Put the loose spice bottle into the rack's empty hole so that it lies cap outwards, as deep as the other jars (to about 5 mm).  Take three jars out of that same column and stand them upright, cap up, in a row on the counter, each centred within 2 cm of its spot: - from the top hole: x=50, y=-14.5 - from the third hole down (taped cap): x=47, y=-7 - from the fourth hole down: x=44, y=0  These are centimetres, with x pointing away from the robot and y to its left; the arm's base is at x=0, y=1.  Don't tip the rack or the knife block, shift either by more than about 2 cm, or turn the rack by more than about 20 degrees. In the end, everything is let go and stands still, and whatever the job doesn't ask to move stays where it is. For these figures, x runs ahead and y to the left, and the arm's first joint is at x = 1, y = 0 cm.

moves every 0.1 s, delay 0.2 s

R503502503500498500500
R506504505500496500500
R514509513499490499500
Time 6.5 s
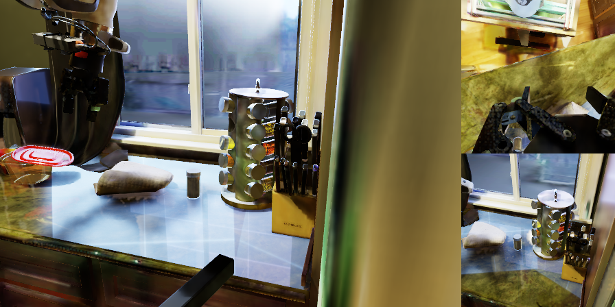C518 R409546454479597486418490556088e360476363

R522513520499485498500
R530517527498479498500
R535518533498476498500
R530514529498481498500
R531514530497480498500
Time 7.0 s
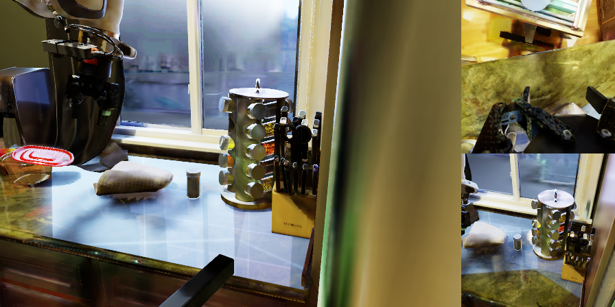C518 R412549457482597484412491546088e363475366

R533514531498478498500
R528509527498482498500
R530511529498481499500
R533512531498479498500
R529510527499482498500
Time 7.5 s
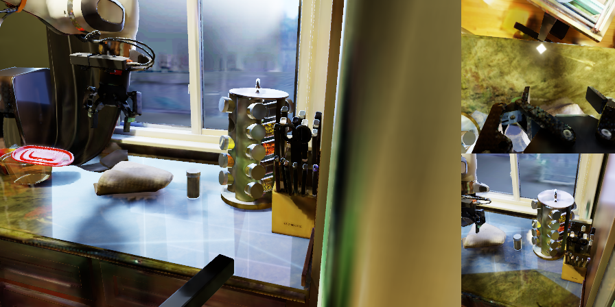C518 R423557466489597477402494521088e372474379

R531512529498480498500
R533514531498478498500
R528510528498482498500
R530512530498481498500
R533514532498479498500
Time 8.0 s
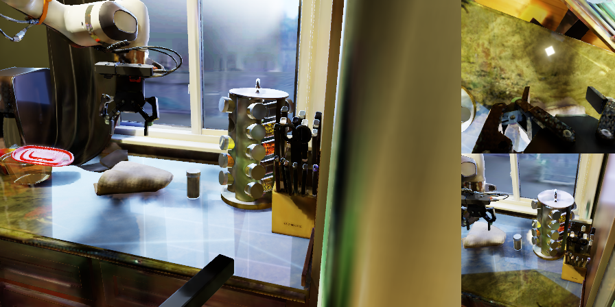C518 R433563474497597474400497497088e378475389

R529511528499482498500
R531513530499480498500
R533514532498478498500
R528510528498482498500
R530512530498481498500
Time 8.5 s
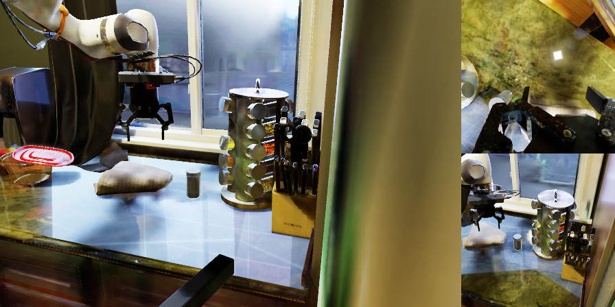C518 R442569483505596473403498474088e384477398

R533514533498479498500
R529511529499482498500
R530513531499480498500
R533514533499478498500
R529511528499482498500
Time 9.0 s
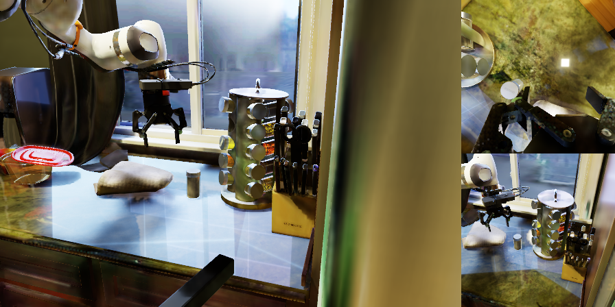C518 R452574491513595474412499453088e389480406

R530512529498482498500
R531512528498482498500
R531511528499482498500
R524508522499487499500
R522506519500489499500
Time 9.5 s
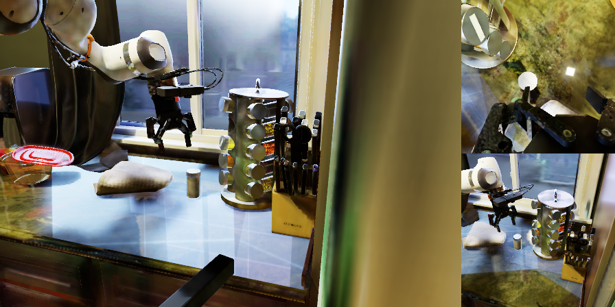C518 R460580499521595476425500434088e393484413

R521504517500490499500
R520503517500490498500
R518503515500491498500
R516503514500492499500
R515502512500493499500
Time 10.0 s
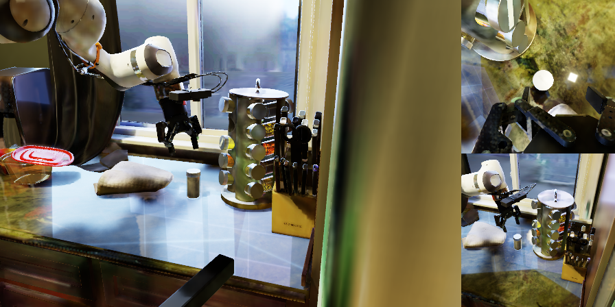C518 R466583504525594478434500425088e396487417

R515502512500494499500
R515502512500494499500
R515502512500494499500
R513501511500495499500
R511500509500497499500
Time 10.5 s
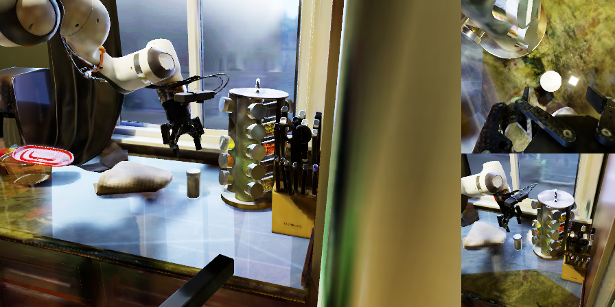C518 R468585506526594479439500420088e397488419

R509498507
R508498506
R508497506
R508498506
R507498505
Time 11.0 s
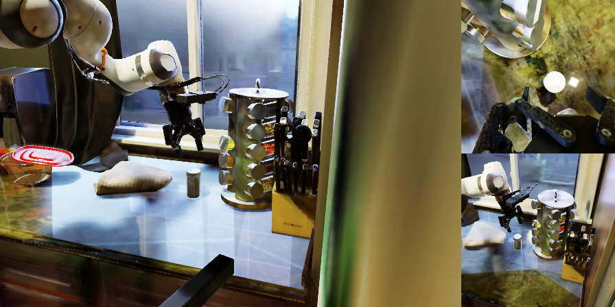C518 R470585507527594480441500419088e398489420

R504500503
R502500502
hold
hold
hold
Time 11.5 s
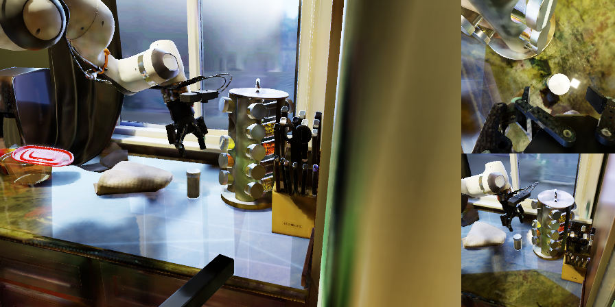C518 R472585509528594480442500419088e398490420

R498499499
R499500499
R499500498
R499500498
R499500498
R499500498
R499502497
R500505495
R500513492
R500520488
R500525489500500500482
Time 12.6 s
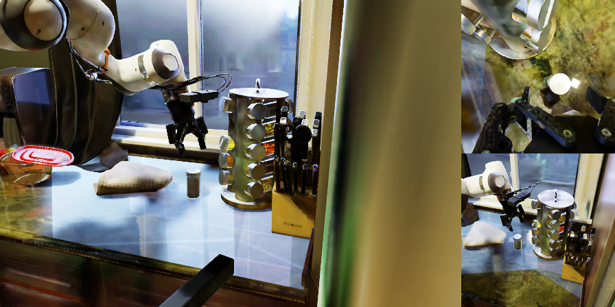C518 R472585509528594480442500418088e399490421

R500525491501500499482
R500523493501500499485
R499517495502500499494
R499514497
R499512498
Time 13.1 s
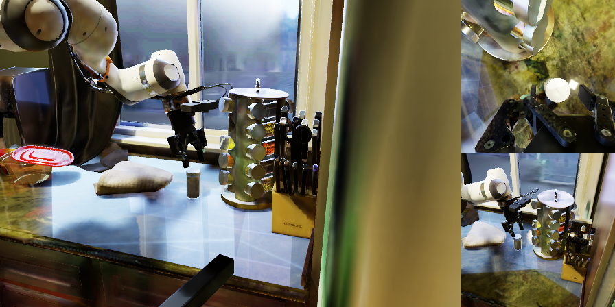C518 R472592506528594479443498418070e399491421

R500512498
R500512499
R500512499502502499500
R500512499502502499500
R500509499502502499500
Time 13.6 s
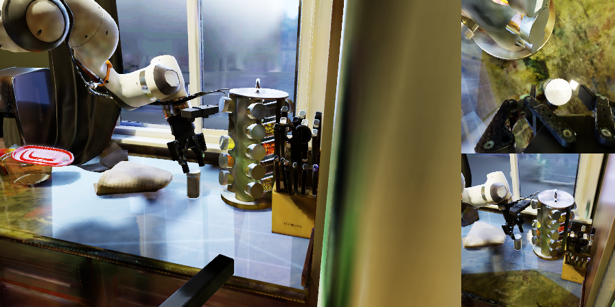C518 R472596505528594480444498417070e400491421

R500506499502502499500
R500504499502502499500
R500503499502502499500
R500503499502502499500
R500503499502502499500
R500503499
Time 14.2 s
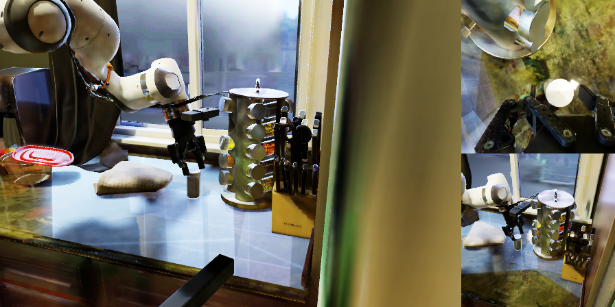C518 R472598505527594480444499417070e400491421

R500502498
R500500499
R499498499
R499498499
R499498499
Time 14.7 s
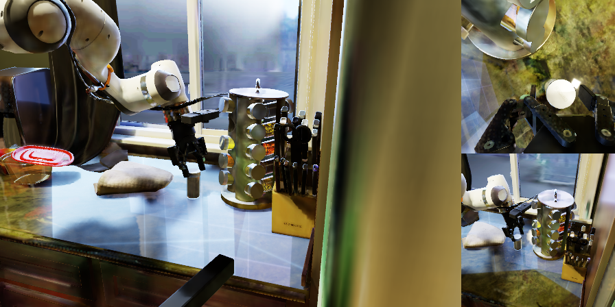C518 R472599505527594481442500418070e400491421

R499498499
R498498499499500499460
R498498499499500499460
R498499500499500500460
R499499499499500500460
R500500499500500500460
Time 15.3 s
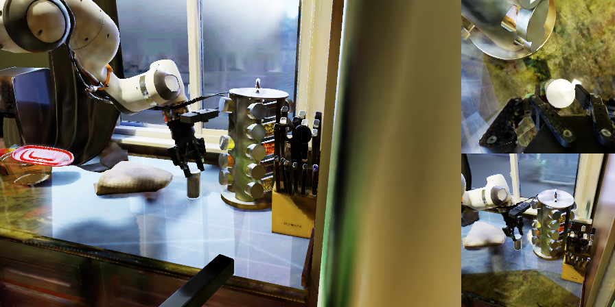C518 R472599505528594481443501418054e400491421

R501500498499500500460
R500500499500500500460
R500500499500500500460
hold
hold
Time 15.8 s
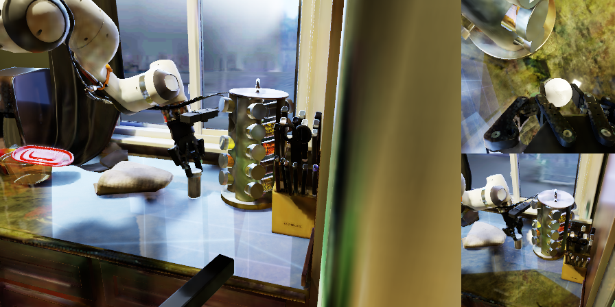C518 R472599505528594481443501418045e400491421

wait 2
R500496500
R500493500
R499486499502503499490
R498479499504506497490
R495475497507511494490
R493474495510514492490
R491475494512517491490
R491478494515518490490
R492479494516519490490
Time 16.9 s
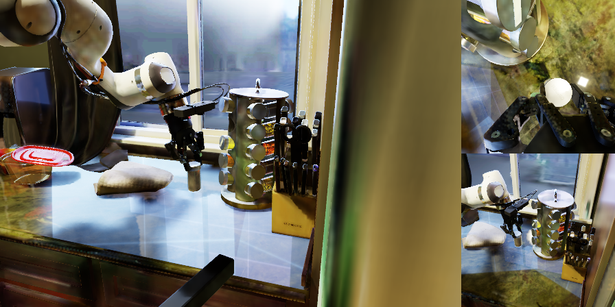C518 R471592504532593483434509425045e397488417

R493480494517520490490
R494480493518520490490
R494480494519520490490
R495480493519519491490
R495479493519519492490
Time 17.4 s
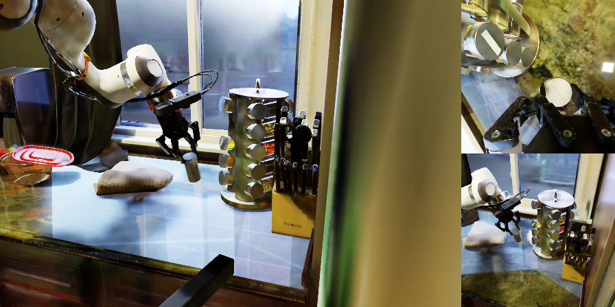C518 R469585502541591491420531448045e391482410

R496479493520519493490
R497479494520519493490
R498479494521519494490
R499479494521519494490
R499479495521518494490
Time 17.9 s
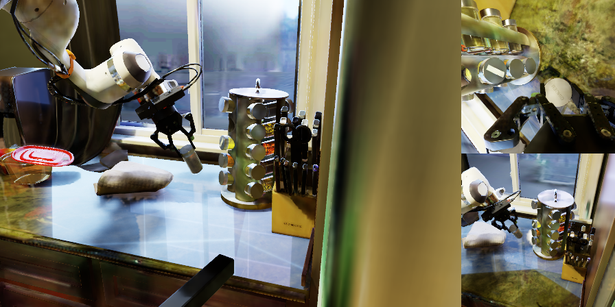C518 R467578499550587499415549479045e386478401

R500479495521518495490
R500480495522518495490
R501480495522517496490
R503480495522517496490
R504480494523517497490
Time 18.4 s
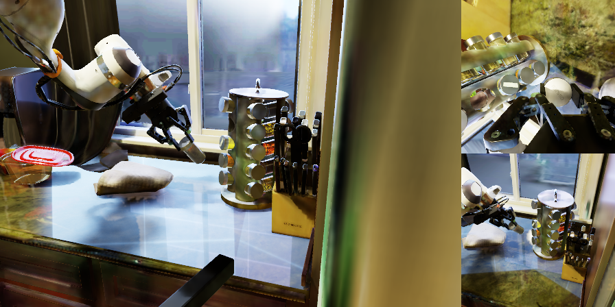C518 R467573497557582507418556510045e382476394

R505480495523517497490
R505481495523516497490
R505481495523516497490
R505482496524516498490
R504482496524515498490
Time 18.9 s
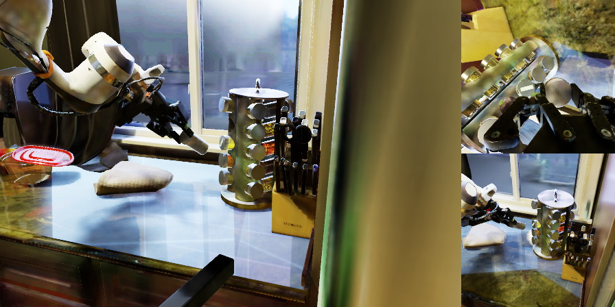C518 R468567495564576514427553543045e379475387

R504483497524515499490
R504483497524514499490
R505484498525514499490
R505484498525513500490
R505485499525513500490
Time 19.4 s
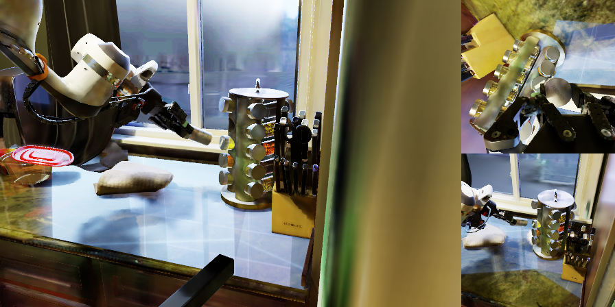C518 R469562492570568523442536573045e376474382

R505486499525512501490
R505487500526512501490
R504488501526511501490
R504489501526510501490
R505490503525509502490
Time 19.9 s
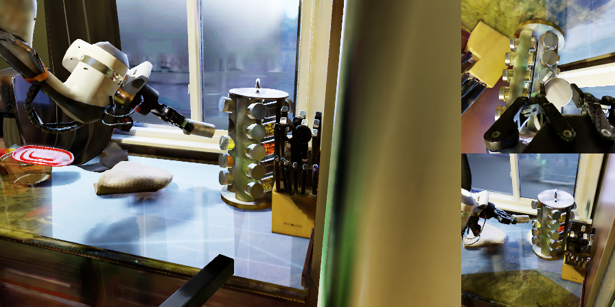C518 R470558491575559530456509589045e373474380

R506491503525509502490
R508492505521507502490
R510493507517505502490
R508495507511503502490
R509496508506501501490
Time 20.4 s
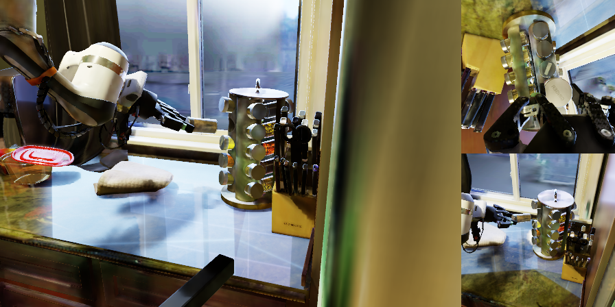C518 R471557490578550537467483593045e372474379

R510496509504500501490
R510497509
R510497509
R509497510
R508497510
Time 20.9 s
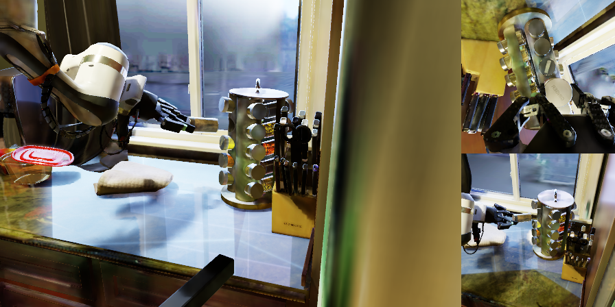C518 R472557490579547539471474592045e372474379

R508497510
R508497509
R506498507
R503499505
R500500503
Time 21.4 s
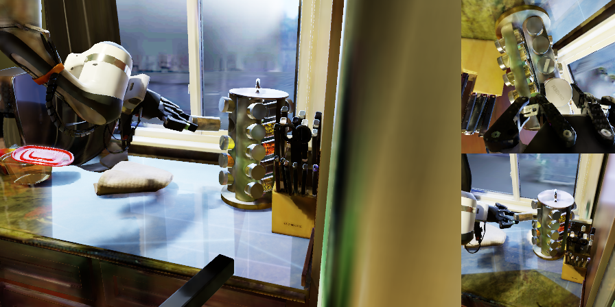C518 R474556491579547540470473592045e373474380

R498500501
R498499499
R498499498
R499499498
R499499498
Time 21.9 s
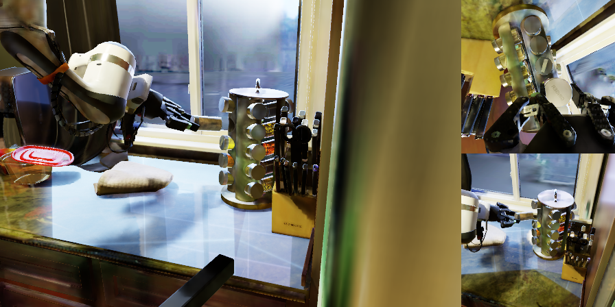C518 R475556493578547540469473591045e375474382

R499499498
R499499498
R499499498
R499499498
R502499500
R505500502500502499490
R508501503
R511501505
R513502507
R515503508
R515504509
R514505509
R514504509
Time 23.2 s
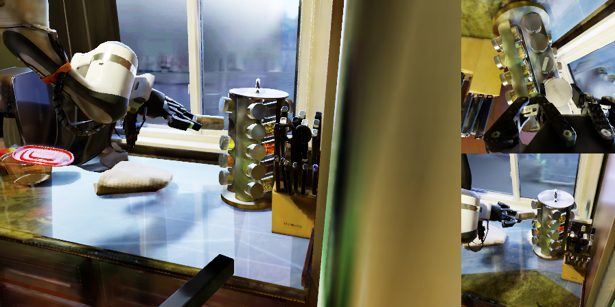C518 R476556493579547540470473591045e375474383

R513502508
R513501508
R513500507
R513502507
R512503507
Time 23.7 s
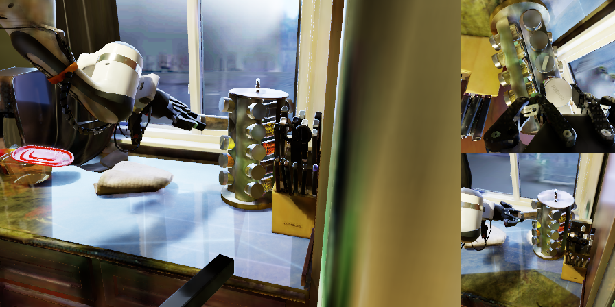C518 R479556494579546539470473592045e377474385

R510504506
R509504506
R509504506
R509504506
R509504505
R509503504
R505502503
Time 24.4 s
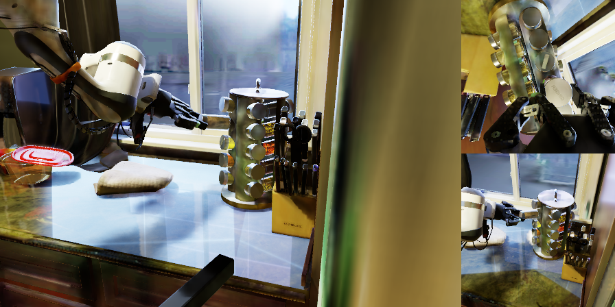C518 R481556495579546539471473592045e378474386

R498500502
R494498500
R494498498
R495498497
R496498496
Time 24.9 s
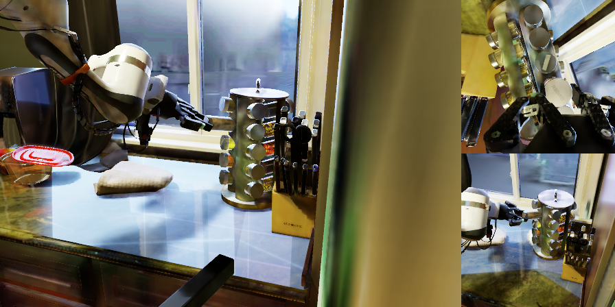C518 R484557497579547539471473592045e381475388

R497498495
R497498495
R497499495
R497500496
R498500497
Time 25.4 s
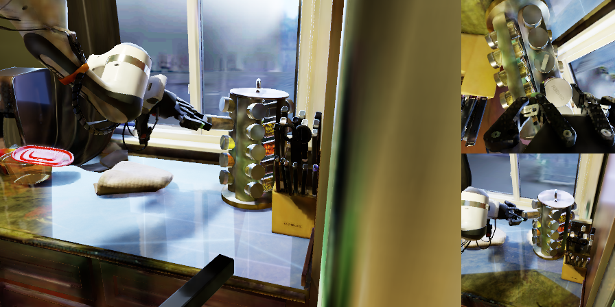C518 R483557497579547539471473592045e381475388

R499500498
hold
hold
hold
hold
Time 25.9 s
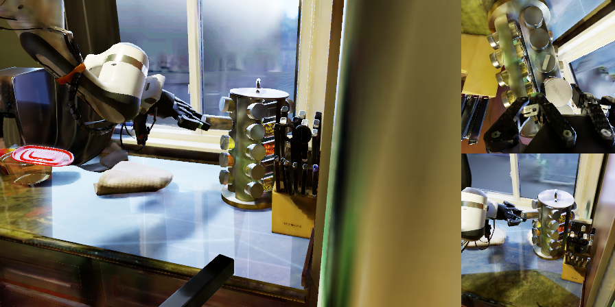C518 R482556496579547539471473592045e380475387

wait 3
R499501502
R498501503500502501490
R498501503
R499502503
R501503503
R503503503
R505503504
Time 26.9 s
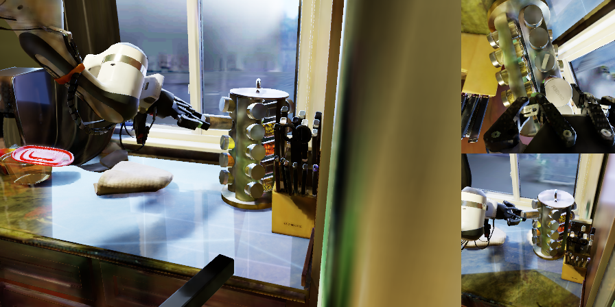C518 R482556496580546538471473592045e380475387

R507503505
R509504506
R511504507
R510504507
R509503507
R507503507
R506502507
R506502507
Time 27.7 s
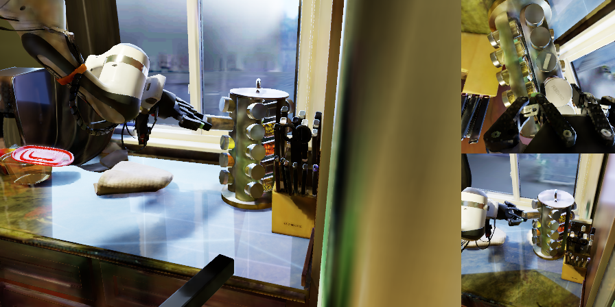C518 R483557496580546537472474592045e380475388

R506502507
R505502506
R504502504
R502502502
hold
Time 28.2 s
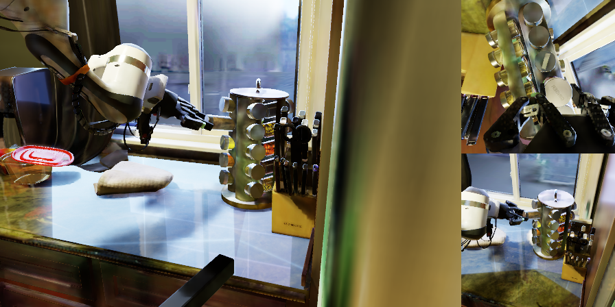C518 R484557498580546537473473592045e381475389

hold
R498499500
R497499500
R497499500
R498500500
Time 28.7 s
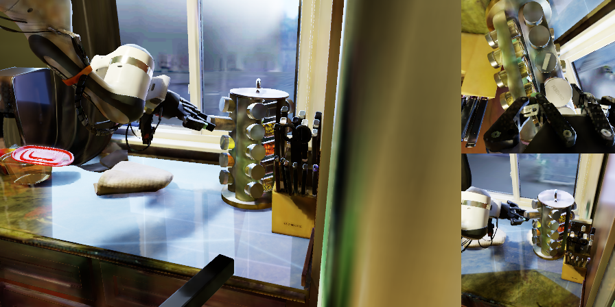C518 R486557498580547537473473593045e382475390

R498500499
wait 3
R501500500
R503500501
R510501503
R516503506
R520504509
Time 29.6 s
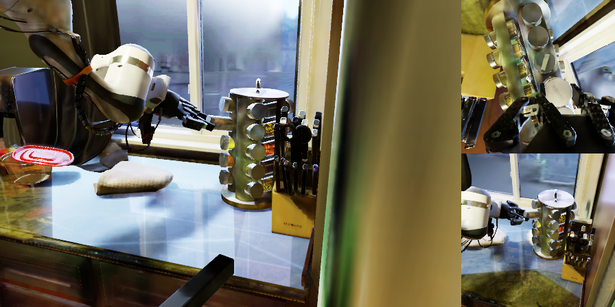C518 R485557498580547537473473592045e382475390

R522505511
R521505511
R519505510
R517504509
R516503508
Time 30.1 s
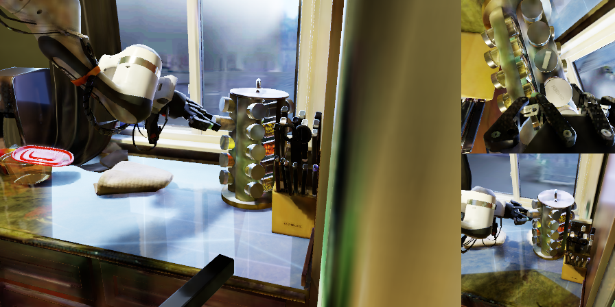C518 R490558499580548537474472592045e385476392

R515503508
R513503507
R512502506
R511502506
R509502505
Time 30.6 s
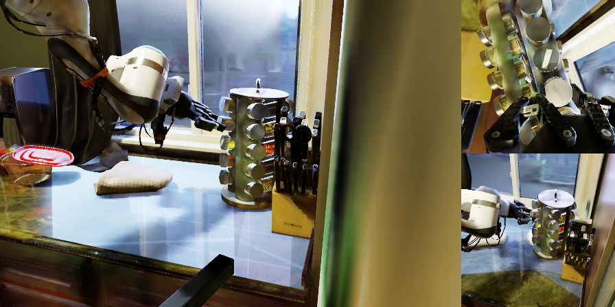C518 R493558501580548537474472592045e388477395

R508502504
R506501504
R506501503
R506501503
R506501503
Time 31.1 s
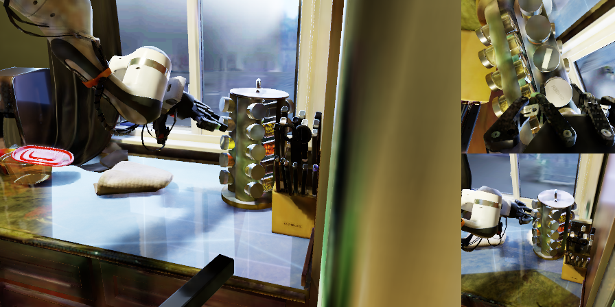C518 R494559501580548537474472592045e389477395

R505501503
R503501503
R502501502
R502501501
R502500501
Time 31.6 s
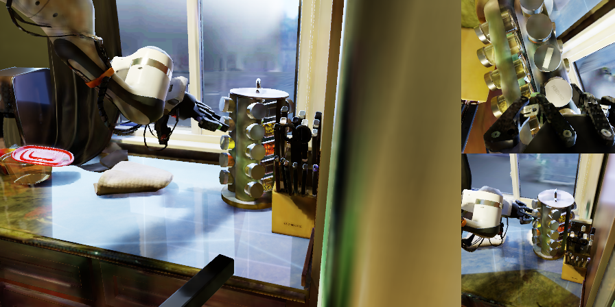C518 R495559502580548538472474592045e389477396

R502500501
R502500501
R502500501
hold
hold
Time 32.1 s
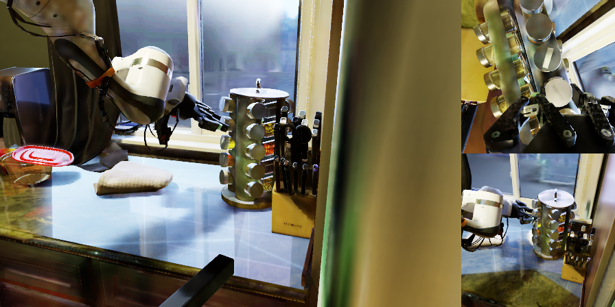C518 R495559502580547538472473592045e389477396

hold
hold
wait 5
R501500499499500499526
R501500499499500499526
R501500499499501499526
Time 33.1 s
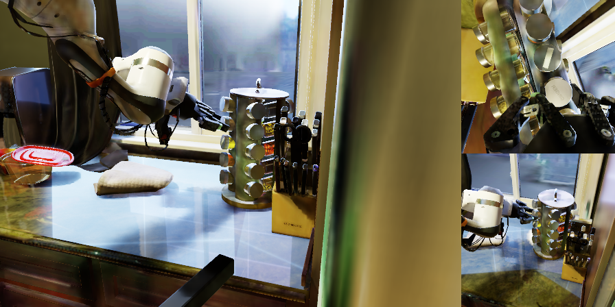C518 R495559502580547538472473592045e390478396

R498501500500500500520
R494502501500499501511
R492501501
R492501501
R493501500
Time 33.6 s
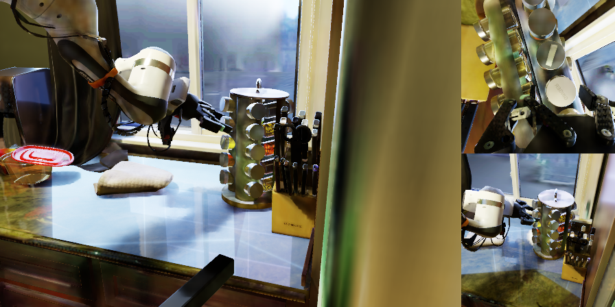C518 R498559502581546536473474593071e390478397

R494501499
R496501498
R496501497
R497500497
R497499497
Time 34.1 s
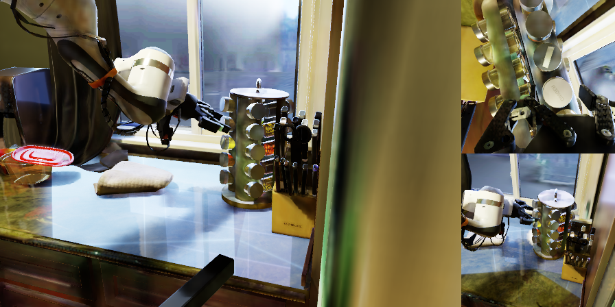C518 R496559503580547537473474592070e390478397

R495498496
R492497495
R485495492
R478492490
R476483489499500501500
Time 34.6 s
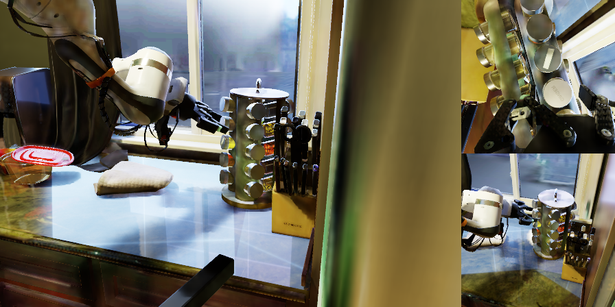C518 R495559502580547538472474592070e389477396

R477474488498499502500
R486465491497498503500
R494461494496497504500
R505469499497498504500
R513479501497498503500
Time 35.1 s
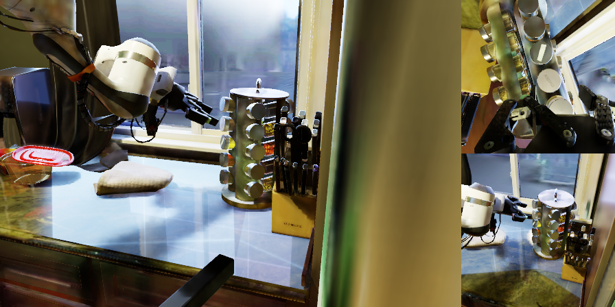C518 R488551500578549539471473592070e383475390

R516490503497498502500
R518497506498499502500
R519500508
R519503510
R520504511
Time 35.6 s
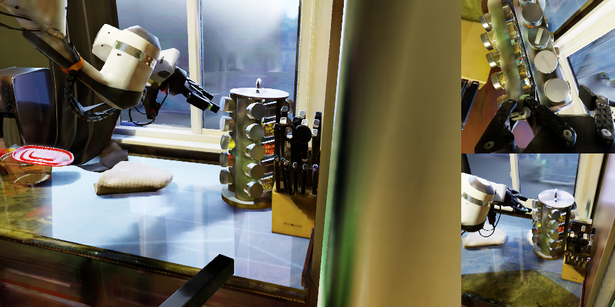C518 R489543499576552539471474592070e381475387

R519504511
R519504511
R519503511
R517503510
R514502509
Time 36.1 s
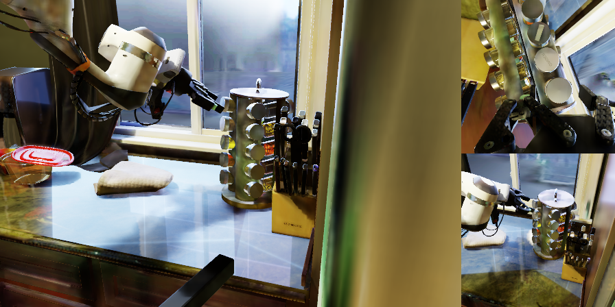C518 R492544500576552539471474592070e383475389

R512502508
R511501507
R510501506
R510501506
R509502506
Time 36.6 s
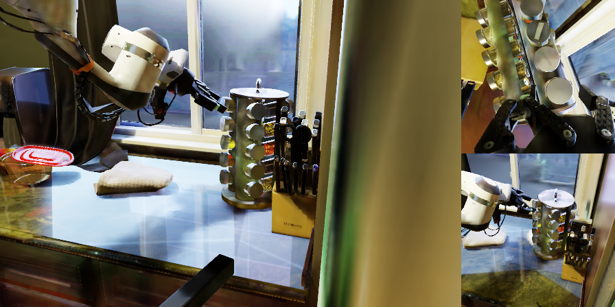C518 R493544501576552539471474592070e384475390

R507502505
R504502503
hold
hold
R498498499
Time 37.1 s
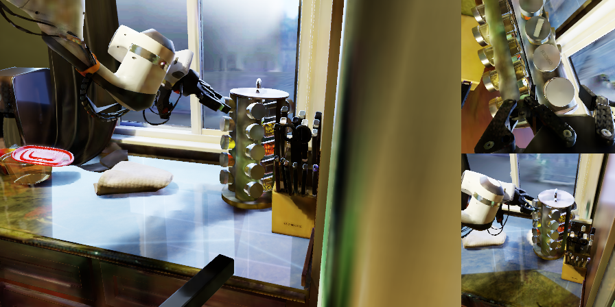C518 R496545503575553539471474592070e386476392

R498498498
R498499498
R498499498
R498499498
R498499498
R498499498
R498499498
R498499498
R498500498
R498501498
R498502498
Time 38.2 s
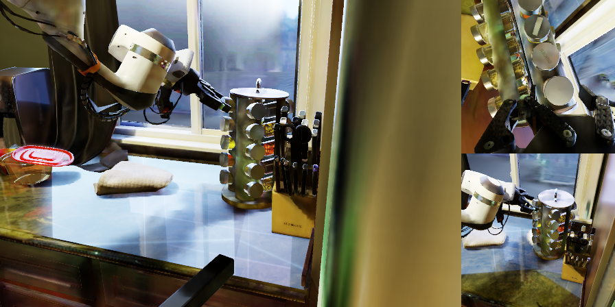C518 R496544503575553539471474592070e387476392

R498502498
R499501499
hold
hold
hold
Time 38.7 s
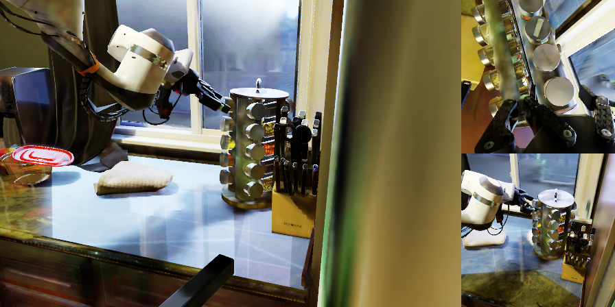C518 R496545503575553539471474592070e386476392

R500500500499500499460
R500500500499500500460
R500500500499500500460
R500500500500500500460
R500500500500500500460
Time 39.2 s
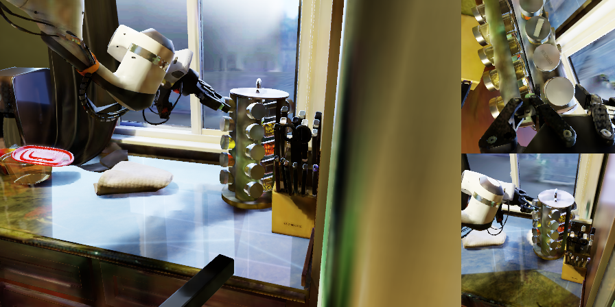C518 R496545503575553539471474592054e386476392

R500501500500500500460
R500501500500500500460
R500500500500500500460
hold
hold
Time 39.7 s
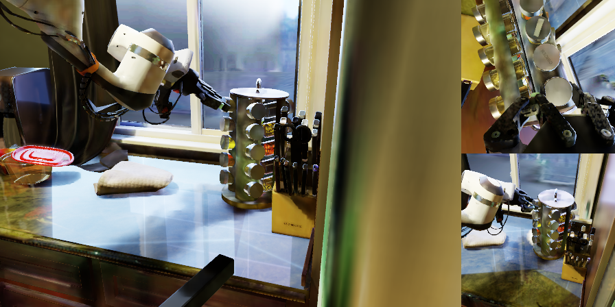C518 R496545503575553539471475592045e386476391

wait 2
R497500499
R493499497
R483497493
R474496490
R464494485
R457493480
R455492478498501499490
R456493477496501499490
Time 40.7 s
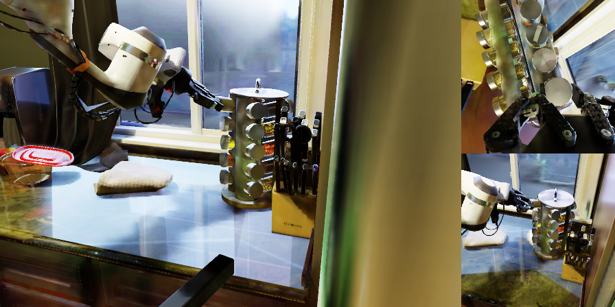C518 R490544501575553540469475592045e382475388

R462495478490499499490
R470495479485497499490
R479497481480495499490
R485499482477493499490
R490503483475492500490
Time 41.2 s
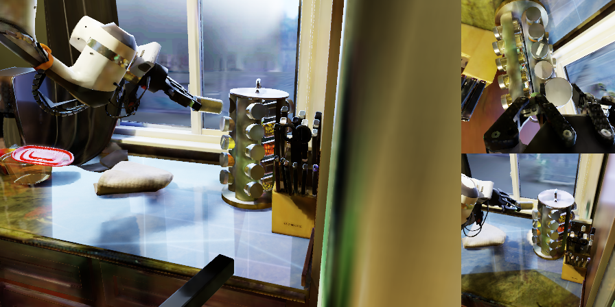C518 R475543495573557536467484593045e373474379

R494505482474491500490
R497508481474490501490
R499509481474490501490
R501511480475490502490
R502512480475490503490
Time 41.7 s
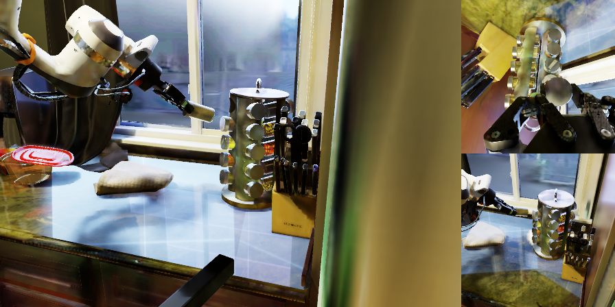C518 R471546489569568524456513589045e371474374

R504514480475489504490
R506515480475489505490
R508517480476489506490
R510519481476489507490
R513521482477488508490
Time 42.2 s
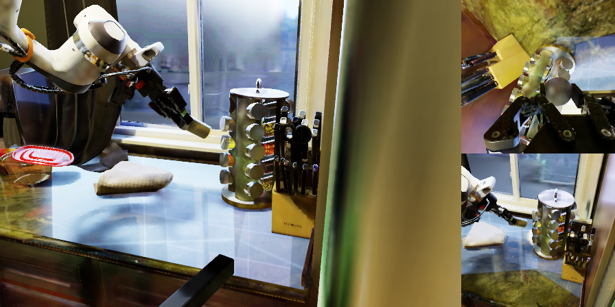C518 R470554479562578509443537574045e372474374

R515522483477488508490
R516522483477488509490
R517523483478488510490
R518523484478488511490
R519524484479488512490
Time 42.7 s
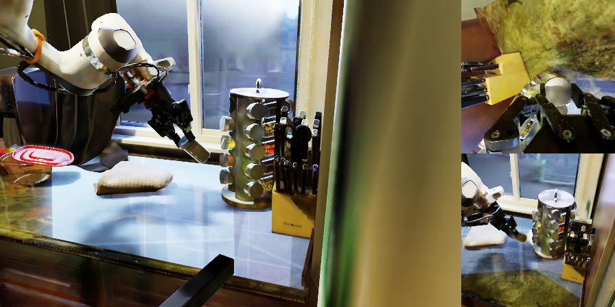C518 R471564469552585495428547550045e376474377

R519524484480487513490
R519524485481487514490
R519524485482487515490
R520524486482487516490
R520523487484486516490
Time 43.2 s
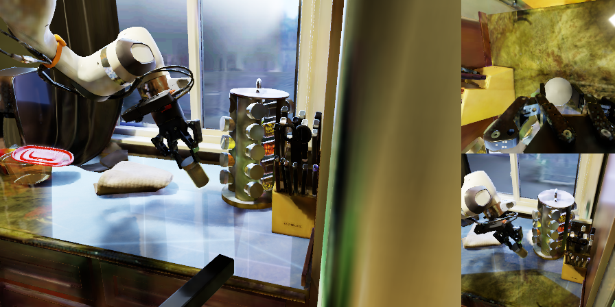C518 R474576459538591481413542525045e381474383

R520522488485486517490
R519521489486486518490
R519520489486486518490
R519519492488487517490
R518517494490489515490
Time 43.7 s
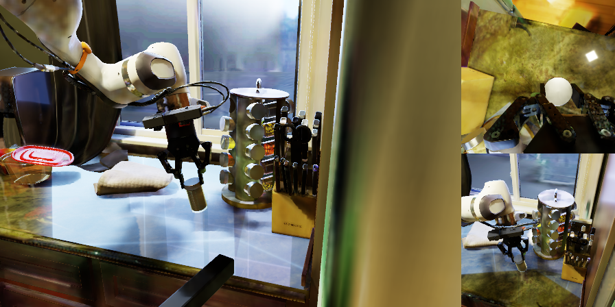C518 R476586452523593471403524502045e387476391

R516512498493492511490
R515510500495495508490
R513507501496497505490
R512505501497498504490
R512504501497499503490
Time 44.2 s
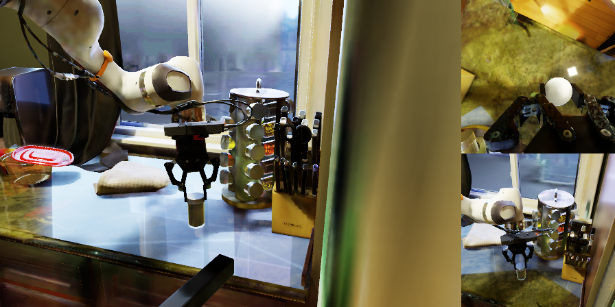C518 R478595448510593464401504485045e393479400

R512504502
R512504503
R512504503
R512502504
R512501504
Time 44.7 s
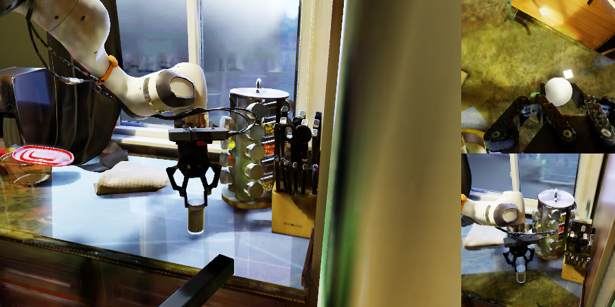C518 R478598447507592462402500482045e394480402

R512499505
R513497505
R513497505
R513497505
R511498504
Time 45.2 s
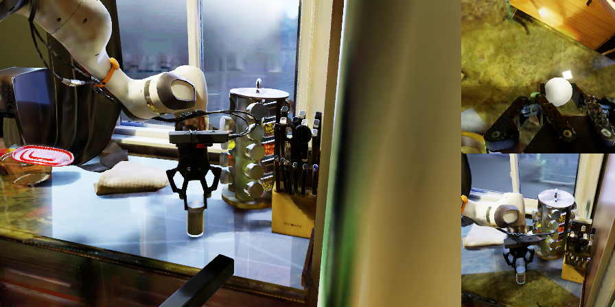C518 R478599447507592462402500482045e395481403

R507499502
R503500501
hold
R498499499
R498498499
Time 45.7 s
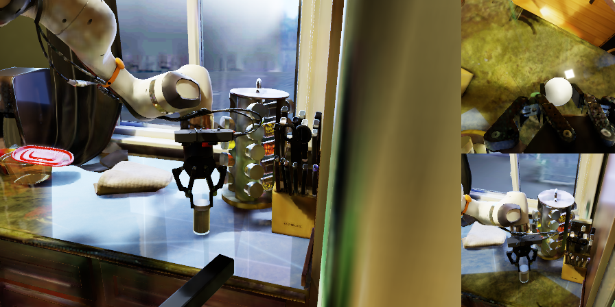C518 R481599448507592462401501483045e396482405

R498498499
R498498500
R498499500
R498499500
R498499500
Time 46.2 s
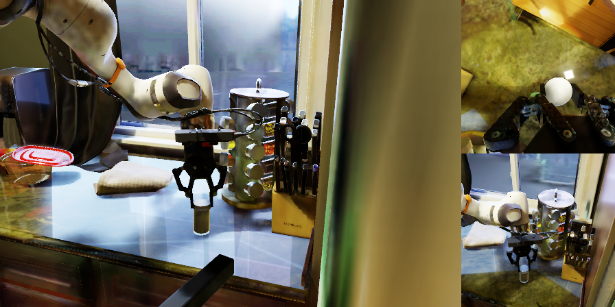C518 R481599448507592461401500483045e396482405

R498499500
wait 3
R499499499500500500526
R499499499500500500526
R499499499500500500526
R499500499500500500520
R499501499500500500511
R499502499
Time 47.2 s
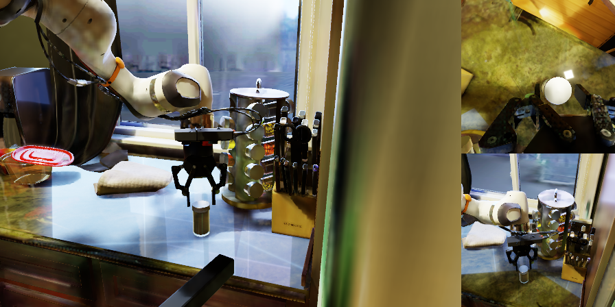C518 R481598448507592461401500483063e396482405

R499503499
R499503499
R499502499
hold
hold
hold
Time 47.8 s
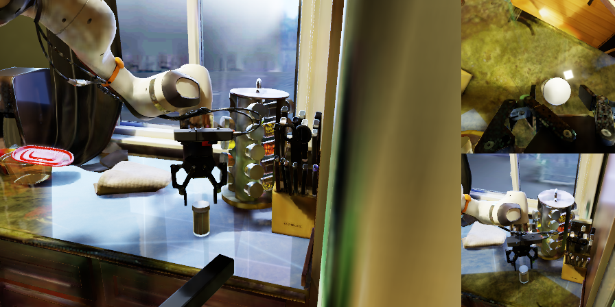C518 R481598448507592461401500483070e396482404

hold
R501497501
R501493501
R501484501501501498500
R501475502502502497500
R499469503504506492500
R498465503505509489500
R495468504506512484500
R493471505508514482500
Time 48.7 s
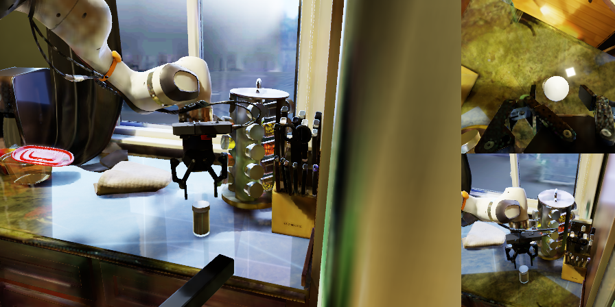C518 R481593449509593464401504486070e394480401

R490476509510515480500
R490479513512514479500
R489481517514514479500
R488482520515513479500
R487483523517513479500
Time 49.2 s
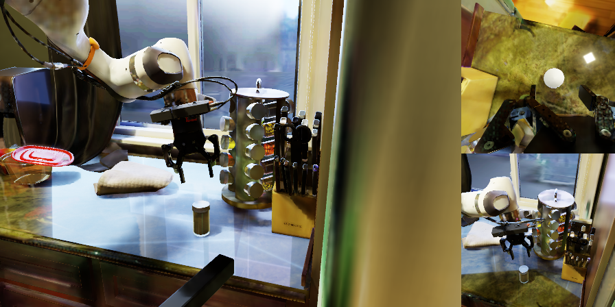C518 R479583453522593471403525504070e387476393

R487483526518513480500
R487484528519512481500
R488485530520512482500
R490487531521512483500
R491488533521512484500
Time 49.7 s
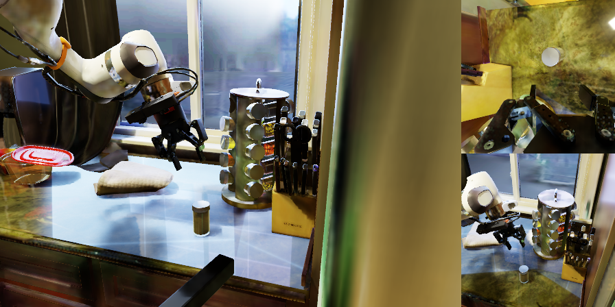C518 R474576463541590483414544526070e381475385

R494490533522511485500
R496491534522511486500
R500493534523511488500
R503495533523512488500
R508496533523512489500
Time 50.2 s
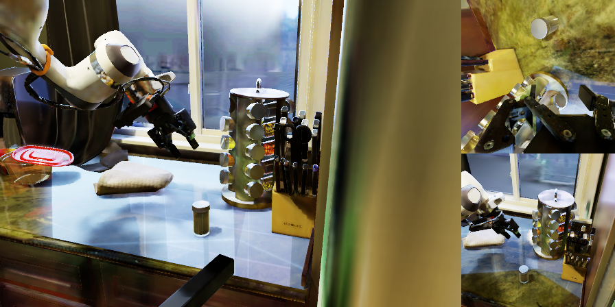C518 R471572475556583497429550550070e378474383

R511499533523512490500
R516503534523512491500
R521505535523512492500
R527505535523512493500
R531506536524512493500
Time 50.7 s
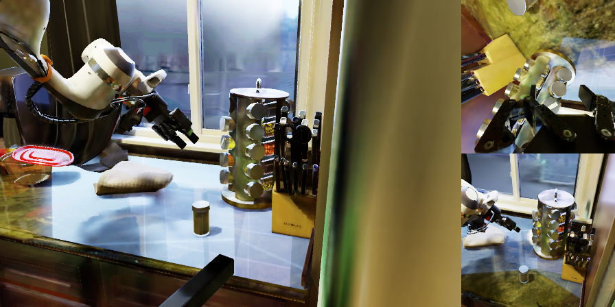C518 R472569484567573508444543571070e378474384

R535507536522512494500
R537509534520510495500
R529509529514506497500
R527509526511504498500
R525508524508502498500
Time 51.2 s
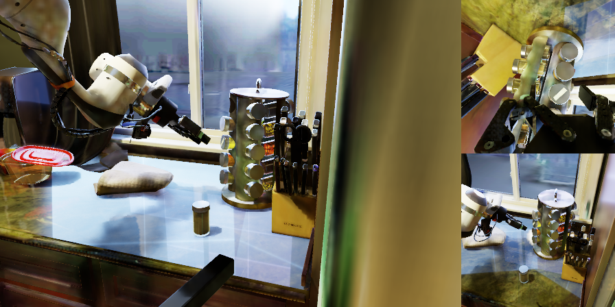C518 R483570493577562514463525589070e384476393

R524507522507501498500
R519507519505500499500
R518508517504499500500
R516507516502498500500
R516507515502498500500
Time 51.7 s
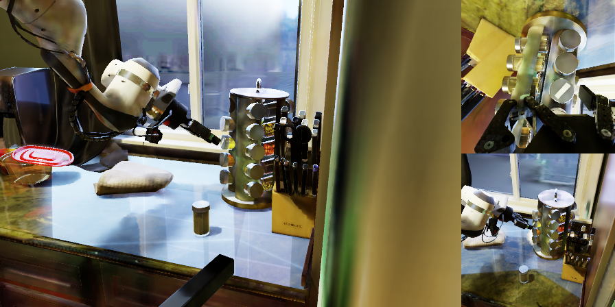C518 R490571497579559515469519593070e388478398

R516507515502497500500
R514507514502497500500
R514507514501497500500
R514507513
R511507513
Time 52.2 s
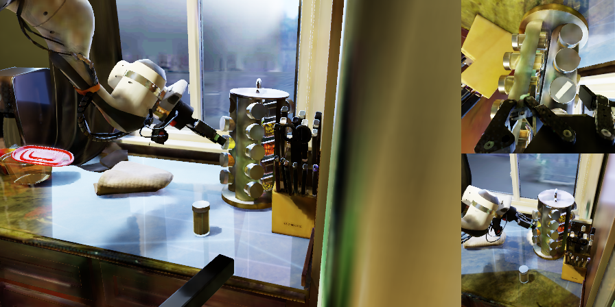C518 R493571498579559515469518593070e390479401

R509507511
R507506510
R506506510
R506505509
R505505509
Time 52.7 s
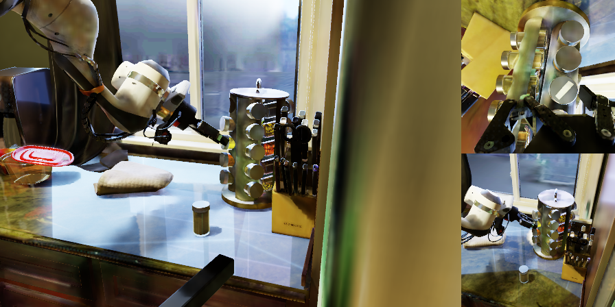C518 R495572499580559515469518593070e392480402

R505505507
R504504505
R502502504
R500500502
hold
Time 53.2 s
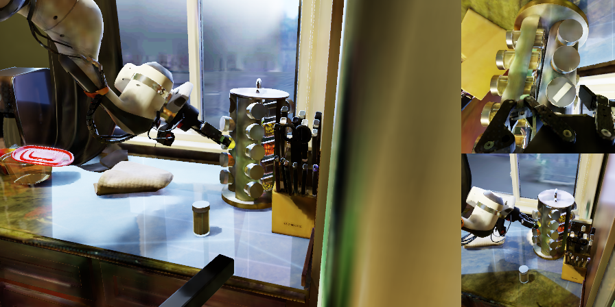C518 R497573501579559517467518593070e393480404

R499498499
R499499499
R498499499
R498499499
R498499499
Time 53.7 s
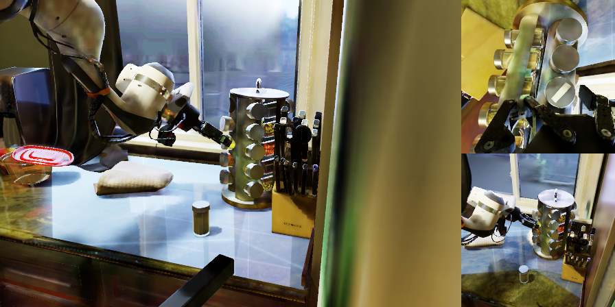C518 R497573502579559517467518593070e394481404

R498499499
R498499499
R498499499
R498499499500500500460
R498499499500500500460
R498499499500500500460
R498499499500500500460
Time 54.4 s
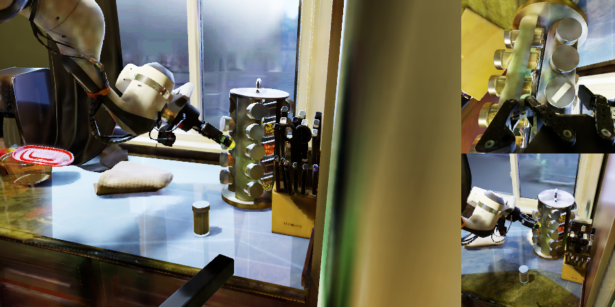C518 R497573502579559517467518593068e394481404

R499500498500500500460
R500500497500501500460
R500500497500501500460
R500500497500501500460
R500500497
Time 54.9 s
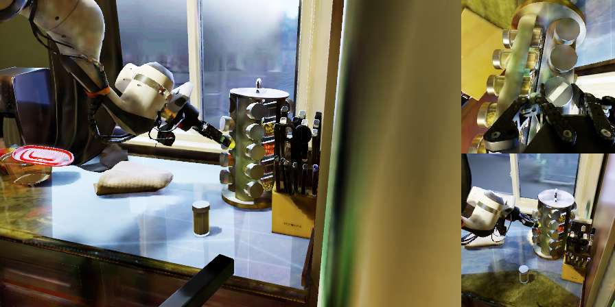C518 R496573502579559518466517593046e393481404

R501500497
R501500497
R501500498
R498500497
R495499495
R485497492
R476496489
R466493485
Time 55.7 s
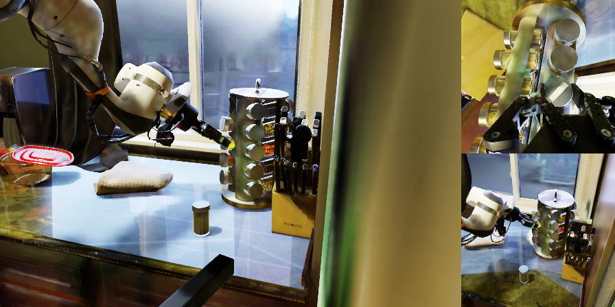C518 R496573501579559518467517593046e392480403

R458492482
R454492480498501500490
R453492479497501502490
R455494477494502506490
R459495476490503510490
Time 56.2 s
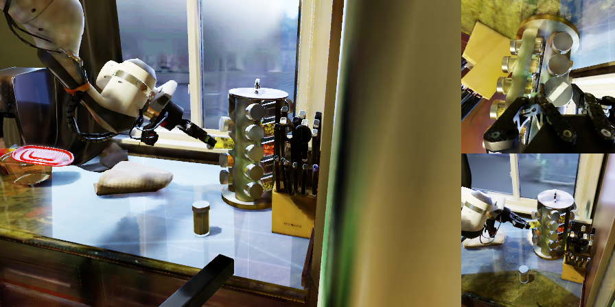C518 R486571498579559518467517593046e387477397

R465496473487503515490
R469498473485503518490
R474502471485503521490
R477506470486503523490
R481510470488502524490
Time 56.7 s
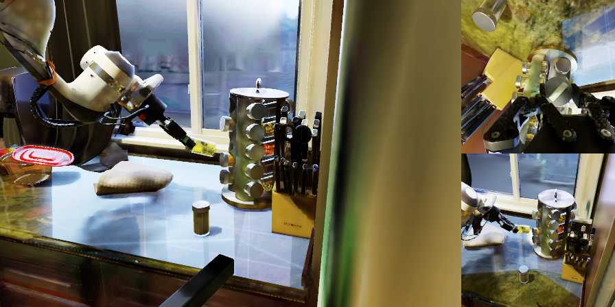C518 R472571489571570508469521593046e380475388

R484512471489502525490
R487513472491503526490
R489513474493503526490
R492512479495504526490
R494512482496505526490
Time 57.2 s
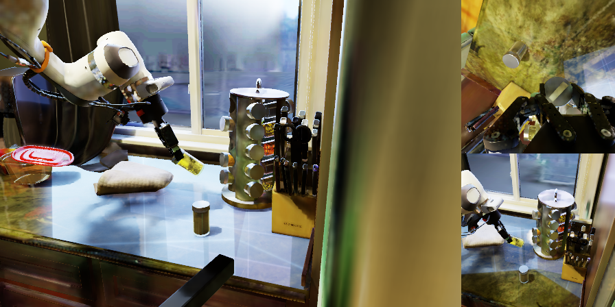C518 R464576475546588492468524592045e378474384

R496512485498506527490
R498513488498506527490
R501515491499507526490
R503515493500507526490
R505516496501508526490
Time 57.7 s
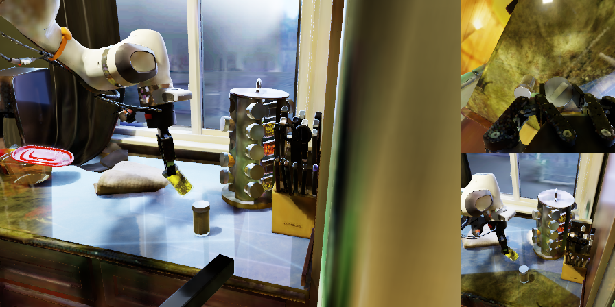C518 R460583462511598486471517594045e381475385

R506516497501509526490
R507515498502510526490
R508515500502510525490
R509516502502510524490
R510516504503509521490
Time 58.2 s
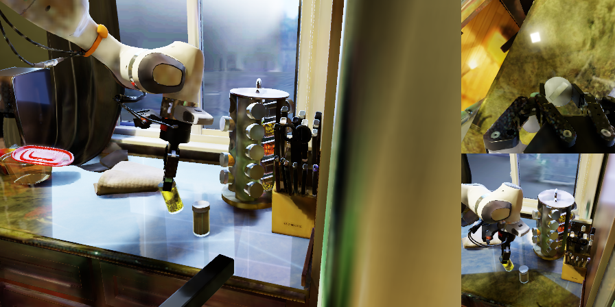C518 R458589455478597488481508598045e388476392

R510511508503506515490
R510510510502503511490
R508508512502502508490
R507506512503501507490
R507505511503501506490
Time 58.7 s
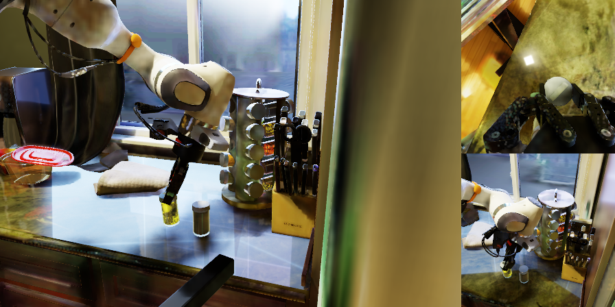C518 R459596452459591493491504599045e396480399

R508505510503500505490
R508505510503500504490
R508505510503500503490
R508503511503500503490
R508502511503500502490
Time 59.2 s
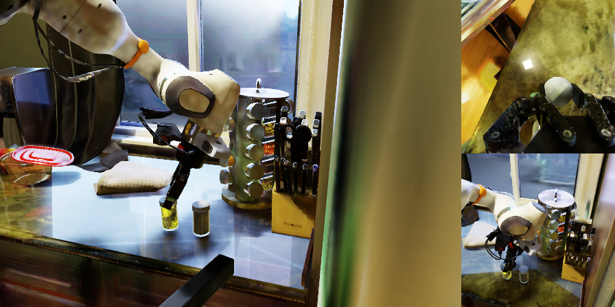C518 R458599452455589494492503600045e398481401

R509501511503500502490
R509500511503500502490
R509499511503500501490
R509499511503500501490
R509499511503500501490
R508500509
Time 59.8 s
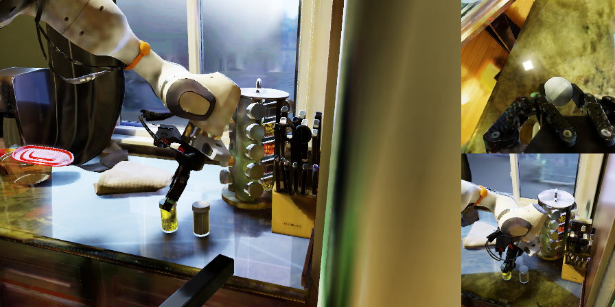C518 R458600453454589494492503600045e399482402

R506501506
R503500502
R500500500
hold
R498500499
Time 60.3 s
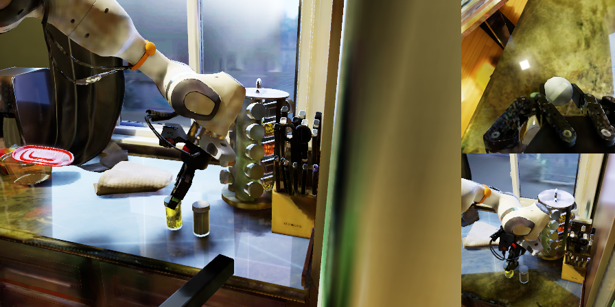C518 R461600455454589496492500600045e401483404

R498500499
R498500499
R498500499
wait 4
R499500499500500500525
R499500499500500500525
R499500499500500500525
R499500500500500500519
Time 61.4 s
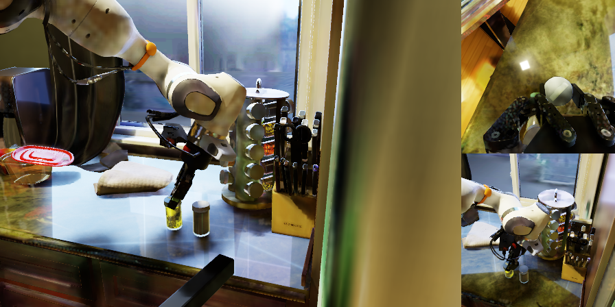C518 R461600455454589496492500600048e401483404

R499500500500500500510
hold
hold
hold
hold
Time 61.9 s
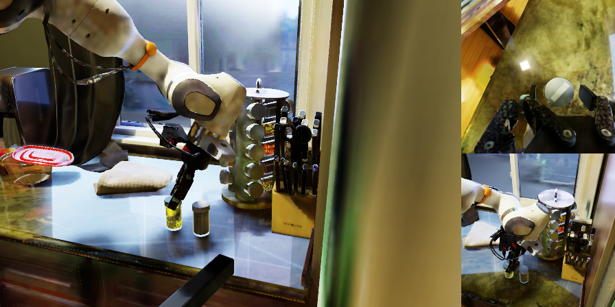C518 R461600455453588496492500600070e401483404

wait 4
R499495500
R499492500
R500483500500499498500
R500476500499498496500
R501472501498495491500
R502470500497493487500
R502474502496491482500
R502480503496490478500
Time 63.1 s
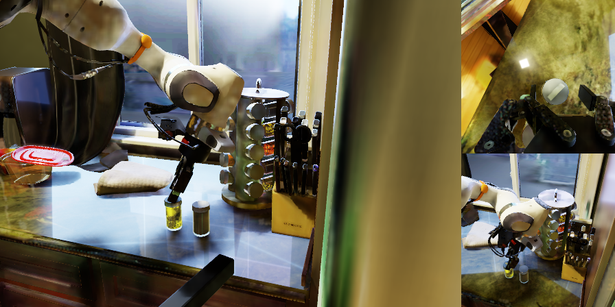C518 R461595456455589496490499599070e399482402

R504485507497490475500
R504489509498490473500
R506490512498490473500
R507491515499490473500
R508492519500490473500
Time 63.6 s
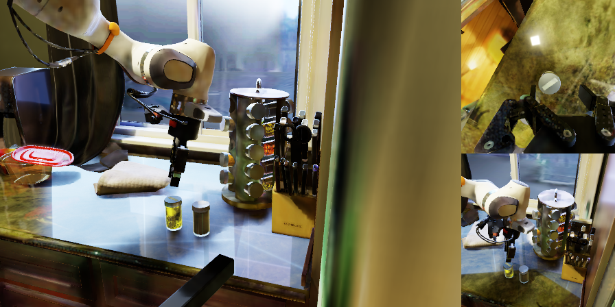C518 R462587458478597487477508597070e391478395

R510493522501490473500
R511494526501490473500
R512495529502490473500
R513496534503491473500
R514497538505491474500
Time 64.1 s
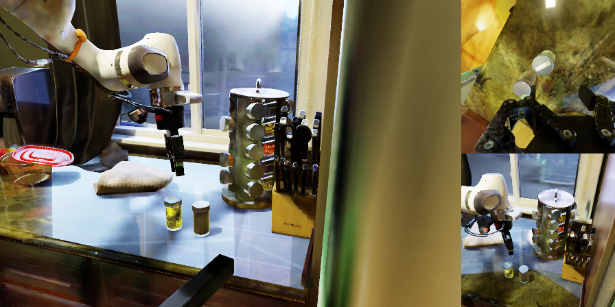C518 R465584465515597483468521592070e384476390

R516499541506491474500
R518501544507491475500
R520504548509491475500
R522507551510492476500
R524510551512491478500
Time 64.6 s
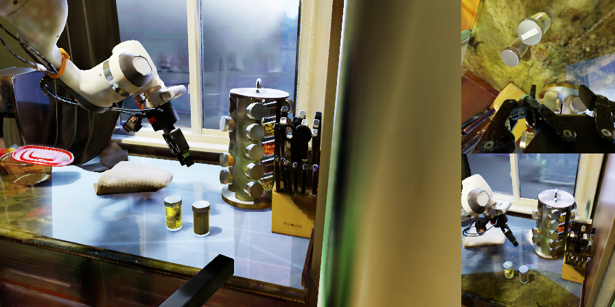C518 R471582477548587489467529590070e383476392

R526511550513491479500
R530511547514491482500
R532510543514492484500
R525509534510493490500
R523509530508494494500
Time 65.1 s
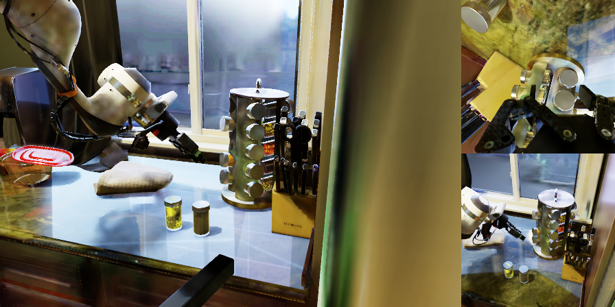C518 R479583489570571503467528590070e387477398

R521508527506495496500
R520507526505495497500
R515507522504495498500
R513508521503496500500
R511508519503496500500
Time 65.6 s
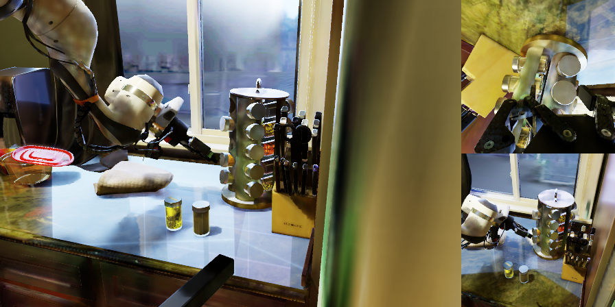C518 R488584495577562511467525591070e391480404

R510508519502496501500
R510508518502496501500
R509508517502496501500
R508508516502496501500
R508508516501496501500
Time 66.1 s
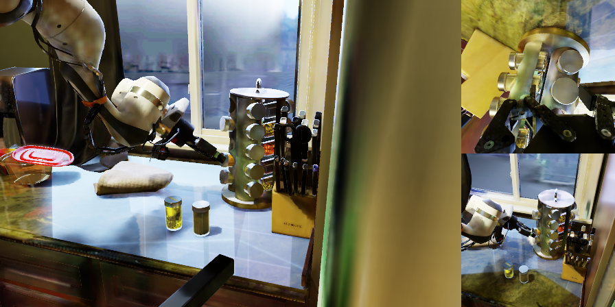C518 R493585497578561512467524591070e394482407

R506508515501496501500
R504507515501496501500
R503507513501496501500
R503506513501496501500
R503506512501496501500
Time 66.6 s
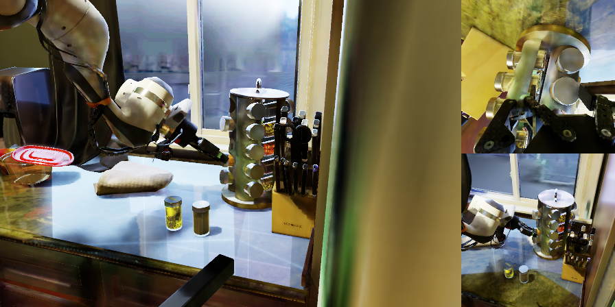C518 R495585499578561512467523592070e395483408

R503506512501496501500
R503505510500497500500
R503504507
R503502504
hold
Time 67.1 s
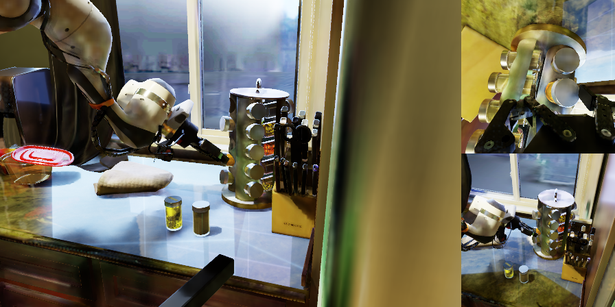C518 R495587501577562515465523591070e396483409

hold
hold
hold
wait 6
R500499498501500500460
R500499498501500500460
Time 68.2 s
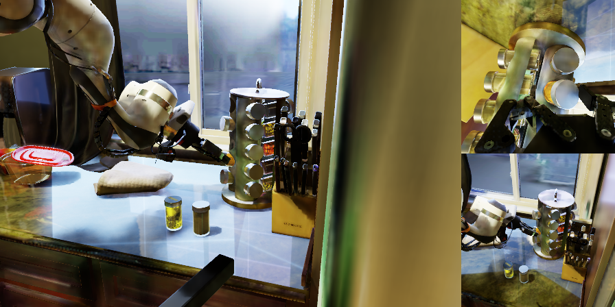C518 R495587502577562515464523590070e396484411

R500499498500500500460
R503499494499501500460
R504499493499502499460
R505499492499502499460
R505500492499502499469
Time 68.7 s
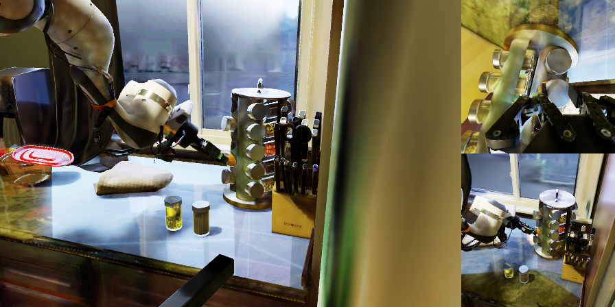C518 R494587504576562518462521590036e396484410

R504500493499502499478
R502500494499502499486
R503500494499502499493
R503500494
R503500494
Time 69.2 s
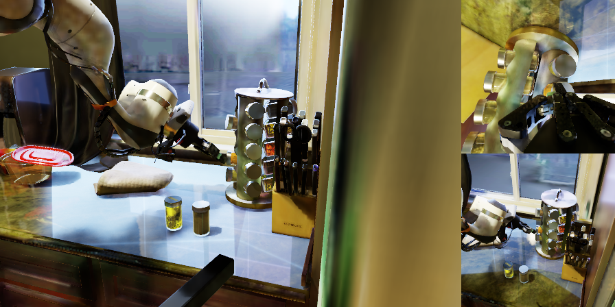C518 R495587503577562517462521590003e396484410

R503500494
R503500494
R503500494
R503500494
R503500494
R503500494
R503500494
R503500494
R503500494
R503500494
R503500494
R503500494
R503500494
R503500494
R503500494
R503500494
R503500494
R503500494
R500500497
R494500503
R494499504
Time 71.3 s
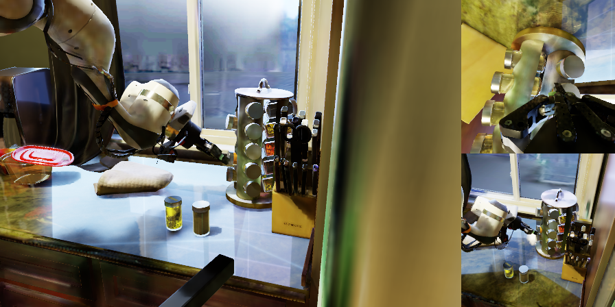C518 R497587501577562515464522591000e397484410

R494499504
R494499504
R494499504
R496499502
R498499501
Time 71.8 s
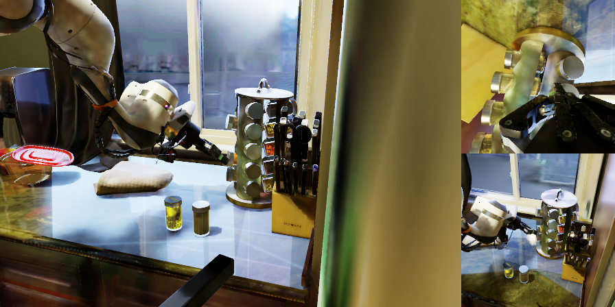C518 R496587501578561515464523591000e397484410

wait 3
R498499498
R495499498
R492498498500501500540
R489498499501502499540
R490498501501506498540
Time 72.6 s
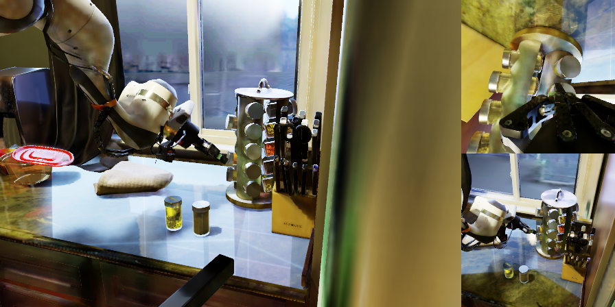C518 R495587502578561515464523591001e396484410

R492498503502509496540
R495500503502508497540
R497501505502509497540
R500502507502510497540
R501503507502508498533
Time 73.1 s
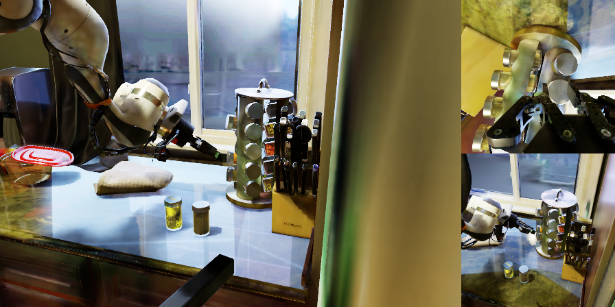C518 R493585503581557511472522593041e395484411

R501505509502508499525
R502507509502507499516
R503507508501506500508
R503508507500504501500
R502508506
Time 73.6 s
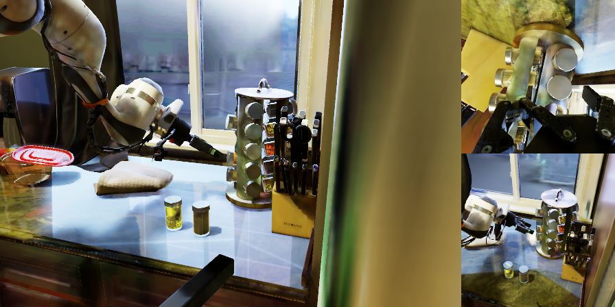C518 R492584504585553505481521596079e394484413

R502507505
R502507504
R502507504
R501506504
R501504503
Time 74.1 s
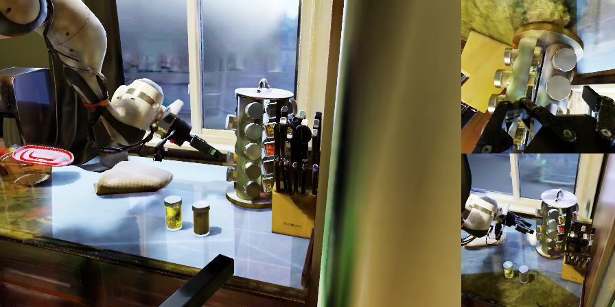C518 R493584505585553503484520597079e394485415

R501502502
hold
hold
hold
hold
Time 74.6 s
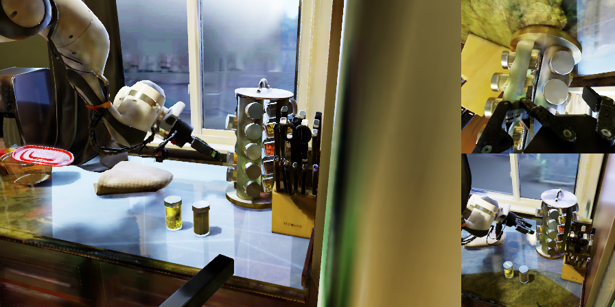C518 R493586506584554502484520597079e395486416

hold
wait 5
R501499499500500500491
R502500499500500500491
R505500500500500500493
R509501500
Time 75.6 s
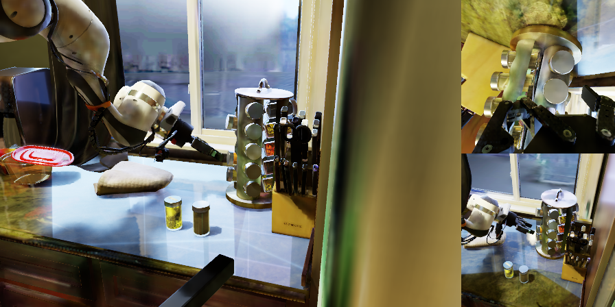C518 R493586506584554502484521596078e395486416

R512502502
R513503503
R513504505
R513506507
R513507508501500500500
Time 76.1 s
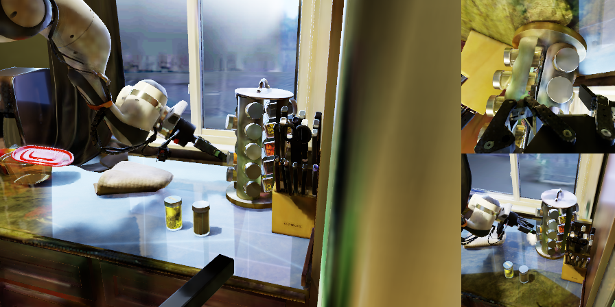C518 R496585505585553501485521597070e395487416

R511508509
R510508509
R508507508
R507506507
R505506507
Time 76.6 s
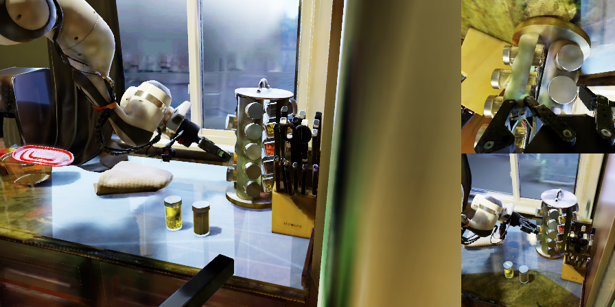C518 R499585505585553500486522597070e397488418

R504505506
R503505506
R502504505
R501503503
R501501502
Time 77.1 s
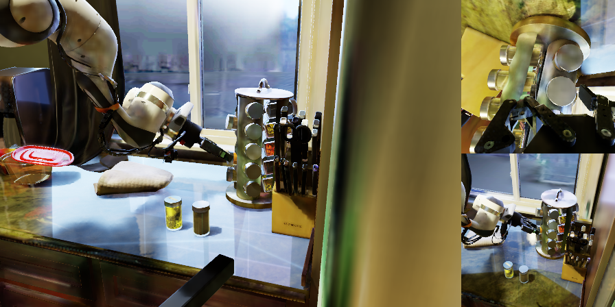C518 R500587506585553501486522597070e397489419

hold
hold
hold
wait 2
R499499499500500500460
R499499499500500500460
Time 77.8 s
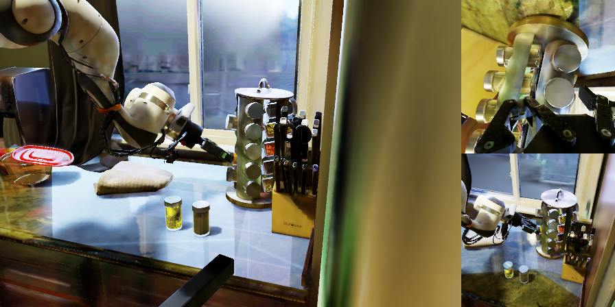C518 R500587507585553501485521597070e398489419

R499499499500500500460
R499499499500500500460
R499499499500500500460
R500499498500500500460
R500499498500500500460
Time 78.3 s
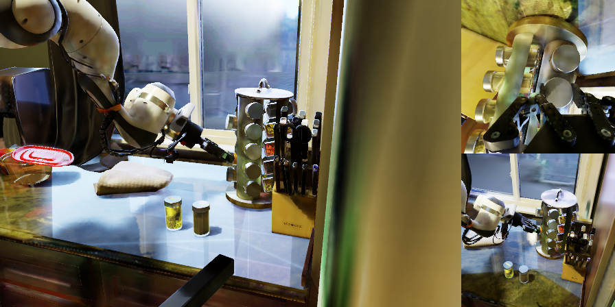C518 R500587507584554502485521597046e398489419

R500499498500500500460
R500499498
R500499498
R500499498
R500499498
R496499497
R493498497
R482496495
R473495493
R460493491
R452491489
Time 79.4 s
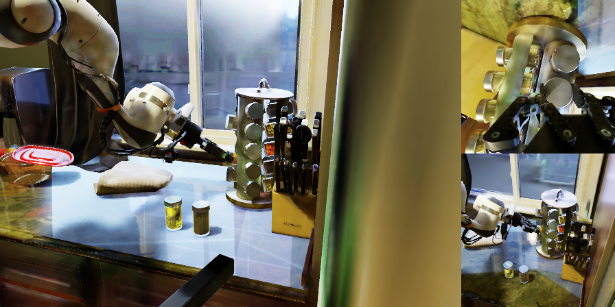C518 R499587507584554502484520597046e397488418

R445490487499501500490
R443490485498500501490
R455492487
R455492485496500505490
R456491481494499507490
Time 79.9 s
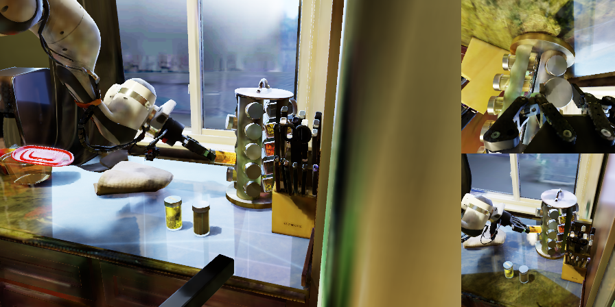C518 R484585506583555504482520596046e392484413

R460491481493498508490
R457489478492497511490
R454490476491495514490
R459491478492495513490
R458492475491494516490
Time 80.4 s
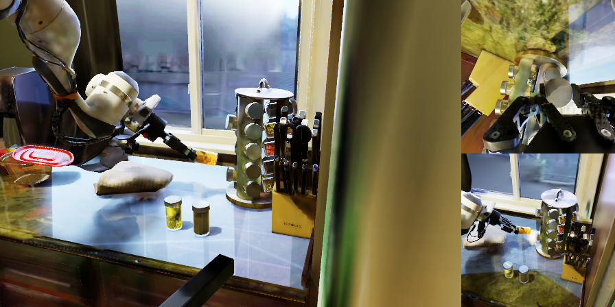C518 R470584502577564504477522595046e386479405

R457494470491494519490
R466496476493495515490
R468496474493495517490
R467499471493496520490
R468501466492497524490
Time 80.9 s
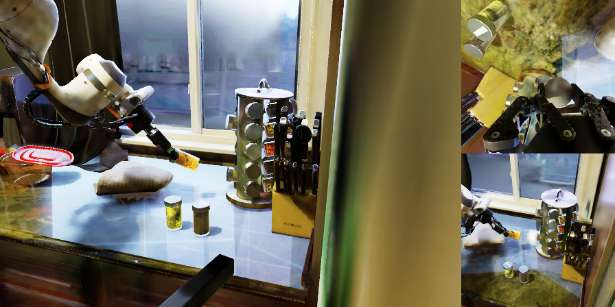C518 R458581493563578501468525591046e381476394

R471501463492498525490
R475502461492499525490
R476504461492500526490
R478506463492502526490
R479508466493503527490
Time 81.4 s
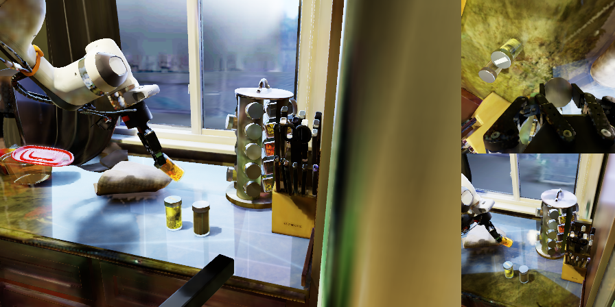C518 R450582482538592496460520589046e379474386

R482509469493504527490
R484509473494505527490
R487508478495506527490
R489509482495507527490
R492512486495508528490
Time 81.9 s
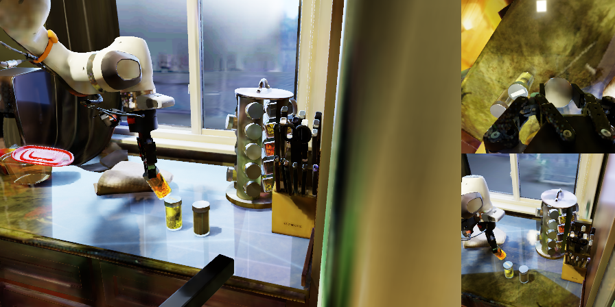C518 R445587469507599490461512591046e380474383

R494514489495508528490
R496516492496508526490
R498516496496507523490
R498512500497504517490
R497510504497502513490
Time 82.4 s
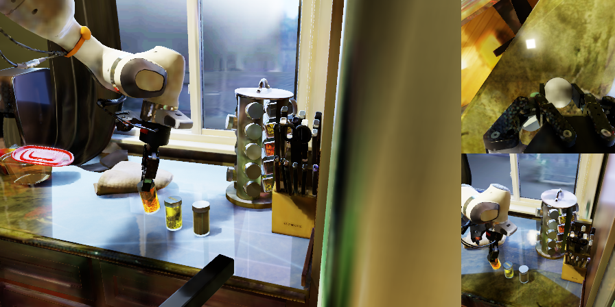C518 R443592460475596490470503595046e385475388

R495508506498501510490
R494506506498501509490
R494504505498501508490
R495504504499500507490
R495504505499500506490
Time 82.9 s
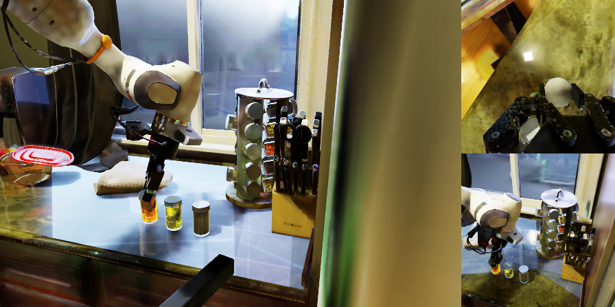C518 R444597459465593490474501597046e389477395

R495503505499500506490
R496502506499500505490
R496501506500499505490
R496500506500499505490
R496500506500499505490
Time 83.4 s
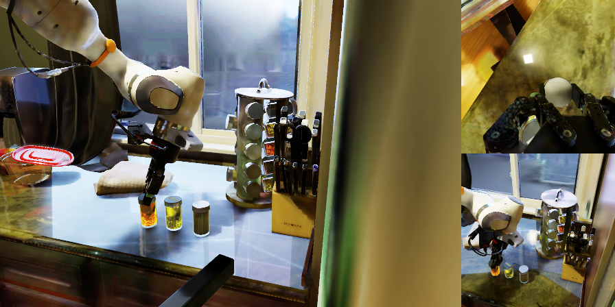C518 R443600459463592489475501597046e390478397

R496500506499500504490
R496500506499500504490
R496500506499500504490
R496500505499499504490
R497500503499499503490
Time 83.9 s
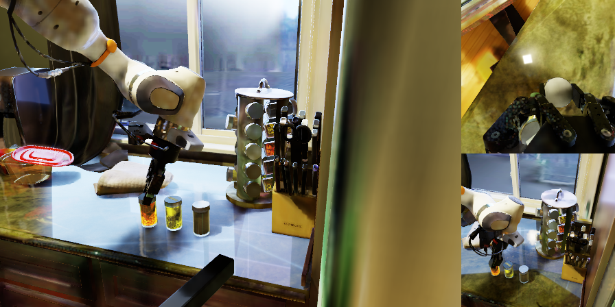C518 R443600459462592490475501597046e391478397

R498500502
hold
hold
hold
hold
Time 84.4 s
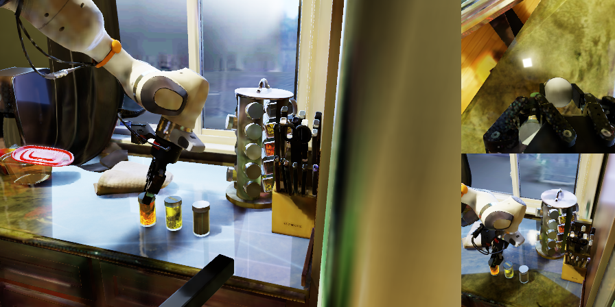C518 R443600461459591489474501597046e392479399

hold
R499499500500500500525
R499499500500500500525
R499499500500500500525
R499499499500500500518
R500499499500500500510
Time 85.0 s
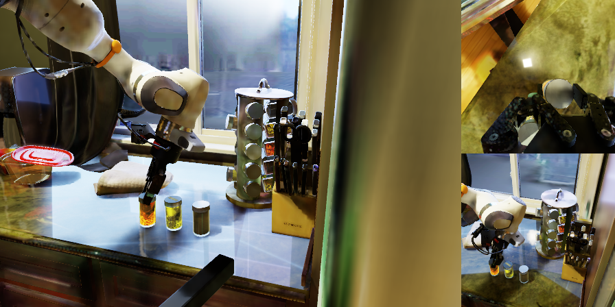C518 R443600461459591489474501597056e392479399

R500499499
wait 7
R500496499
R500493499
R500484500
R500476500
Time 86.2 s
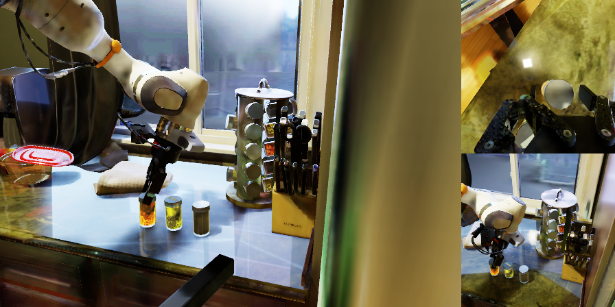C518 R442599461459591488474501597070e391479399

R500463501
R499455502
R499451502
R498452501498501497500
R499463501498501497500
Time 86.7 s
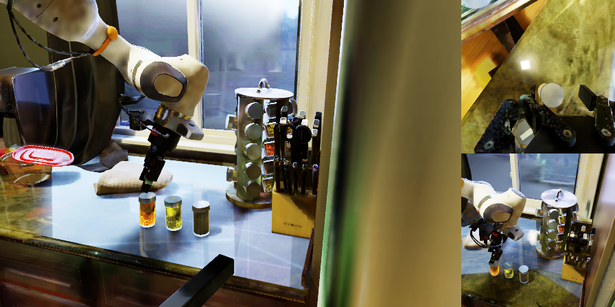C518 R441589462457590490473498596070e390477395

R499474500497501497500
R501487499497501497500
R503496499496501497500
R503500499496501497500
R503501499496501497500
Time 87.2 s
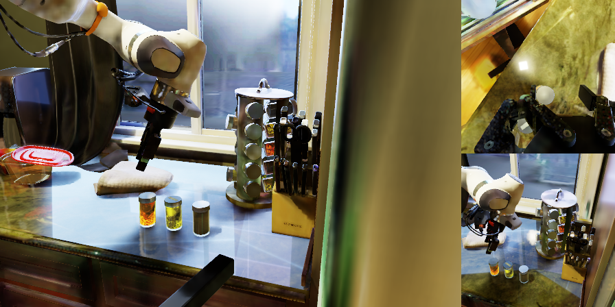C518 R440577462457590492474496596070e387476390

R504501499496501497500
R504501499496501497500
R503501500497500498500
R502501500
R502501501
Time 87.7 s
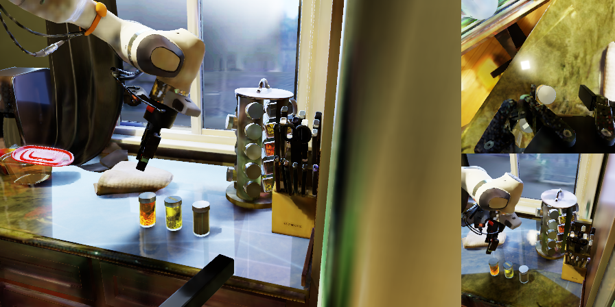C518 R440577462459590490474499597070e387476390

R502501500
R502501500
hold
hold
hold
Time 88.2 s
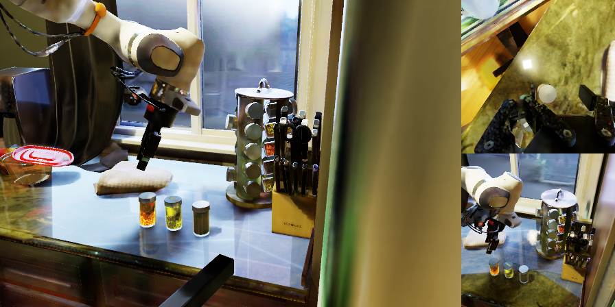C518 R440577462459591489474501597070e387476390

hold
hold
hold
hold
hold
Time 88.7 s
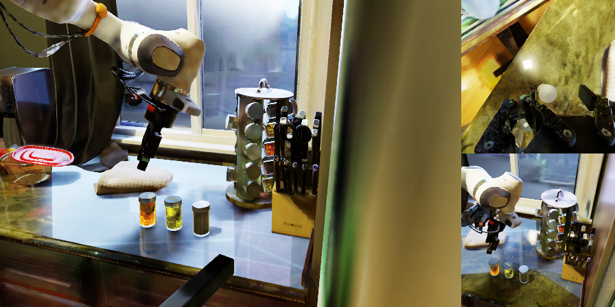C518 R440577462459591488474501597070e387476391

hold
hold
hold
hold
hold
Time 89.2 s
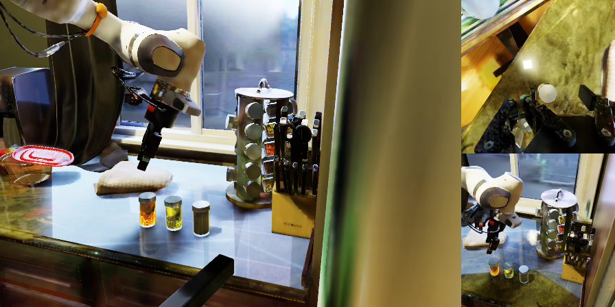C518 R441577462459591488474501597070e387476391

hold
hold
hold
hold
hold
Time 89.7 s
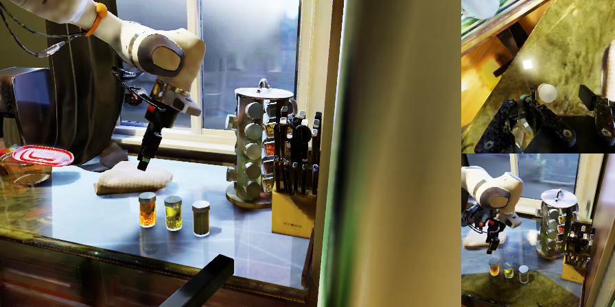C518 R441577462459591488474501597070e387476391

done
